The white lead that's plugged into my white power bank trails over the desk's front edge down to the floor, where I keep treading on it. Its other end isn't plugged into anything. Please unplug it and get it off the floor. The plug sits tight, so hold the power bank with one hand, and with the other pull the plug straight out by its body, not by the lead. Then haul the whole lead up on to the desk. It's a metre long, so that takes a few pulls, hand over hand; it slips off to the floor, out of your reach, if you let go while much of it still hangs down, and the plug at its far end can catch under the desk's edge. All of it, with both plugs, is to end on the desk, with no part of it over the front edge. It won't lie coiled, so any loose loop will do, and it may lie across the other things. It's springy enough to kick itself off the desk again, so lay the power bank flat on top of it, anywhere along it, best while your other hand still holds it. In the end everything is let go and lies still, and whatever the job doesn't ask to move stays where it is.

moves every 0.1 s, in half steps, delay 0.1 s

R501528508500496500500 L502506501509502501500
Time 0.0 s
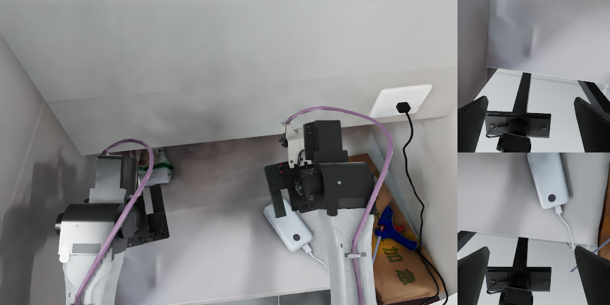C556 R534661331491588546597498523087 L450664314488589543597502523087

R504558515501492498500 L503512502519504501500
R504570515501488498500 L504512498525506503500
R506566509503484500500 L503504490529508504493
R505562511507482500500 L504502491531510505493
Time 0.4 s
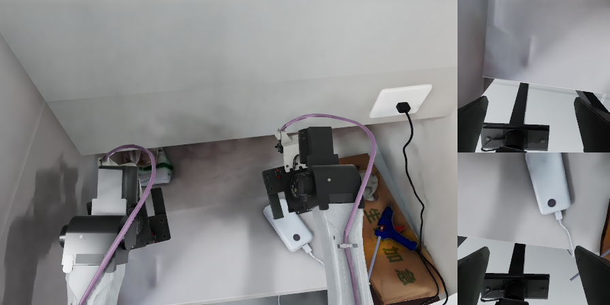C556 R535673334490590543597498526087 L450667315488585551597500523086

R502560511507482500500 L506506492527510507495
R500562510504480501500 L506510495525510506495
R501564513504480501500 L505512496527510507500
R502560514506480502500 L503510495527510507500
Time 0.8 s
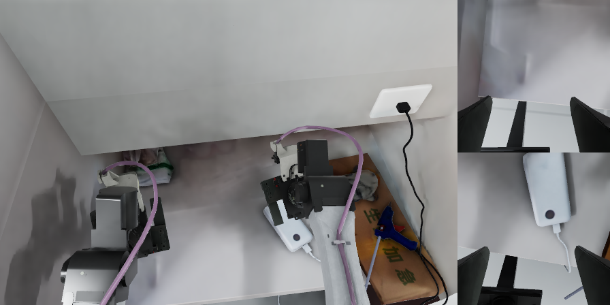C556 R536686337488589543595497532087 L450669316489575565598497520077

R501562516506480502500 L505508493526510509500
R501564516504480501500 L505508493527510507500
R500566514504482501500 L505510496526510509500
R501572520502482501500 L503512495526510509493
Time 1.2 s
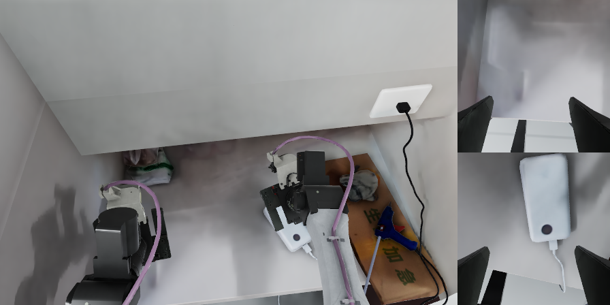C556 R537698340485589544592496539087 L451671316490564577599496515076

R500578524500482500500 L505514496529510508493
R499570522499484502500 L505514496526508509495
R499562526499486502500 L508512496526510509495
R498550533502488501500 L507512497524510507500
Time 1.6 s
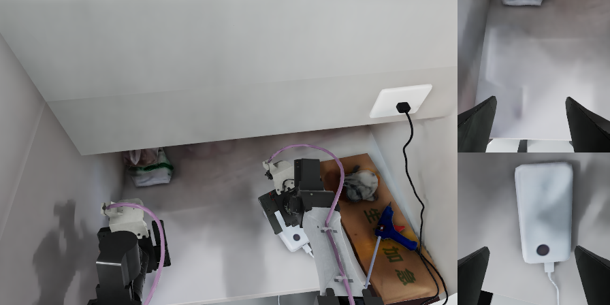C556 R537711344483589543589495545087 L452673316492550586599497511068

R496544534502490501500 L505512496523508506500
R497530522500492503500 L505508496515508506500
R495522521500494503500 L505506496514506505500
R494516523 L507504500515508506500
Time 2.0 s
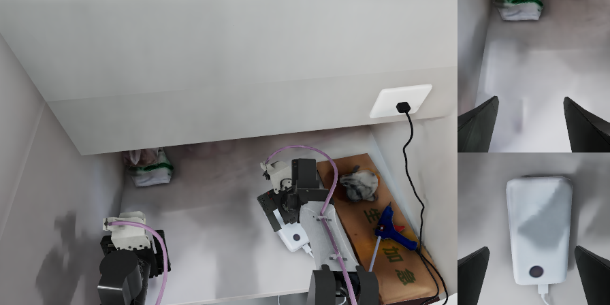C556 R537718348482589542587495548087 L451676316492540591600498509065

R494514525 L508504499514508505500
R494510525 L508504499512508504500
R493504527505496503500 L508502499510508503500
R494498530506496502500 L508502499510508503500
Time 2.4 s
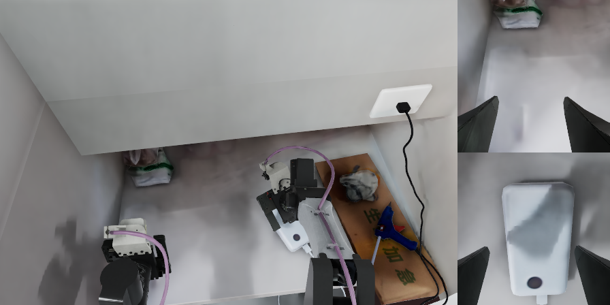C556 R537722350482590540587496549087 L452677316493534594600498508065

R492496531506496502500 L508502499512506504500
R493494534508496503500 L508502499512506504500
R496488534508498503500 L507500497508506503500
R495482531510498503500 L506498499505506503500
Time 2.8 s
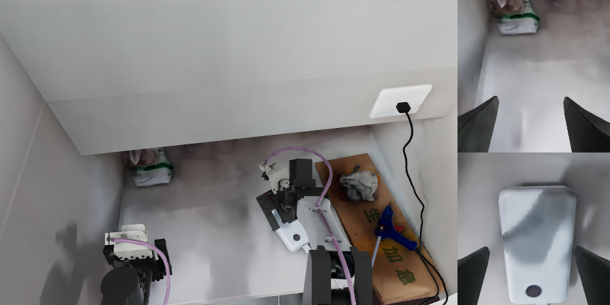C556 R538725351482590539587497549087 L452677316494529596600499506065

R495478531510498503500 L506496499503506502500
R495478528510498503500 L506496499503504502500
R494478525508498503500 L506496499
R494478525508498503500 L503496500
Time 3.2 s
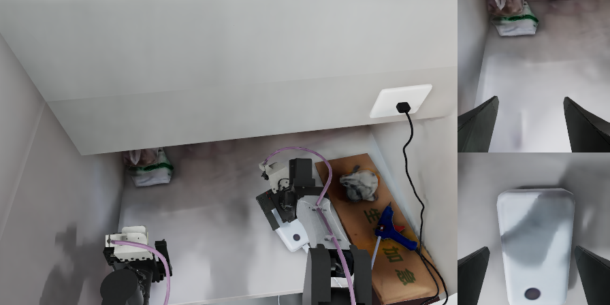C556 R538725352482590540587496549087 L452677316495527596600499505065

R495482521508498503500 L503498500
R495492511
R497496505
R498498503
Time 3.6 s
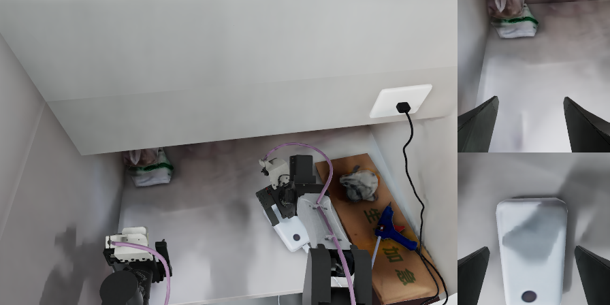C556 R537723354481589542587496549087 L452677316496526596600500505065

hold
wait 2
R504512501496498499500
R509524501493498500500
R508534499490498500500
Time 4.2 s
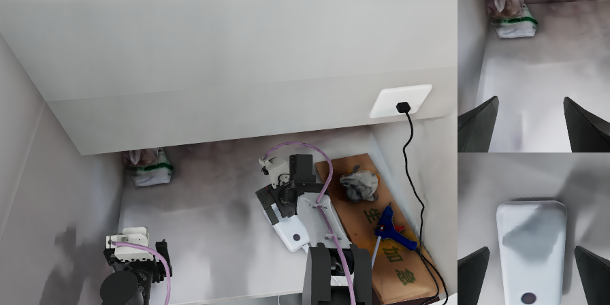C556 R537724355480589542587496549087 L453677316496526596600500504065

R505534496491498499500
R507524497494498498500
R506518499
R506516499496500499500
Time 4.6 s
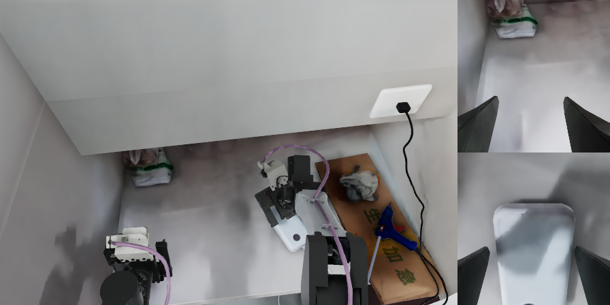C556 R537729355479591537586499551087 L453677316496526596600500504065

R505518496
R505518496
R503518495496500499500
R503518492
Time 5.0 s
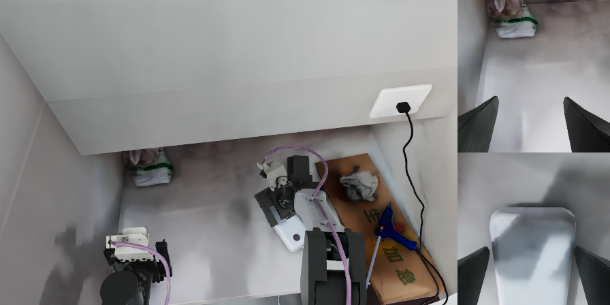C556 R537731355479591536586499551087 L453677316496526596600500504065

R503516492
R503510492
R504508491
R504508491
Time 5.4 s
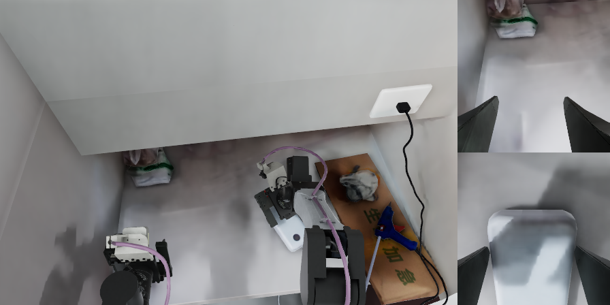C556 R537732355479591536586500551087 L453677316496526596600500504065

R504508491
R504508491
R504508491
R504508491
R503508490
R501508491
R501508491
R500506493
R501504496
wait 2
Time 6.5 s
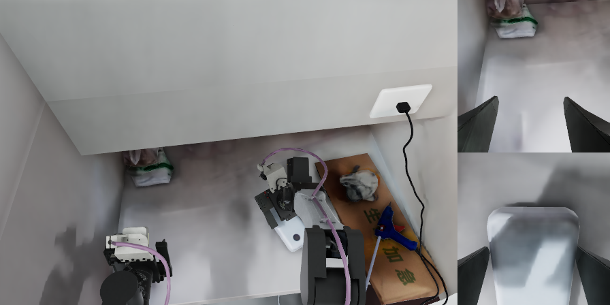C556 R537733354479592535586500551087 L453677316496526596600500504065

hold
R501500498498500499477
R501500498498500499477
R500500500500500500487
R500500500500500500487
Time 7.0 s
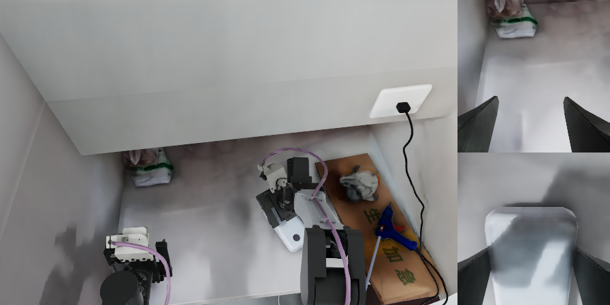C556 R537733354480592535586500551079 L453677316496526596600500504065

R500500500500500500486
R477488498500502500490 L503520500493498500492
R453474496 L504542498488496499492
R430474495500506500490 L502554497484492498492
R406474497502510501490 L498558496482488497500
R407476500503512502490 L494548498485488497500
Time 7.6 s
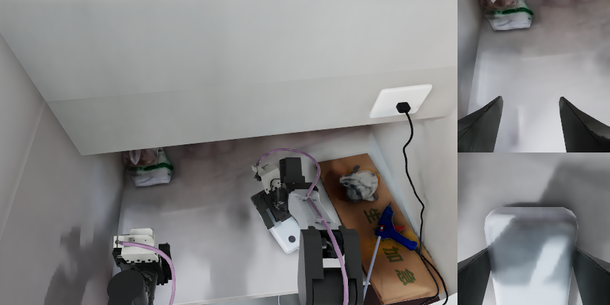C556 R532733353481593533586500551079 L455682316498531595600500503055

R411476501505518503490 L492550497484486498500
R414476503506520502490 L493552495484486498500
R418476505506520502490 L493550495484488498500
R417476507509520501490 L492550494484486498492
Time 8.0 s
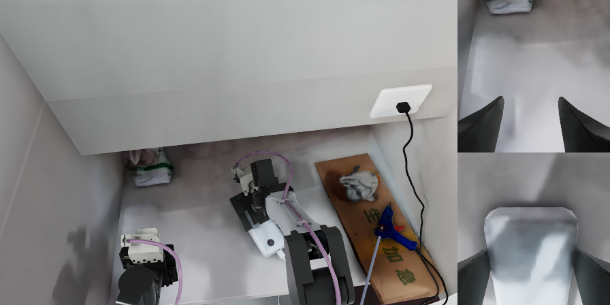C556 R517733351482593531587501548079 L456689315495537593600499505054

R415474513509522501490 L492550494484486498492
R415474516510520503490 L493548495486488500500
R407474520509520504490 L492550494484486498500
R403474519509520504490 L493548495484486498500
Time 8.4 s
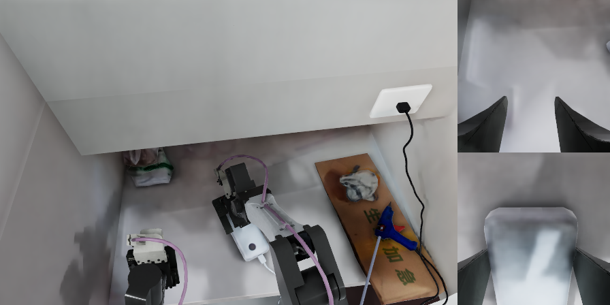C556 R505733349485594532590499543079 L456696315493544589600499509047

R407472520509520504490 L493544495487488498500
R405474516509520504490 L493546495487488498493
R404474515509522504490 L493546495487488498493
R407474517511520505490 L495542497488488499500
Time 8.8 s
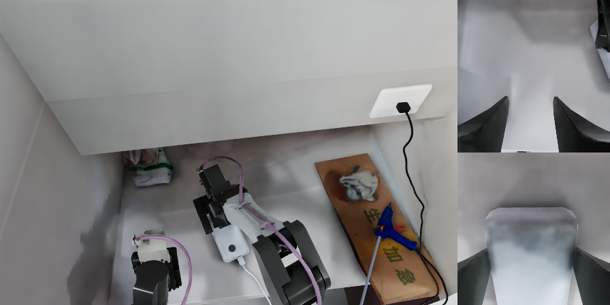C556 R492733348487594533592499538079 L457703314491551585599499511042

R405474513511520505490 L495544497488488499500
R405474513509520504490 L495544497487486501500
R406474514509520504490 L495542497487486501500
R402474514510520507490 L493538500490488500494
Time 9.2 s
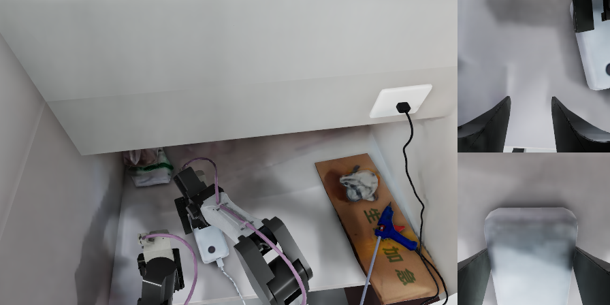C556 R479733348490594534594498533079 L458711313489558581599500514041

R400474513510520507490 L490538500491488499494
R404474510511518505490 L490538500493488500500
R410476509511516505490 L489536502493490500500
R421478510511516505490 L488530504494490501500
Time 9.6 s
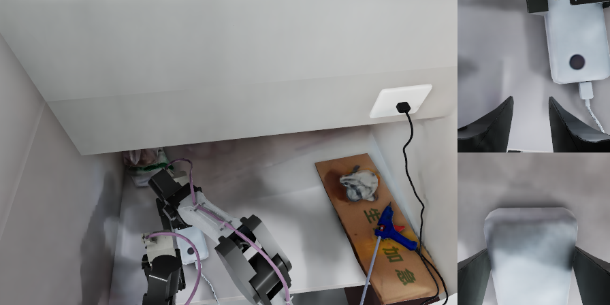C556 R466733347492594534596498527079 L458717314487561578599499516035

R432480513511514505490 L488524504496492502500
R442482513511512505490 L489520502496492502500
R449482510511510505490 L487518501496492502500
R461482509509508504490 L487514501496492502500
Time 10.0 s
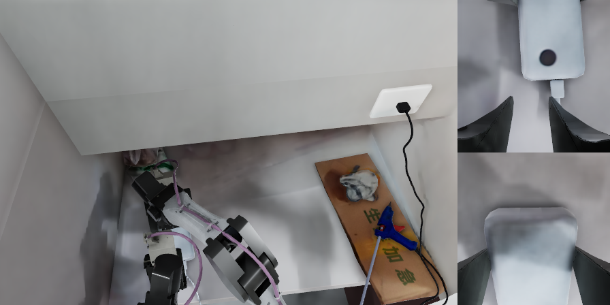C556 R458733348494593535597498523079 L458720314487562577599499517035

R465486507509506504490 L486514502499492502500
R465490507508506503490 L487516505499492502500
R464494506508504503490 L485520504496492502500
R461496507508504503490 L485522504496494502500
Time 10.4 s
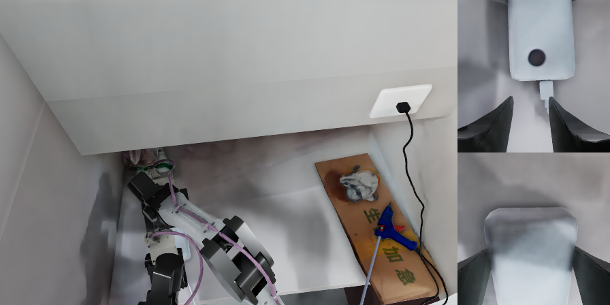C556 R456733348494593536598498522079 L458722315487562577599499517035

R463500503508504503490 L485520504499494502500
R468500504508504503490 L484516501496494502500
R472500502506504502490 L486514500496494502500
R473500503506504502490 L486508500496494502500
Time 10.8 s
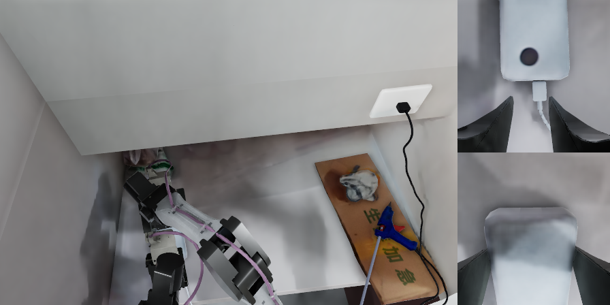C556 R454733348494593537598498521079 L458724316487562577598499518035

R476500503506504502490 L487506501497494500500
R477500501505504503490 L486506500497494500500
R477500501505504503490 L487506498499494502500
R482502502 L491502499
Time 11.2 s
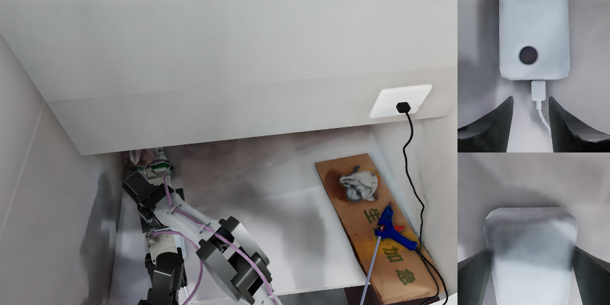C556 R453733348494593537598498521079 L457725316486563576598500519035

R487502501 L496502499
R493502500 L494502501
R496502499 L494500501
R496502499 L496500499
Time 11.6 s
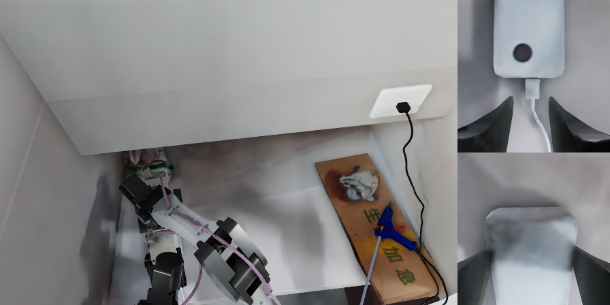C556 R451733348494592539598498520079 L457725316485563576598500519035

R496502499
R496502499
hold
hold
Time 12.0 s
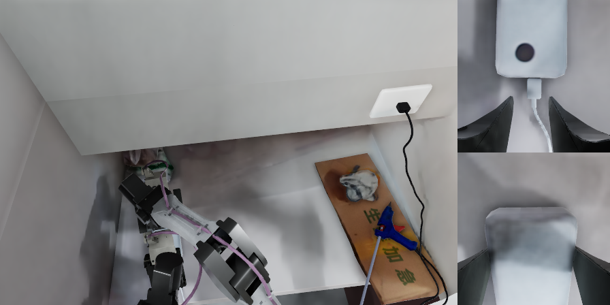C556 R451733348494592539598498520079 L456725316484563576598501520035

hold
L502506504
L501514508500502500500
L501522508
L499526504494504501500
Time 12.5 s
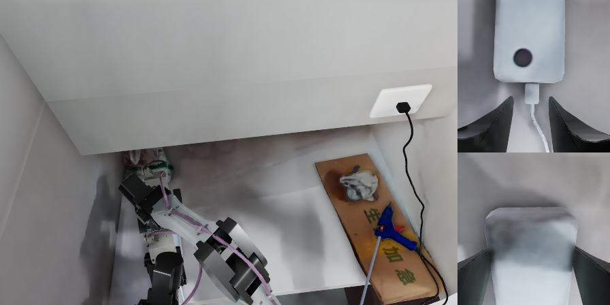C556 R451733348494592539598498520079 L457726317484562577598500521035

L500522503494504501500
L502520504496506499500
L507520505497508500500
L506518502497508500500
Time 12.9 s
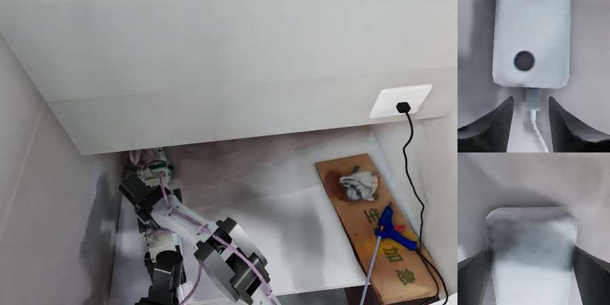C556 R451733348494592539598498519079 L456728319483562577598499522035

L506516499494508501500
L506514499494508501500
L506510502496508502500
L507506500497508500500
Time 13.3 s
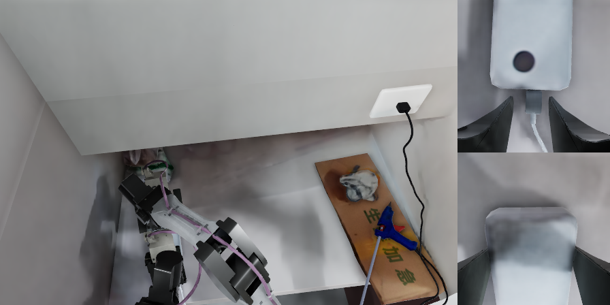C556 R451733348494592539598498519079 L456730319483562577598500522035

L506506499497508500500
L507504500497508500500
L507504497497508500500
L506504499497506500500
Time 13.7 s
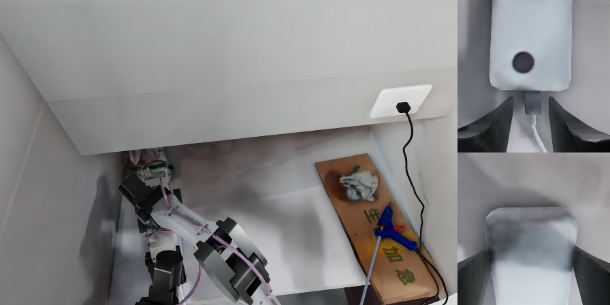C556 R451733348494592539598498519079 L456730319484562577598500521035

L504504501
L503502500
hold
hold
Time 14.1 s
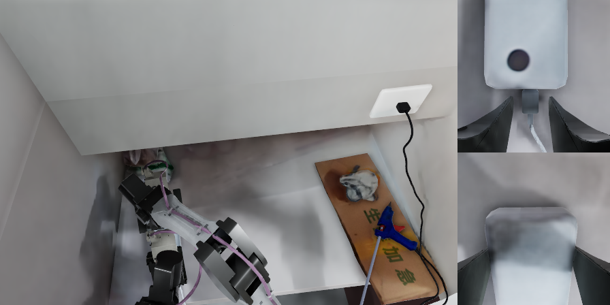C556 R451733348494592539598498519079 L457731319486563576598500518035

hold
L500498500500500500465
L500498500500500500465
L502498501500500500485
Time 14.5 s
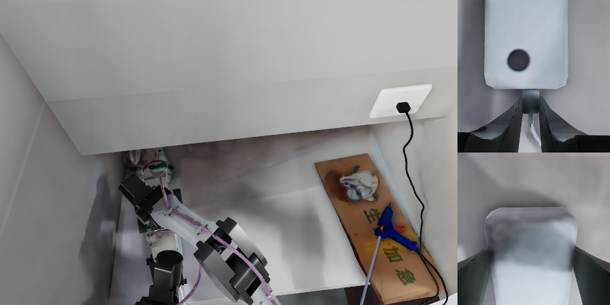C556 R451733349494592539598498519079 L457731319486563576598500518015

L499498502500500500486
L500498500500500500486
L502498501500500500486
L501498498
L502498494
L503498485
L503498478
L505498472
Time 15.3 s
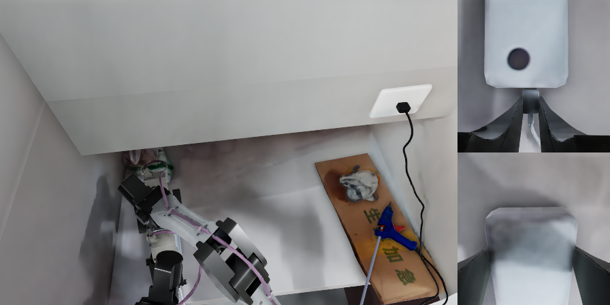C556 R450733348493592539598499520079 L456731318485564576598501519015

R507502505 L509498470
R510502510 L513500472
R513502506 L510500485
R513502506 L506502485
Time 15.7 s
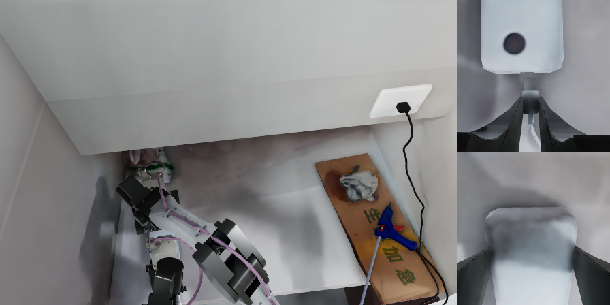C556 R449733348492592539598500520079 L457730314486564576598501517015

R511502505 L505504479
R510502503 L505504476
R509502501 L502502480
R509502501 L499502487
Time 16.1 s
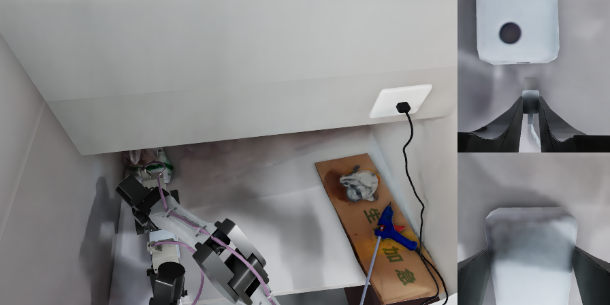C556 R449733348492592539598500520079 L458730312487564576599501516015

R509502501 L499502492
R508502503 L499504494
R509502501 L499504494
R506502502 L499504494
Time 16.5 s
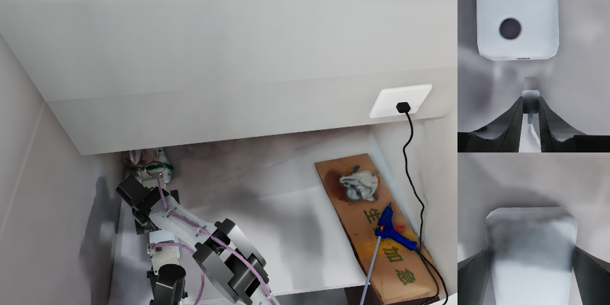C556 R449733348492592539598500520079 L458730311487564576599500517015

R506502502 L499504494
R506502502 L498502496
R506502502
R506502502
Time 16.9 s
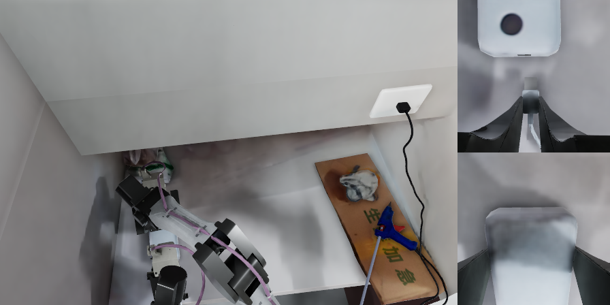C556 R449733348492592539598500520079 L458731310486564576598501518015

R506502502
R506502502
R506502502
R506502502
R506502502500500497514
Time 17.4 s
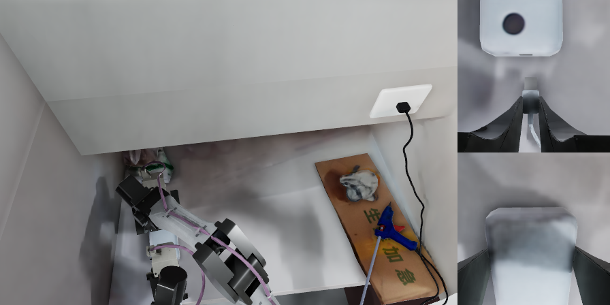C556 R449733348492592539598500520079 L458731310485563576598501519015

R508502503500500497509
R506500502500500497507
R506494502
R506494502
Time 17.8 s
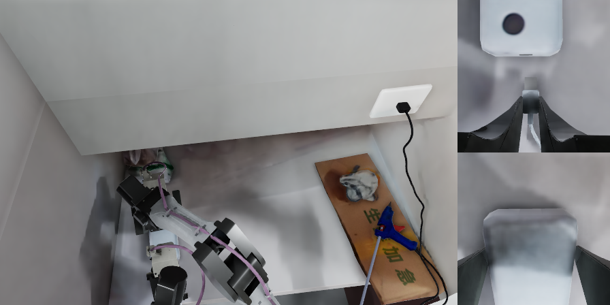C556 R449734348492592538598500520086 L458731310485563576598501519015

R506494502
R504466501504498501500
R504438501508498506500
R506412502511498508500 L499452504
R506386502515498513500 L500404507
R525380493515498513500 L504370525508500499490
R546384484515496510500 L508360540518500496490
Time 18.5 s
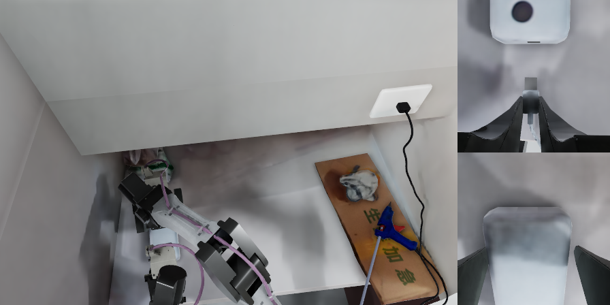C556 R450730348491592539598501519086 L457725308484567572598503519015

R562400478511496508500 L503384527511500498490
R547422482511496505500 L500420517506500499490
R548432480511492505500 L501416520510500500490
R556436473511490505500 L500408517510502500490
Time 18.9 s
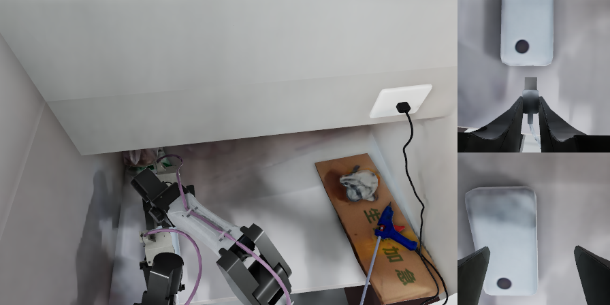C556 R459722346490591541599503517086 L458710311485564575598501519015

R569430468509490504500 L499392519514502500490
R552432475509492504500 L500402524518500498490
R544436470513484506500 L497400522520498499490
R548444460514480508500 L494408513518498503490
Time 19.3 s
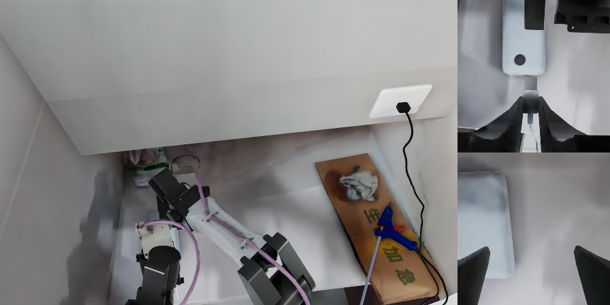C556 R470717343489590542599504517086 L459697313487560579599499517015

R561444455515478510500 L494396515519500504490
R545442468516480509500 L494410513519500504490
R528448468519476511495 L494410513521502505490
R514460466521470512495 L495410511523502506490
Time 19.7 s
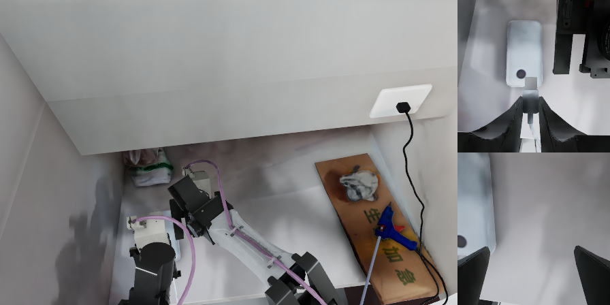C556 R478714338483587545597508522085 L458685314486553584598498518015

R517466458518468513500 L496394512525502506490
R513466468516474509500 L496410509521502505490
R506466470517472510500 L496410509523500506490
R502470470521470512500 L497406510524502507490
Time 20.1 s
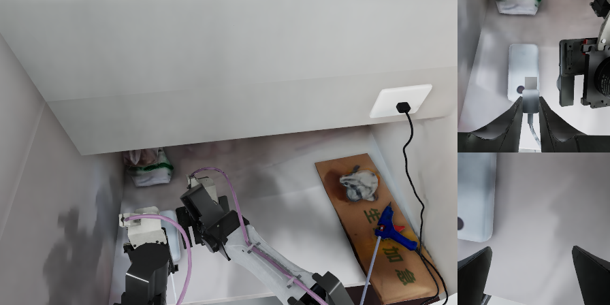C556 R481713334473583548594512533082 L458673316487543589599497516015

R501472464520468514500 L496390512530502506490
R499470470517474510500 L496406509525500506490
R498472472517474510494 L495408507525500506490
R499474470521472512494 L496404509525502506490
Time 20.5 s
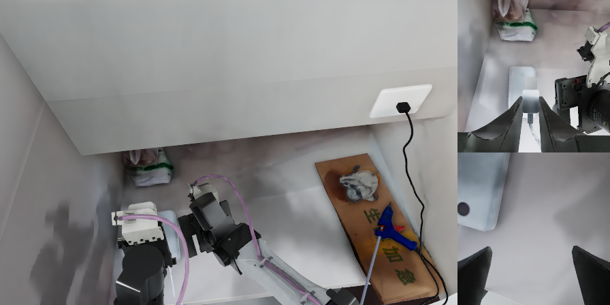C556 R481713330463578550589515543080 L459661318487531594599496515015

R501474464520468514500 L495390511530502506490
R499472470517474510500 L495410507523502506490
R496472470519472511500 L495416507521500508490
R496474468521472512500 L496410509521500508490
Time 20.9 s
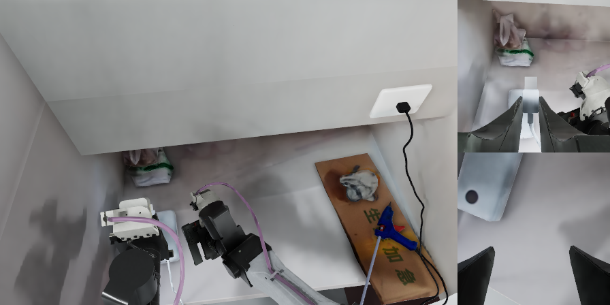C556 R481712327453573550583517553076 L459648319488518598599495514015

R499476463522468513500 L497392510527502507490
R498476469519474511500 L497414508523502506490
R498476469519472511493 L499420509521502508490
R496478468521472512493 L499416512521502508490
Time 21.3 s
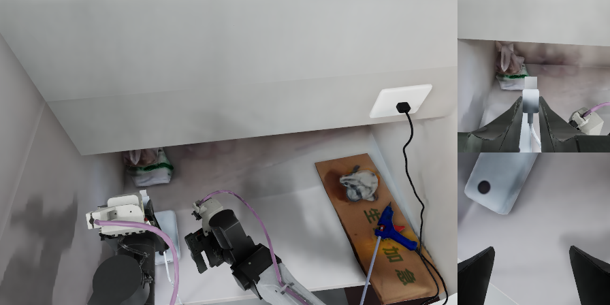C556 R481712324444566549576519562075 L458634320488504599599494512015

R497478463522468513500 L499398512526502509490
R496478468519472511500 L500418507520502507490
R496480468519472511500 L500420507519502508490
R494480467521472512500 L500414510521502508490
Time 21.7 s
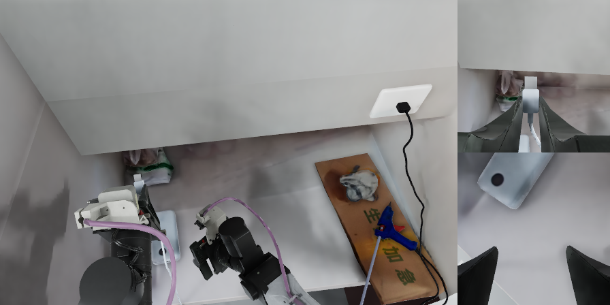C556 R482712320435560547568519571069 L458622321488492599599494512015

R498480462521468515500 L502398511526504509490
R496480468519472511500 L501420508520504509490
R494480467521472512494 L500420507520504509490
R494480464522470513494 L500414510523504509490
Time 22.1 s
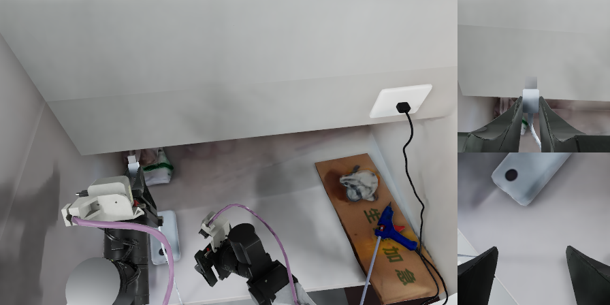C556 R482712317427553543559519578068 L459610322488480597599494511015

R496480460524468515500 L502398511527504510490
R496480465521472512500 L503420507520504509490
R494482464521472512500 L503422507520504509490
R494482464522472513500 L501414508523504509490
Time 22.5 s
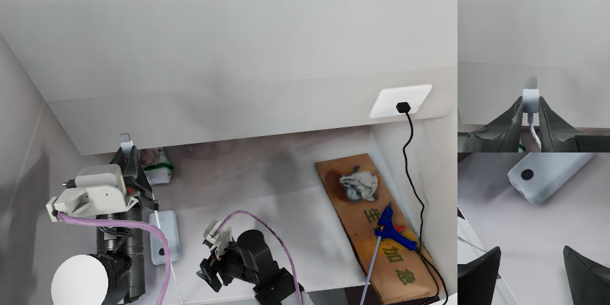C556 R482712313419545538550517585064 L459598324489468594599494509015

R496484460524470515500 L501398508527504510490
R496484465519474511500 L503422507520504509490
R497484463519472511493 L503422507520504509490
R497484463522470513493 L503414507525504510490
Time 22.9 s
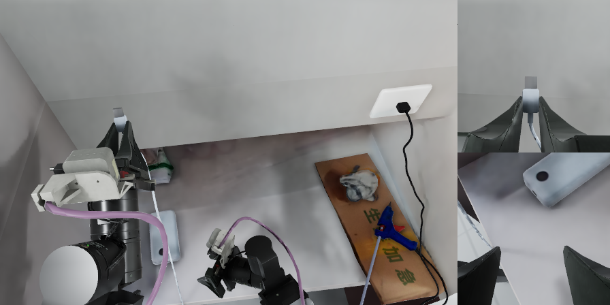C556 R482712310413538533540514590062 L459586326491457590600494508015

R497484459526468516500 L501400508527504510490
R495486462521472512500 L503424507519504511490
R495486459521472512500 L504424508521504512490
R496484460522470513500 L505416506524504512490
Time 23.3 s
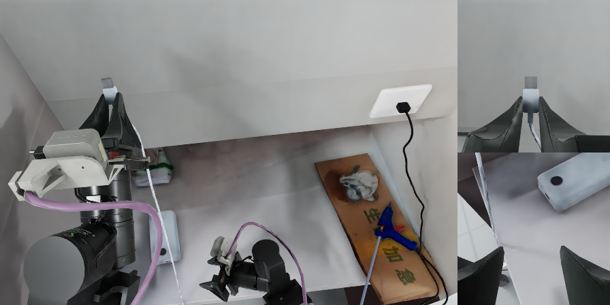C556 R482711306408530525530511595057 L459573327492446584600494506015

R497488459524470515500 L504408508526502511490
R497488463521472512500 L504428508522502511490
R496490468514480508500 L503438507517502510490
R496492478511486505500 L503444507515502510490
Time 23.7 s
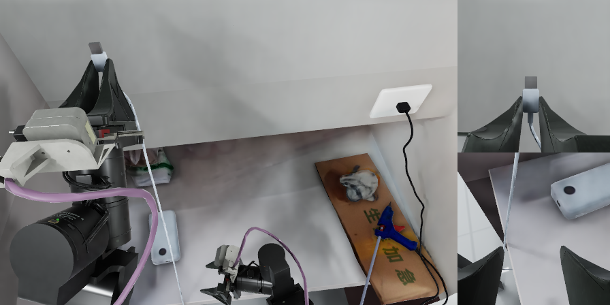C556 R482711303404523518519506598057 L459561328494436577600495504015

R497490483512490504500 L502446504515502510490
R498492486510492503500 L502454504513500509490
R498494489509494501500 L502462504511500508490
R499494492507496500500 L501468506509500509490
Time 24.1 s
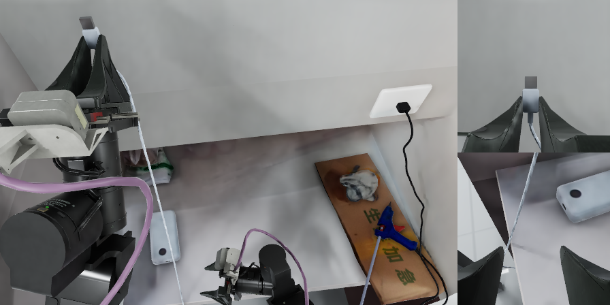C556 R482710302403521515516504599057 L460553328495431572600496503015

R497496493504496501500 L501472506509500509490
R499498494 L501474506509500509490
L501476506507500507490
L501476506507500507490
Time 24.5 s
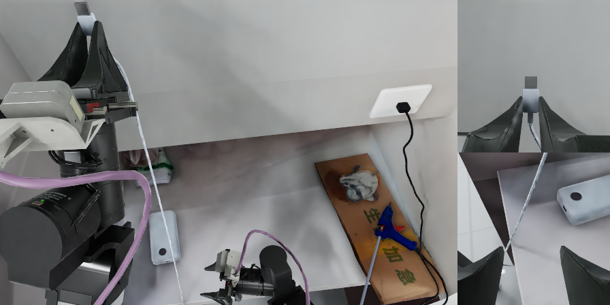C556 R482710301403520514515501599057 L460549329496428569600496502015

L499480504506500509490
L499488504504498508490
L501494506503498507490
L501496508501498506490
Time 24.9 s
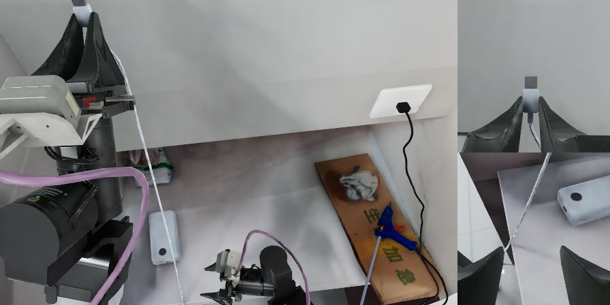C556 R482709301403520514515501599057 L460547329496426567600497502015

L501496508500498507490
L501496508500500507490
L501498506500500507490
L501500506
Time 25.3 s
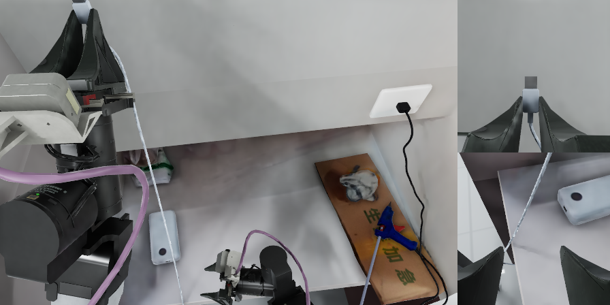C556 R482710301403520514515501599057 L460546329497425567600498503015

hold
hold
hold
hold
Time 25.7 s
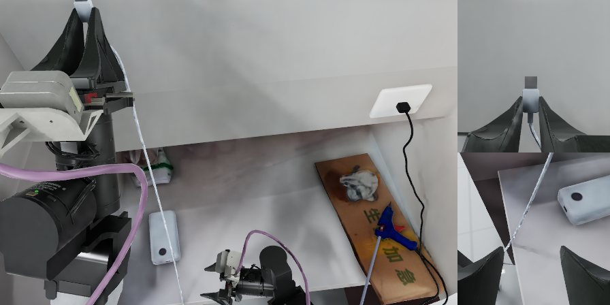C556 R482710301403520514514501599057 L460546330499426567600500502015

hold
hold
R473512496500500500489
R447522492500500500489
R449530496497506498494
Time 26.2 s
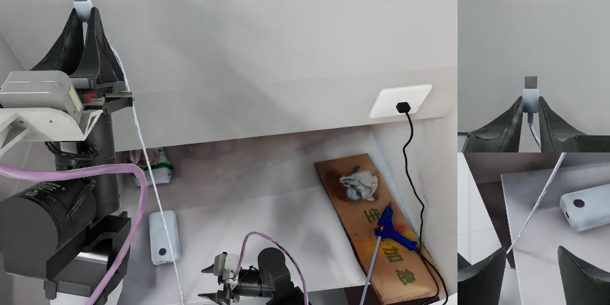C556 R479708299402518510510497599049 L460546329499426567600500502015

R458540507489514495500
R461532517492518494500
R463532518492516494500
R476520520495516497500
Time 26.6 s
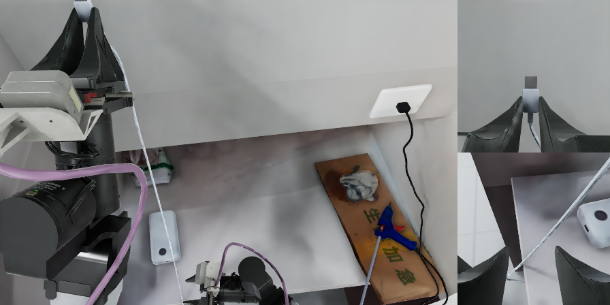C556 R470714296402519507507499600046 L460546330499426567600500502015

R480514525497514498500
R480508525500512500500
R478508524500510500500
R478502524500510500500
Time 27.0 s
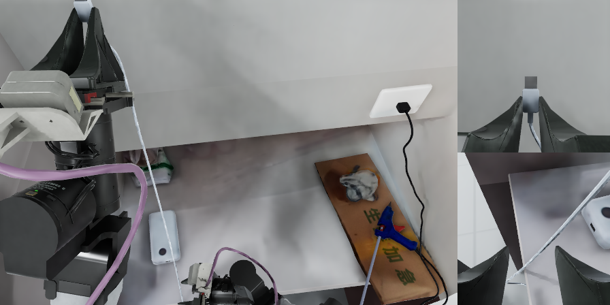C556 R467718296403521509510501600046 L460546330499426567600500502015

R477500525500510503500
R475492529502510504500
R475492529502510504488
R475488529502508504488
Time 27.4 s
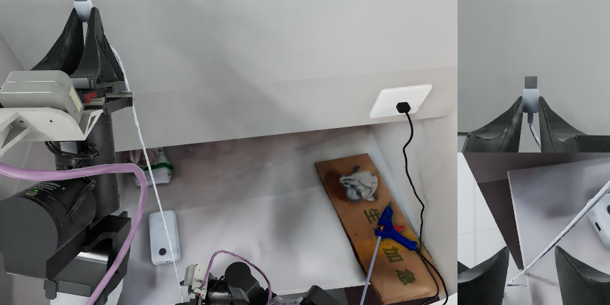C556 R465720296403522510510502599044 L460546330499426567600500502015

R478486528502508504460
R483484527505508503465
R485482524505508503484
R486482527505508503500
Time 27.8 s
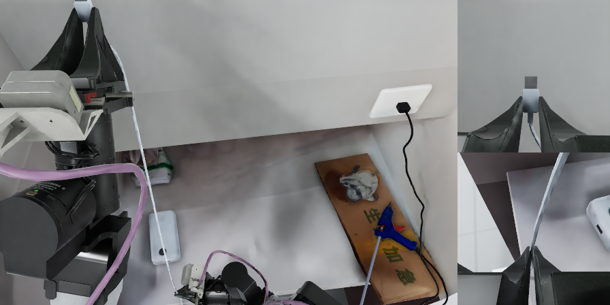C556 R464721296403523510511503599003 L460546330499426567600500502015

R486482527505508503500
R487482528504508505500
R491486520504506505498
R495494514
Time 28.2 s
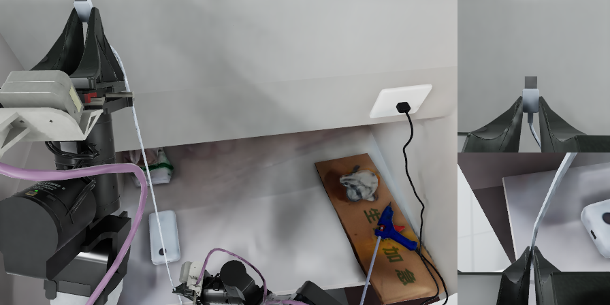C556 R463719298403521512512501599003 L460546330499426567600500502015

R499498509
R499498504
R500498503
hold
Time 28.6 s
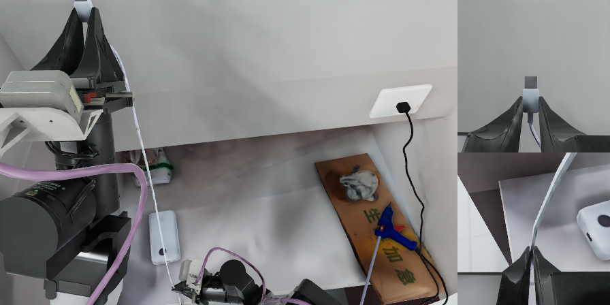C556 R462719299403521513514501599003 L460546330499426567600500502015

hold
hold
hold
hold
R513474502502504494498
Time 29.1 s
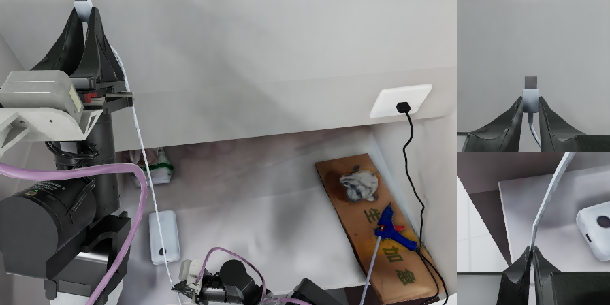C556 R462719299403520513514501599003 L460546330499426567600500502015

R527448507504506488498
R533408516513508492498
R517408524523506502498
R519416521523506499498
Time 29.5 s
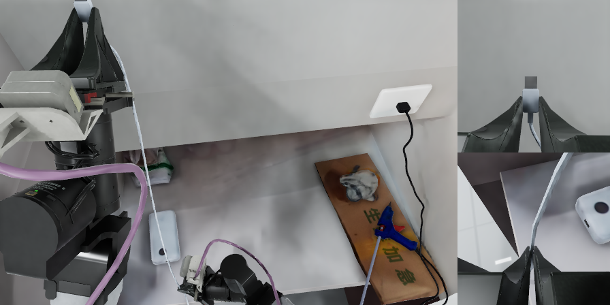C556 R466713299406529515517504599003 L460546330499426567600500502015

R530430516515508489498
R537414521518508488498
R523418523522506496498
R522420521521506495498
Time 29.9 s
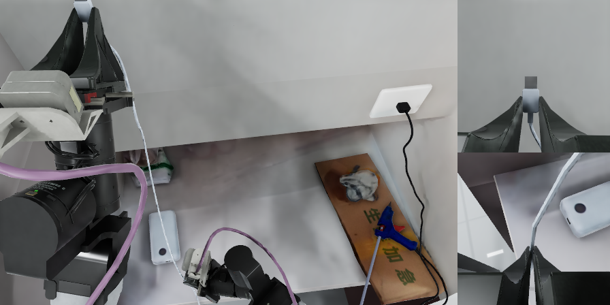C556 R471702301409535520521499598003 L460546330499426567600500502015

R531428515515506489498
R538414519516508487498
R526422519519506494498
R527424517519504494498
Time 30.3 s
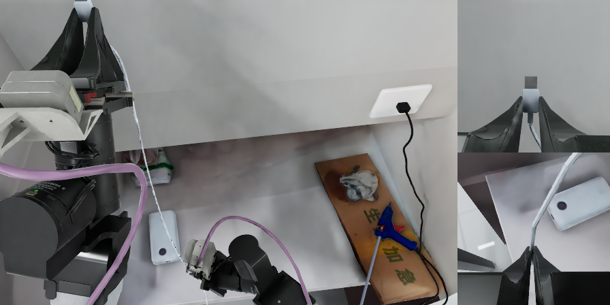C556 R476691303412541525525494597003 L460546330499426567600500502015

R535430513515506489498
R538414515516506487498
R527428514517504493498
R527430514516504492498
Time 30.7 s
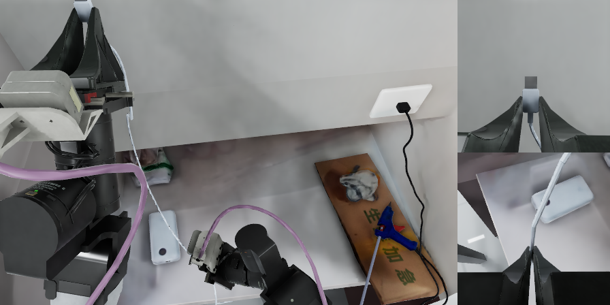C556 R481680305416545531529488595003 L460546330499426567600500502015

R535438513510506485498
R538422515513508485498
R528438515515504489498
R530438514515504489498
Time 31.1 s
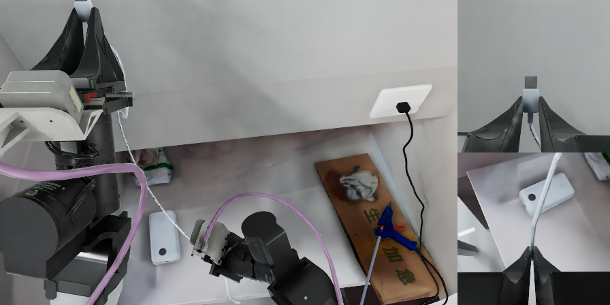C556 R486669306421550536532483593003 L460546330499426567600500502015

R538438512512506484498
R543422516514506483498
R531440515514504488498
R538450519514502483498
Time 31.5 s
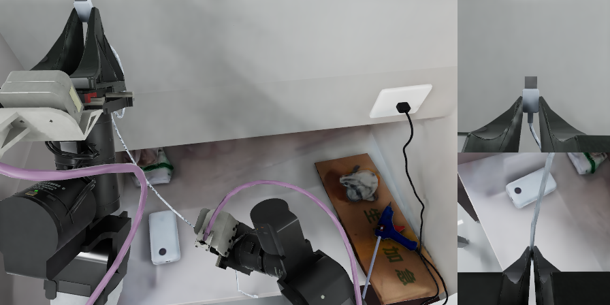C556 R492658308426554541534477591003 L460546330499426567600500502015

R551456522512504476498
R560444530516504474498
R543456523516500482498
R548476529516496477498
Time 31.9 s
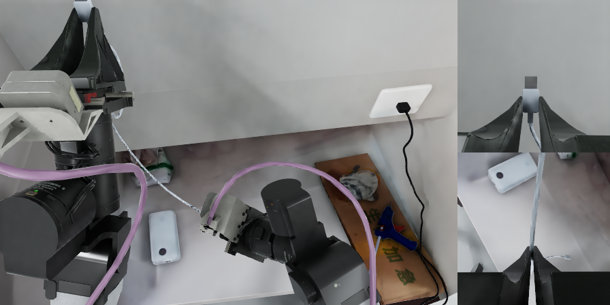C556 R499650312435560546536471589003 L460546330499426567600500502015

R560492533514494470498
R564494538513494468498
R561506541516490467498
R562518544516488467498
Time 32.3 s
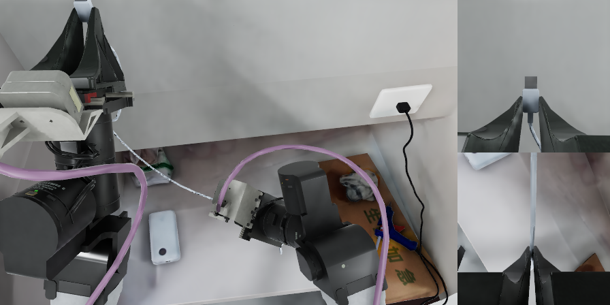C556 R509648319445567550533462586003 L460546330499426567600500502015

R565528544513486465498
R544524529507486473498
R540534526506486475498
R545542530507486473498
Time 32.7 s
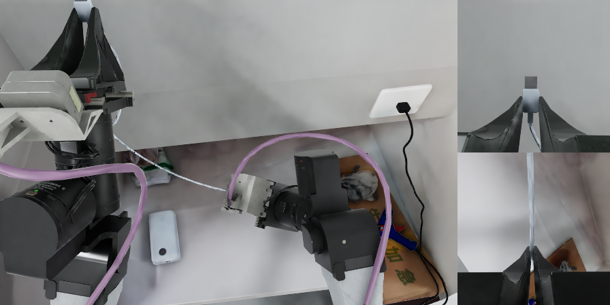C556 R519651326454571553525453584003 L460546330499426567600500502015

R554556538505488469498
R541550529501488474498
R536558528499488474498
R538566532499486474498
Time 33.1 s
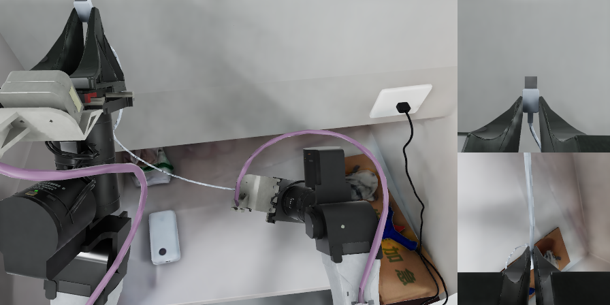C556 R526656332462574555517447583003 L460546330499426567600500502015

R545578537497486473498
R534566524496488478498
R527570521495488479498
R523576523497486480498
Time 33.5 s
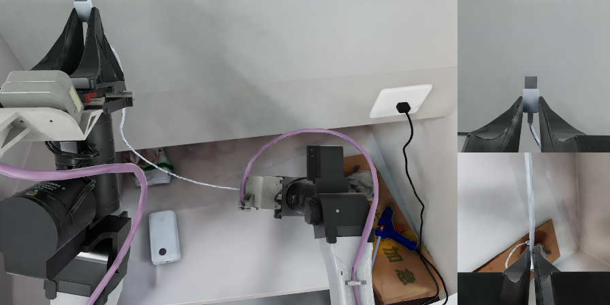C556 R532665339469577555507444583003 L460546330499426567600500502015

R527590527492486480498
R521576515490488483498
R515578513489488485498 L503532500491502499490
R511582515493488485498 L507562500484504498490
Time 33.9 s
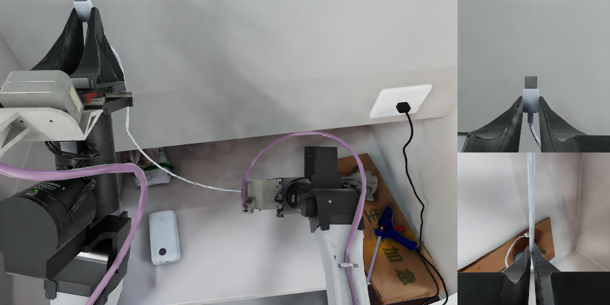C556 R536674345473580554498444583003 L460547330499426567600501502015

R512598518489486485498 L508582499478506497490
R510586507486488488498 L506556487486506495490
R508584506486488488498 L509554484487508494490
R506586509491488489498 L512568486485510494490
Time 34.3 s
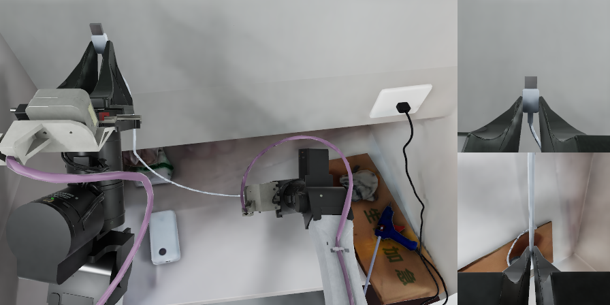C556 R537685349476583551491446583003 L460559331499434575600501502015

R506600512486486488498 L517584493479512495490
R504588501484488491498 L516564494483510496490
R503580500487488491498 L516566494482510494490
R500576503491488491498 L518576496480510493490
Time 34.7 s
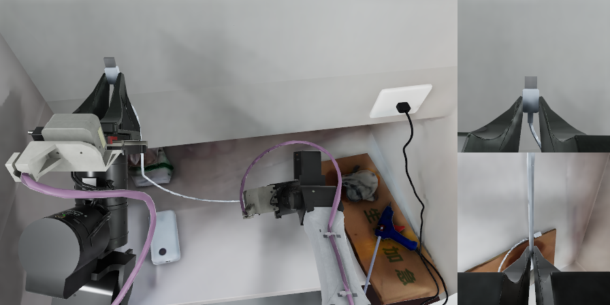C556 R538696353478585548485448584003 L460570331500442582600500499015

R500584503487488491498 L518588496477512494490
R500576493486490492498 L516566494482510494490
R502570494487490494498 L516568494482510494490
R500568497490488493498 L517574493482510494490
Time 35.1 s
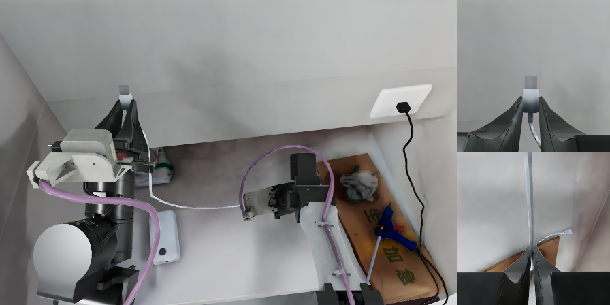C556 R539705357480587546480451585003 L461582331502453588600498497015

R498576499489488492498 L521590495477512494490
R500568490486490492498 L518568496482510494490
R498562489487490494498 L520570497483512493490
R497560493490490493498 L521578498483512493490
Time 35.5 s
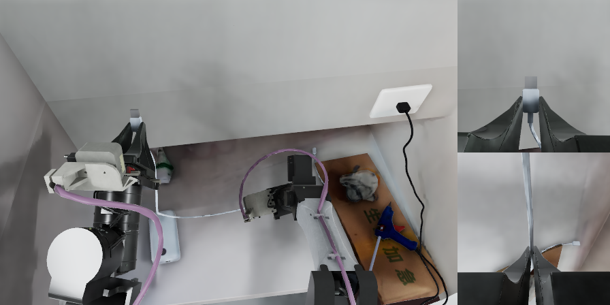C556 R540712360482588544476453585003 L462594331503463593600496495015

R496568492487488494498 L524592497479514492490
R496562485486490495498 L523570499483514496490
R493556485489490495498 L523570499485516494490
R494554488491490496498 L524576500485518494490
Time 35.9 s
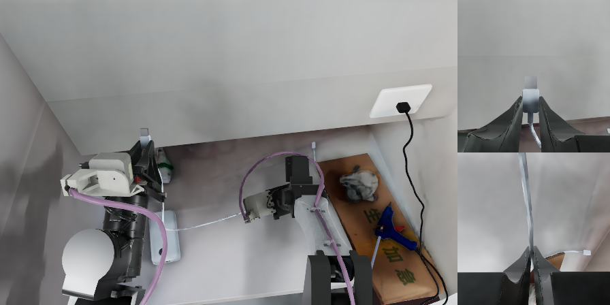C556 R540718362483589542473455585003 L463607332505472596599493493015

R494558488489490495498 L526590501481518492490
R493554483488490496498 L519570501485514494490
R494550481488490496498 L518570503486516492490
R493546483491490496498 L517574504485516490490
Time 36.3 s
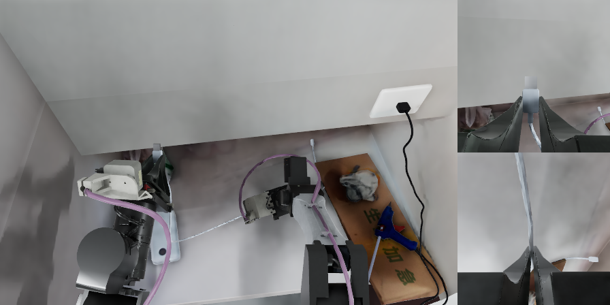C556 R541723364484590541470456585003 L466619333510481598599489488015

R492550484489490495498 L520588507484518488490
R491544481488492496498 L519566504490516490490
R491542481490492497498 L519566504490518490490
R492536484492492497498 L518568506491520489490
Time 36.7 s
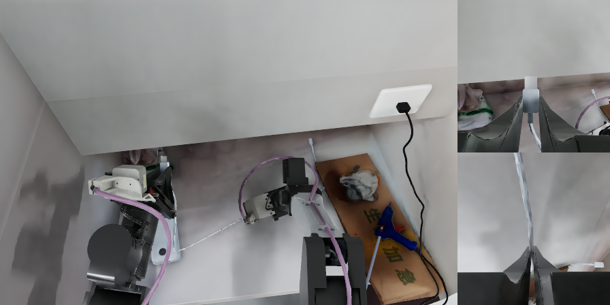C556 R541727364485591539468458585003 L467632336514490598598484485015

R492536484492492497498 L520584509486520488490
R491536479490492497498 L523568506488518489490
R491534479490492497498 L523570509488520489490
R489532480491492499498 L521578512488520486490
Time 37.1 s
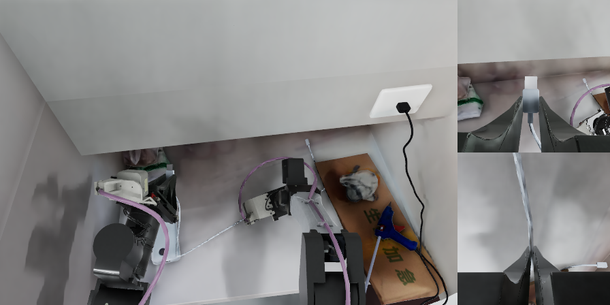C556 R541729365485591539467458585003 L468642338520494598596479480015

R488532482491492499498 L522598518483522486490
R488530482491492499498 L521584512484518488490
R489528480491492499498 L524580512484520488490
R489522480494494498498 L524578512486520488490
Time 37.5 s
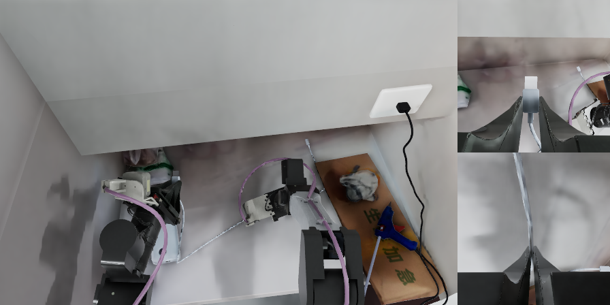C556 R541730365486591538466460585003 L469654341526499597593472475015

R488520482494494498498 L523592516485522487490
R489522480493494500498 L520582509484518488490
R491522479493494500498 L522582511483520490490
R492520480493494500498 L524578515485520490490
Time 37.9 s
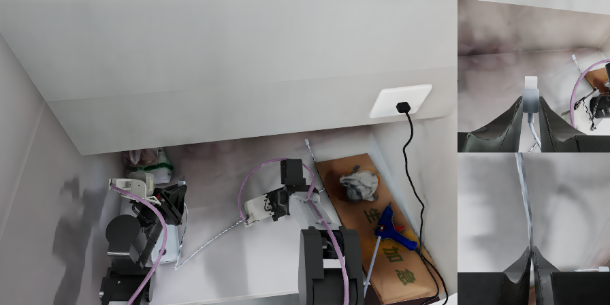C556 R541731365486592538465460585003 L470666345532503595589466471015

R493514485494496501498 L523592519483522490490
R495508494 L523582509481518492490
R496506495 L523578509481520492490
R496504495 L526572516486520492490
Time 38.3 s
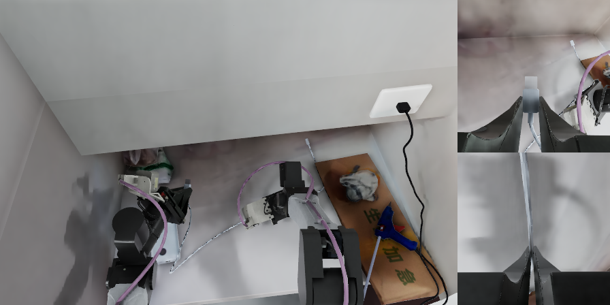C556 R540732364486592536464461585003 L472677349539509592586461467015

R496502495 L525586523483522493490
L522570513485520494490
L523560516487520494490
L526550526490522493490
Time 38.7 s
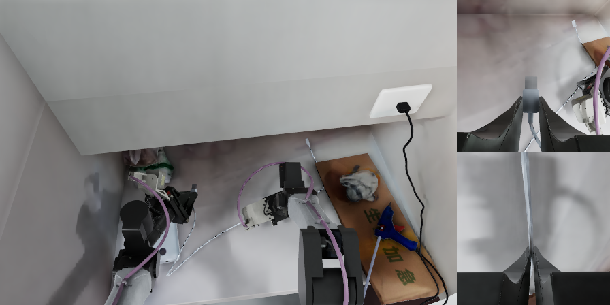C556 R540733363486593535464462585003 L474691353546517587582455465015

L527560534487522494490
L523542526491518496490
L526536529493520495490
L529534538495522497490
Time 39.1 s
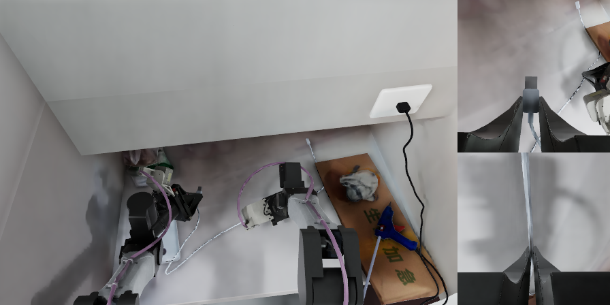C556 R540733363485593535464462585003 L477702358553523582578450463015

L534550546492524497490
L530542531494520498490
L534538534496520499490
L540534543496522499490
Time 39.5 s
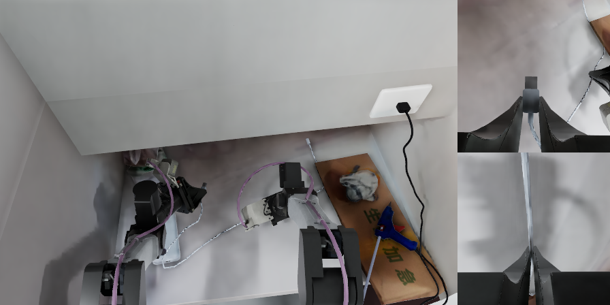C556 R540733363485593535464462585003 L479711366559526576575446461015

L545542554496524499490
L544536534497522500490
L549532535499524502490
L554528545499524502490
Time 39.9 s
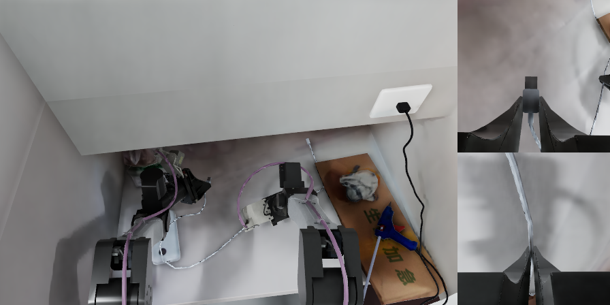C556 R540733363485593535464462585003 L482718375564530571572444459015

L559530559500526503490
L550526540502522501490
L550524540502522501490
L552524547502522501490
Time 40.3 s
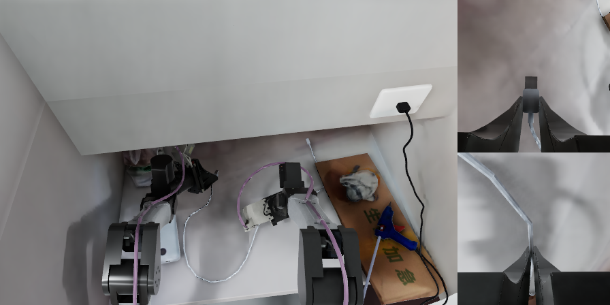C556 R540733363485593535464462585003 L488723384569532565569444455015

L557526558502524501490
L553524540502522501490
L550522530502520501490
L545516527503518500490
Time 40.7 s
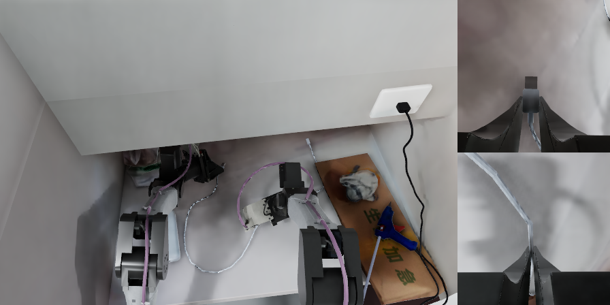C556 R540733363485593535464462585003 L492727394572534560567443452015

L542514527504518501490
L540516519503516500490
L538516512503516500490
L536514508503514500490
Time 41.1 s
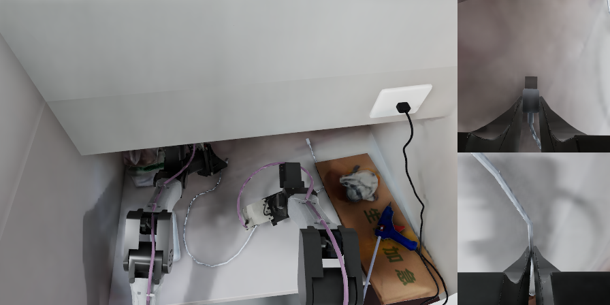C556 R540733363485593535464462585003 L495729400574534557565443449015

L535512506503514500490
L534512504501514498490
L534514504501514498490
L535514503500514500490
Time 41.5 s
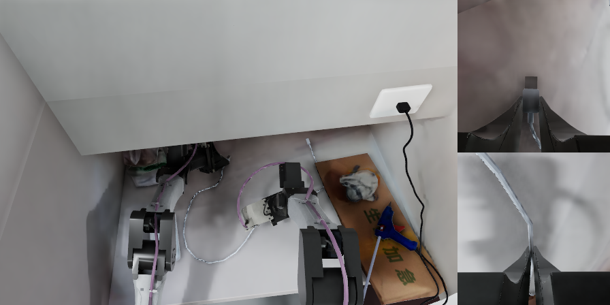C556 R540733363485593535464462585003 L497730403576535556564443448015

L533514499500512500490
L531510495503512500490
L529508491504510498490
L525510489503510500490
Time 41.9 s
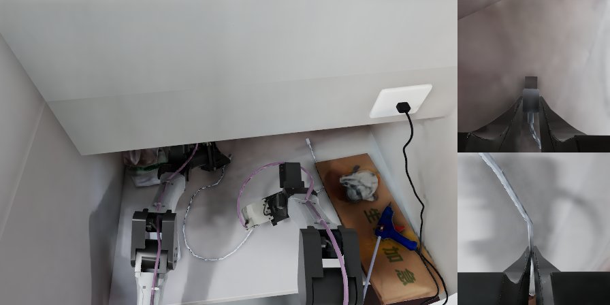C556 R540733363485593535464462585003 L498730405576535554564443447015

L525510489501510498490
L525512489501510498490
L523510489501508498490
L515508493
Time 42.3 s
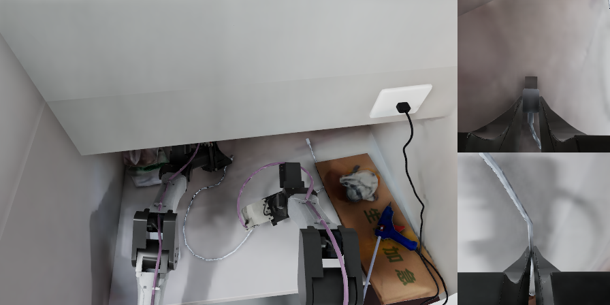C556 R540733363485593535464462585003 L499731404578534553562444446015

L509508494
L502508497
L498508499
L497508498
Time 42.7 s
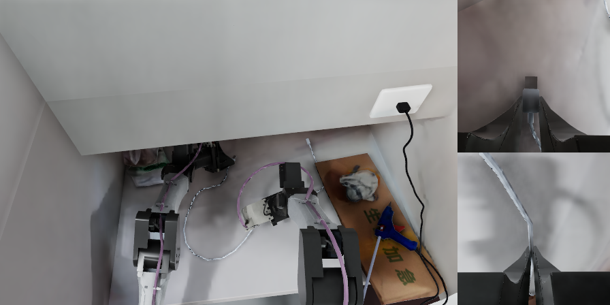C556 R540733363485593535464462585003 L501731403579533552561444444015

L497508498
L497508498
L497508498
L497506498
L497506498
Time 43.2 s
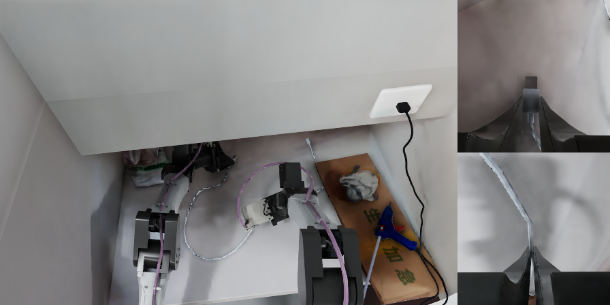C556 R540733363485593535464462585003 L501731403579533552560444443015

L497506498
L497506498
L497506498496500502527
L497506498496500502527
L496506499496498502522
L486518512498490506500
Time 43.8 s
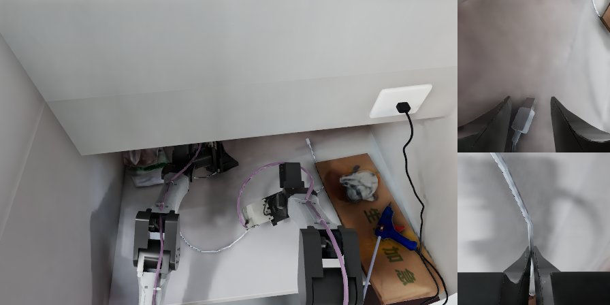C556 R540733363485593535464462585003 L503729402582531548556442441039

L486518512498490506500
L486518512498490506500
L486518512498490506500
L480476493498490506500
L473436476497490508500
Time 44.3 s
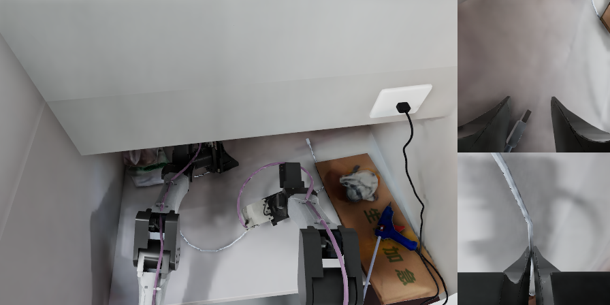C556 R540733363485593535464462585003 L503729401582531548557443441040

L459430454496484512507
L449422447502482514507
L448420453507480515500
L442422457513478516506
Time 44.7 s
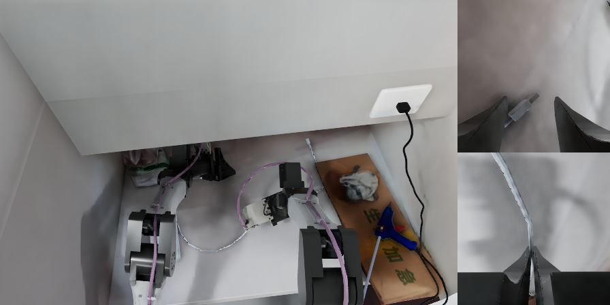C556 R540733363485593535464462585003 L498729391575543551566442452047

L440422457513476519506
L444422465514476518500
L441422465516476519507
L439420464516474519506
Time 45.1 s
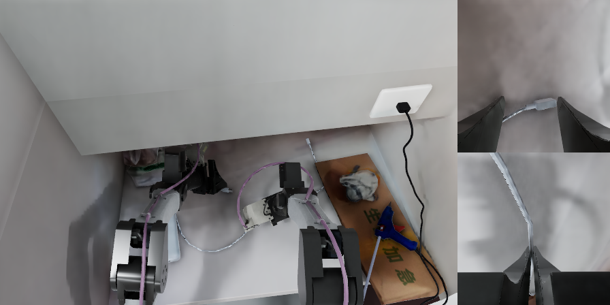C556 R540733363485593535464462585003 L490729380562554556578449463054

L443420469517476517500
L442424468516476519506
L439426464518474520506
L446426469517476517500
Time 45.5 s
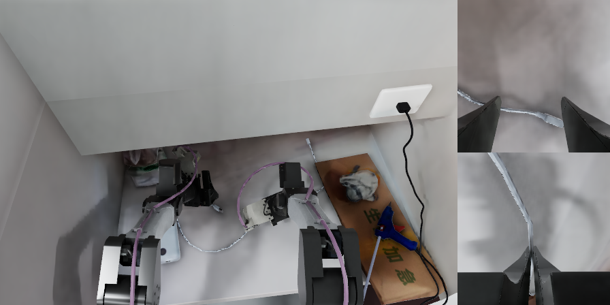C556 R540733363485593535464462585003 L482728370548563562587459474062

L443428469516476519507
L440430467515474520506
L444432468514476518500
L443434467516474519506
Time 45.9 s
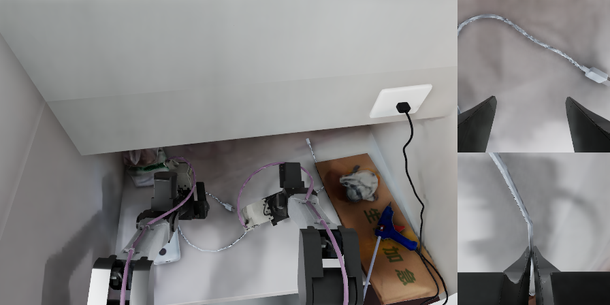C556 R540733363485593535464462585003 L473727359532569565594470485070

L440436460515474520506
L445440463514476518500
L444440465514474518506
L442448461512472518506
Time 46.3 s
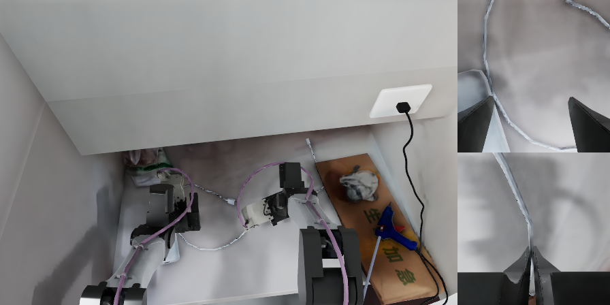C556 R540733363485593535464462585003 L465725350516572567598482496076

L445452461510472517500
L461450482514480512500
L467446494516482509507
L473448493515484506507
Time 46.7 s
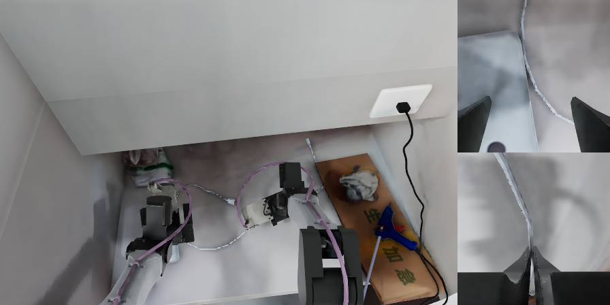C556 R540733363485593535464462585003 L458725341500575566600493507082

L477450491515486503500
L481450496516488502500
L486450500516490502500
L487452501516490499500
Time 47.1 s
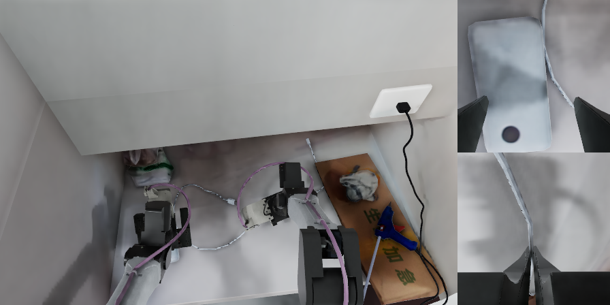C556 R540733363485593535464462585003 L454724337492575565599499512086

L488452504516490499500
L489452505516490499500
L490454503517490497500
L494454508517492497500
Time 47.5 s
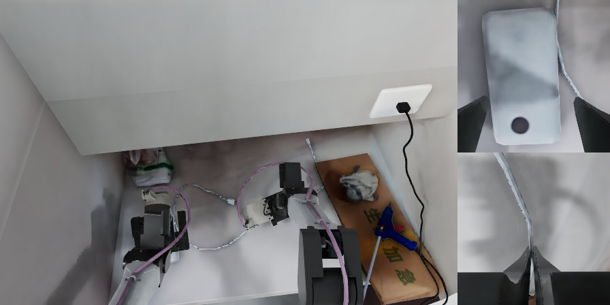C556 R540733363485593535464462585003 L452724335488576564599503515086

L499454512518494496500
L503454517517494493500
L504454518517496493500
L504454518519496491500
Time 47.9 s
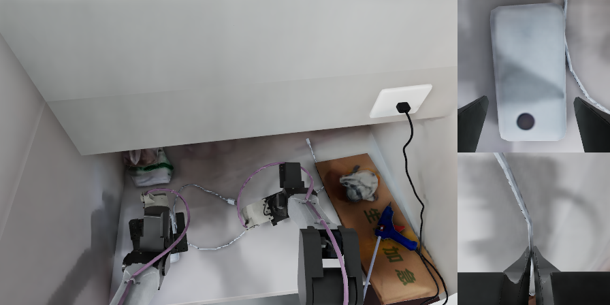C556 R540733363485593535464462585003 L450724333485575564598505517086

L506454519519498491500
L506462516515498493500
L505476513509498494500
L505486511506500495500
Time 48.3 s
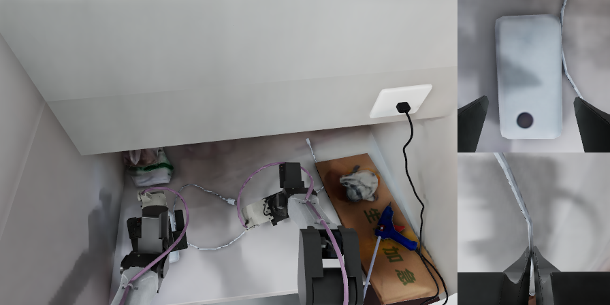C556 R540733363485593535464462585003 L450720334485572568598503519086

L503488510505502496500
L501488508
L503492507
L503494507
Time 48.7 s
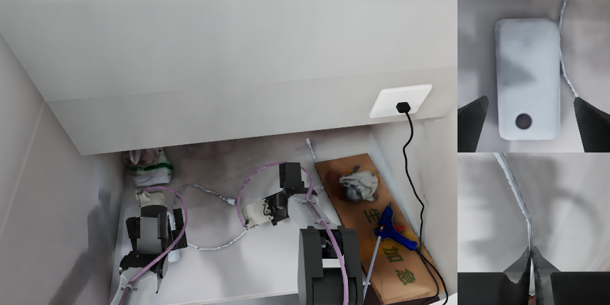C556 R540733363485593535464462585003 L451719335486571569598501519086

L501494506
L501494506
L499494504
L500496503
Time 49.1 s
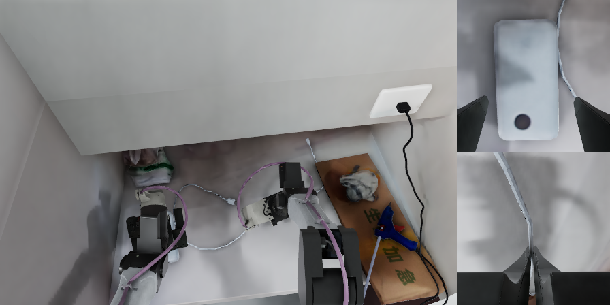C556 R540733363485593535464462585003 L451719335487571569598500519086

hold
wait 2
L492518501500496500500
L483534503
L482540494494494501500
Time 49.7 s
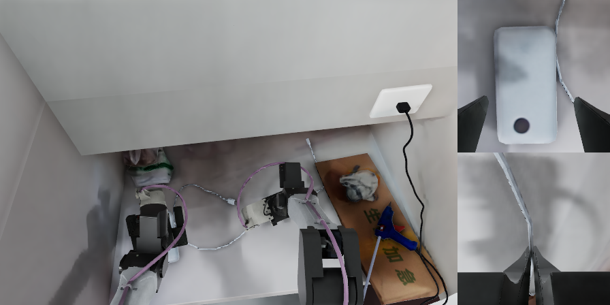C556 R540733363485593535464462585003 L451717338486568572598499519086

L488556479487496501500
L496558475484498501500
L495566479484498501500
L496572482484498501500
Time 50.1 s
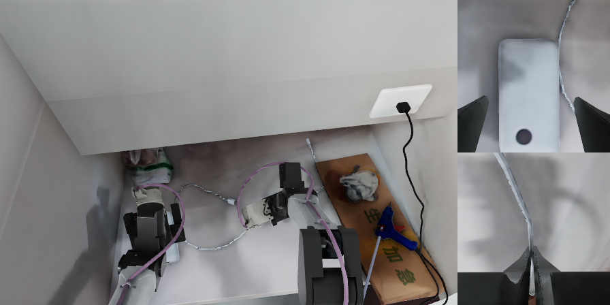C556 R540733363485593535464462585003 L449718340485566574598498521086

L495576479484500501500
L496572475484500501500
L496566475484500501500
L496564475484500501500
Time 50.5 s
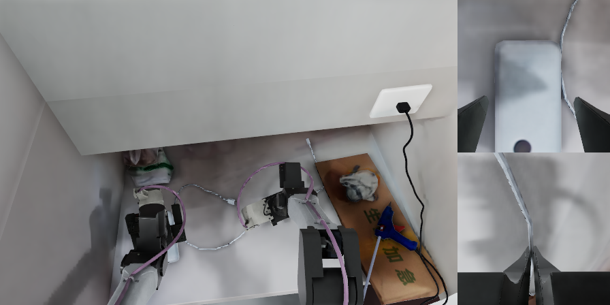C556 R540733363485593535464462585003 L449722341485566574598498521086

L496564475484500501500
L497558473484500501500
L498556472484500501500
L499554474487500501500
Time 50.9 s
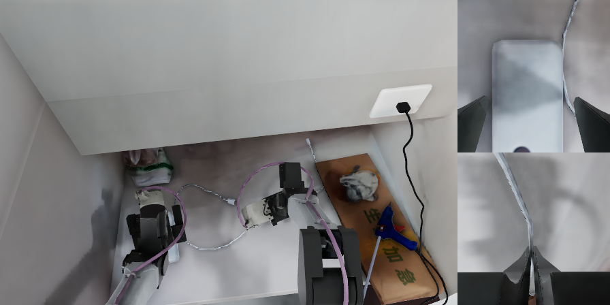C556 R540733363485593535464462585003 L449725342485566573598499521086

L498554472487500501500
L498552469484500501500
L498548469484500501500
L498546472484500501500
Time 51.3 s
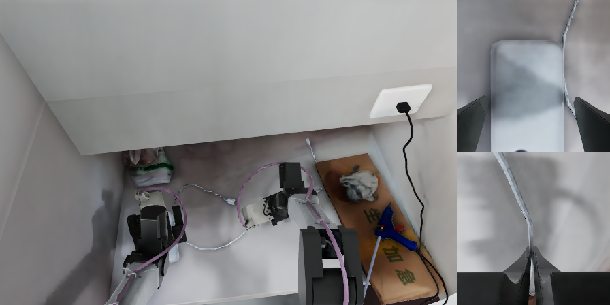C556 R540733363485593535464462585003 L449726342485566574598498521086

L498546472484500501500
L498546472484500501500
L499536474487500501500
L499520484492500501500
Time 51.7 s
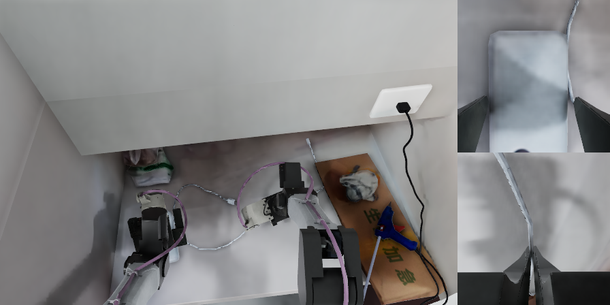C556 R540733363485593535464462585003 L449729340485569571598499521086

L499510492
L498506496
L500504497
hold
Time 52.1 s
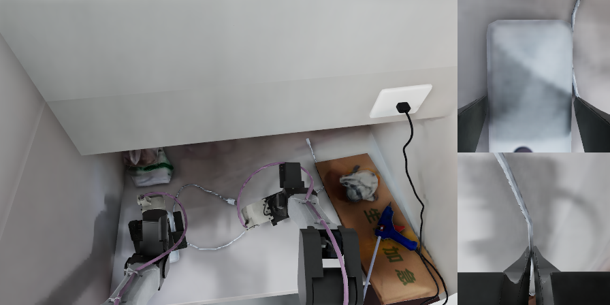C556 R540733363485593535464462585003 L449731338485571569598500521086

hold
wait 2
L500500500500500500478
L500500500500500500478
L500500500501500498487
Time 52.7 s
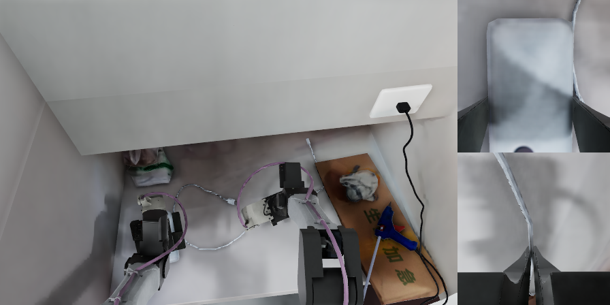C556 R540733363485593535464462585003 L449731338485571569598500521078

L500500500501500498487
L500500500500500500487
L500470500
L500440500
L526418509
L552400527513500499490
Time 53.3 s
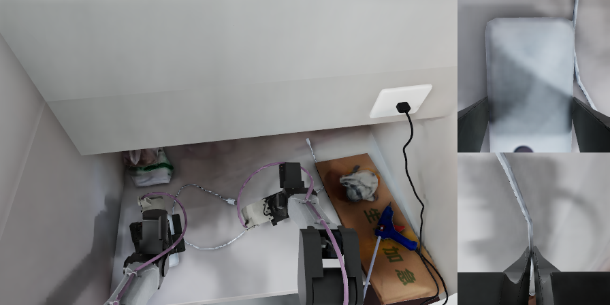C556 R540733363485593535464462585003 L449731334485576563598502521079

L576406549523498499490
L590414559530496496490
L586424559530492496490
L582440551524488497490
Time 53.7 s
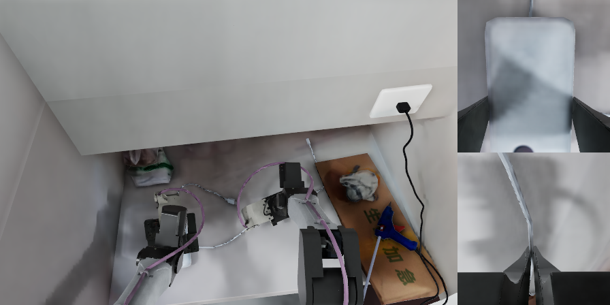C556 R540733363485593535464462585003 L460727334488577563599503516079

L581452548521486498490
L578456546518486498490
L555450544520486497490
L546446545522486496490
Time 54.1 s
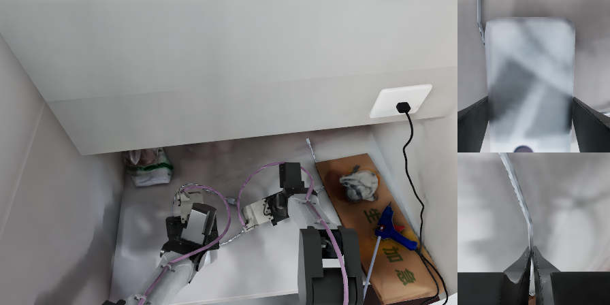C556 R540733363485593535464462585003 L473728336487577562599504516079

L544446546522488496490
L548450544521490498490
L544450541520492497490
L537450538520490497490
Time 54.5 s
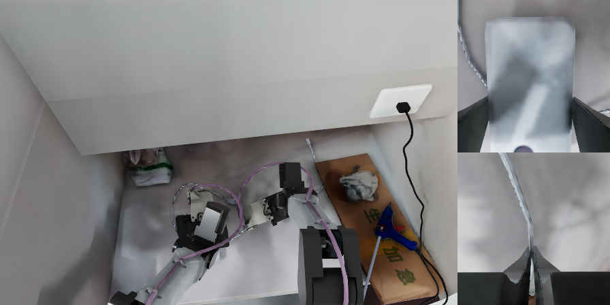C556 R540733363485593535464462585003 L479728337486577563598504517079

L531448539522490496490
L531448539522492496490
L531448539520492497490
L534448542520492497490
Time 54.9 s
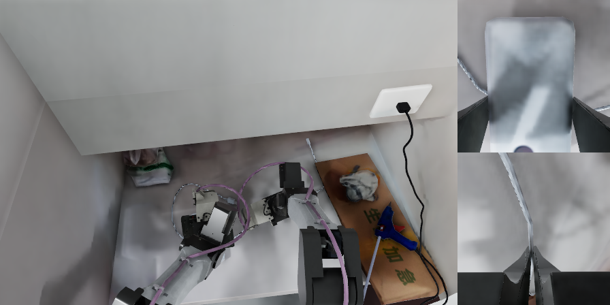C556 R540733363485593535464462585003 L482728337485576563598504518079

L533446540521492495490
L525448537521492495490
L519448536520492497490
L516448536520492497490
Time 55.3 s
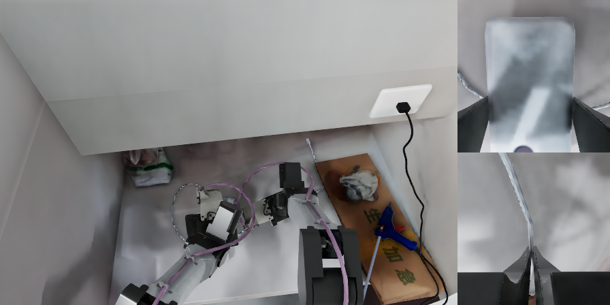C556 R540733363485593535464462585003 L484728338485576563598504518079

L516448536520494497490
L517448534520494497490
L517448534520494497490
L514454529517494497490
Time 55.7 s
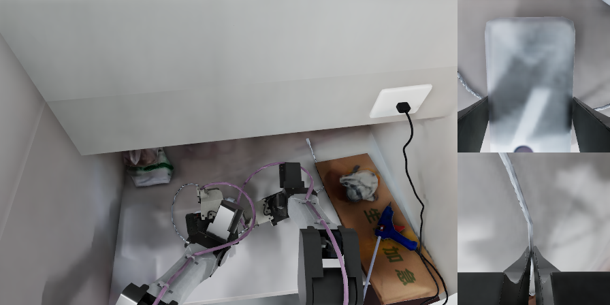C556 R540733363485593535464462585003 L485727339485575564598503519079

L506468519511496498490
L500482510508498499490
L501488506
L503490502
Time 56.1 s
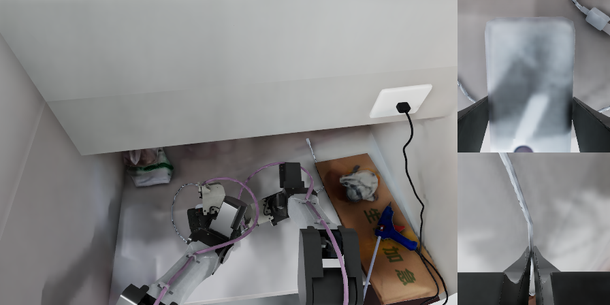C556 R540733363485593535464462585003 L486723342484572568598502521079

L501492498
L501494498
L501494498
L501494498
L500496497
hold
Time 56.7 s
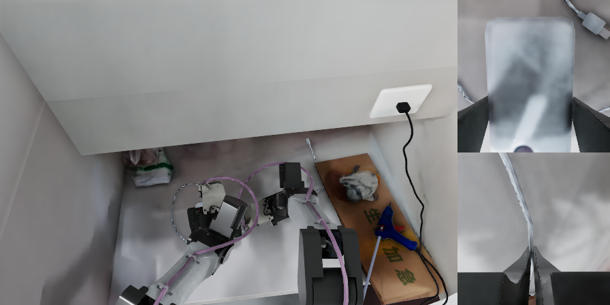C556 R540733363485593535464462585003 L486722343484571569598501521079

L500504497
L499506494
L498506496
L498508496
L499522487
L499534480
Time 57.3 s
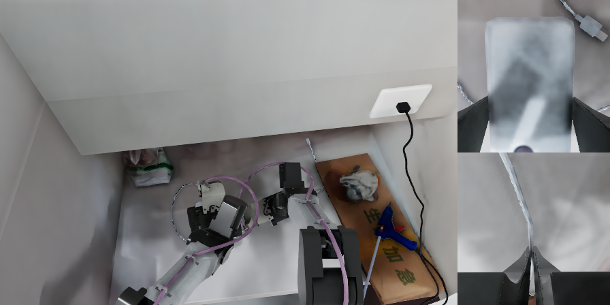C556 R540733363485593535464462585003 L486721343484570570598500521079

L499532480
L498526482
L499522487
L499522487
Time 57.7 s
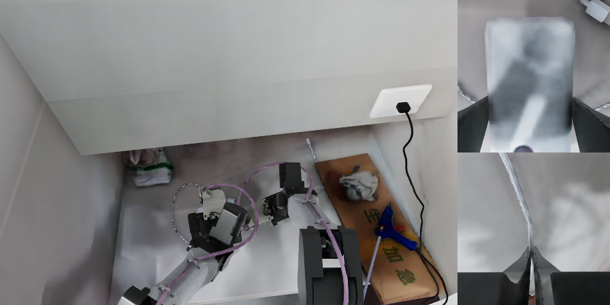C556 R540733363485593535464462585003 L486726340485570569598501520079

L498518489
L499516492
L499518492
L497520490
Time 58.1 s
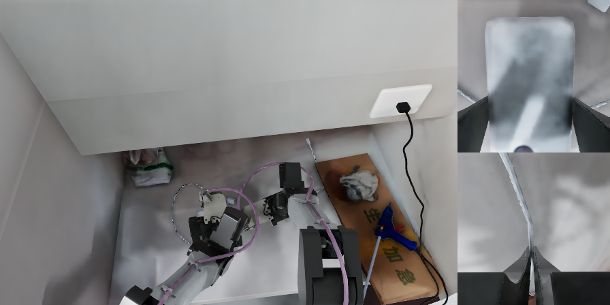C556 R540733363485593535464462585003 L487728339486570570598501519079

L495520489
L494518491
L495514494
L493512495
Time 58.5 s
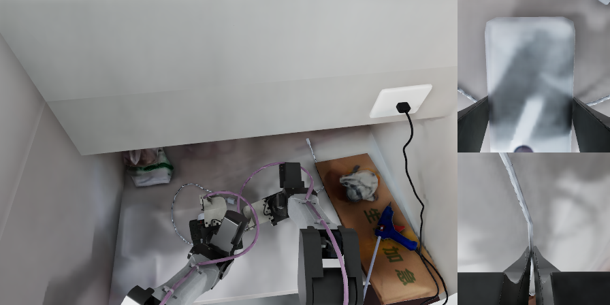C556 R540733363485593535464462585003 L487730337486570570598500519079

L494510498
L494510498
L494510498
L494510498
L494510498
L495510497
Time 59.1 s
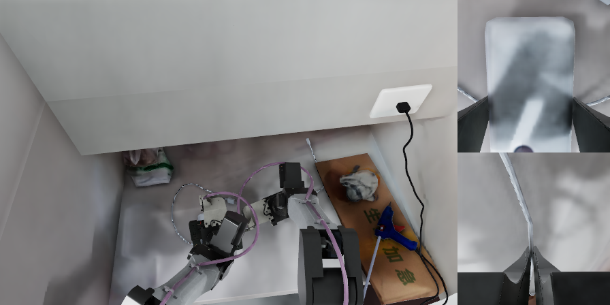C556 R540733363485593535464462585003 L487730337486570570598500520079

L497510498
L498510496
L498510496
L498510496
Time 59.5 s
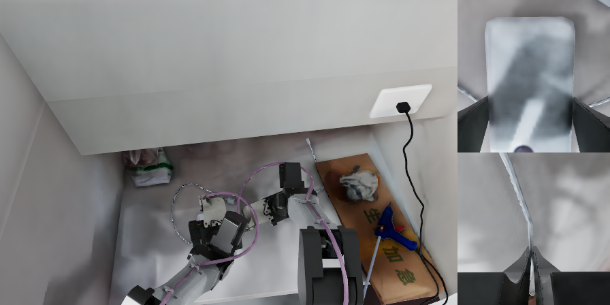C556 R540733363485593535464462585003 L487730338485570570598500521079

L498510496
R500500500500500500540 L500508497496500502514
R500500500500500500540 L498508496496500502509
R502500501500500500536 L500506497497500500508
R502500501500500500511 L502508497
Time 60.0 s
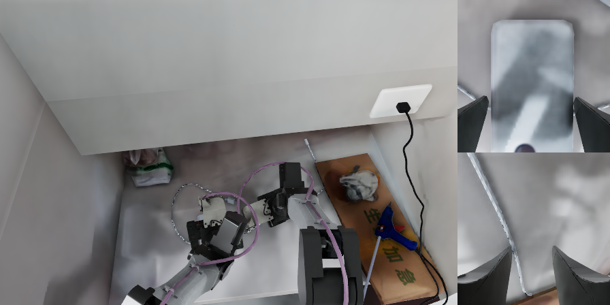C556 R540733363485592535464462585043 L486730338484569570598501522086

R500502500500500500506 L502508497
R501504498 L502506497
R501504498 L504504498
R501504498 L504504498
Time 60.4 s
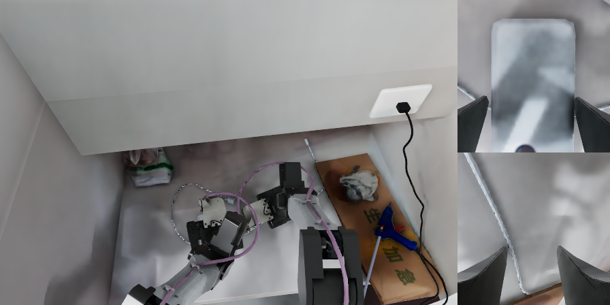C556 R540732363485592535463461585051 L486730338483570570598501522086

R504484491498504499500 L504480498502502497500
R509462484498506499500 L504456498507502493500
R514440480500510500500 L504434501513502489500
R517422490508512499500 L505412503518502488500
R527408490511518498500 L493400493511500491500
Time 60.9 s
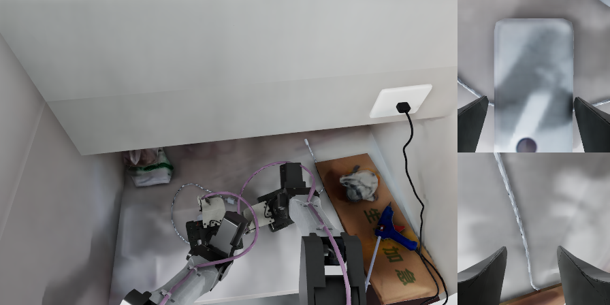C556 R540729358485594531464466587051 L486727337485569571598499522086

R535400486510522497500 L482396480504500498500
R547392479510530497500 L476384478500500500500
R555388478511534498500 L476370483501500498500
R543418491511526498500 L485400497505502496500
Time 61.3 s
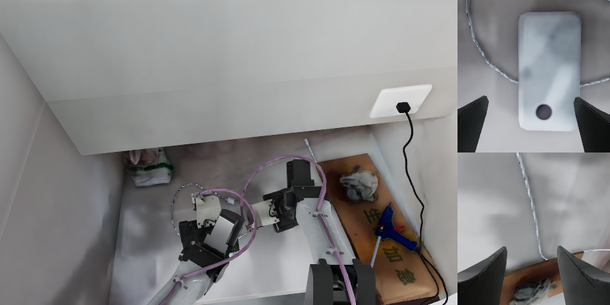C556 R543716352488594532472466590051 L482715330483573567598504521086

R528450505511518498500 L493434510510500493500
R515478510506510499500 L496466509508502496500
R513486506504508498500 L495474507
R511486508504508498500 L494474505
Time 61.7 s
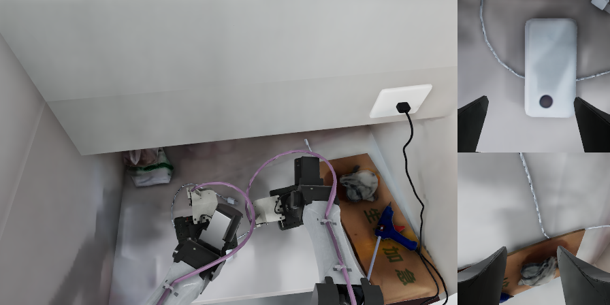C556 R546710351490593536478463590051 L482708330484572567598502522086

R511486508504506498500 L494474505506502499500
R510486510504506498500 L495476507506502499500
R508490506 L498480506
R505494503 L499488504
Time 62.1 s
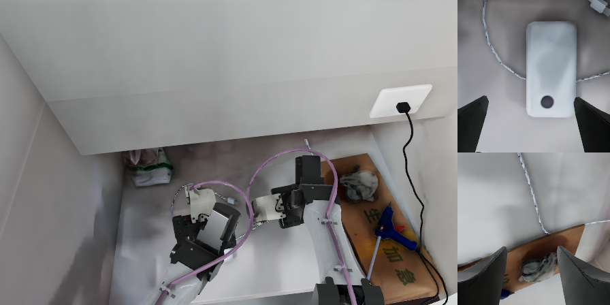C556 R547708351492593537480462590051 L481705330484571568598501521086

L502494501
hold
hold
hold
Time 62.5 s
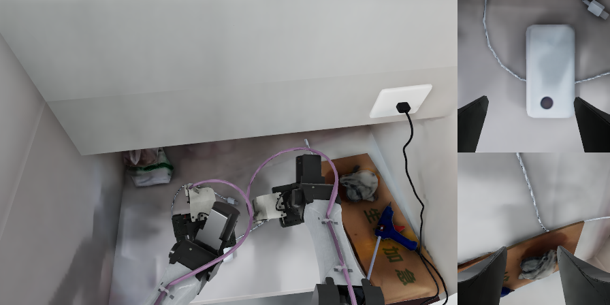C556 R548708352493592537481462590051 L481704331485571569598501521086

hold
hold
hold
hold
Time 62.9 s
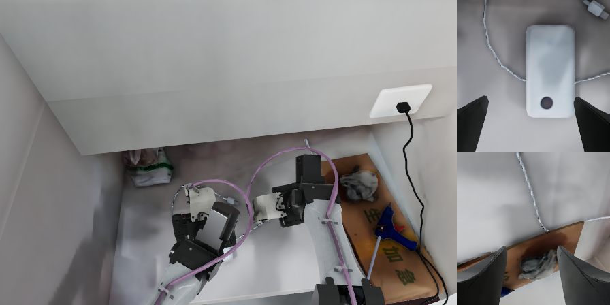C556 R548708352493592537481462590051 L481704331485571569598501521086

hold
hold
hold
hold
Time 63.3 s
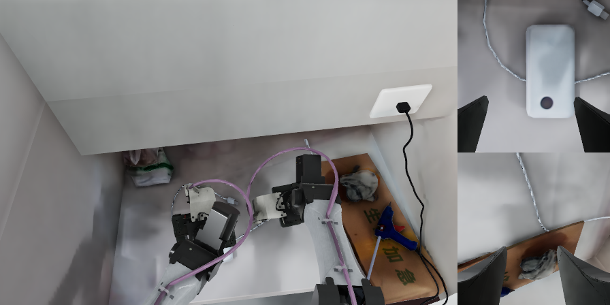C556 R548708352493592537481462590051 L481704331485571569598501521086

hold
hold
hold
hold
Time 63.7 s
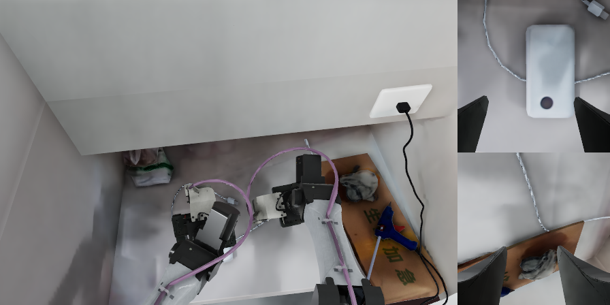C556 R548708352493592537481462590051 L481704331485571569598501521086

done
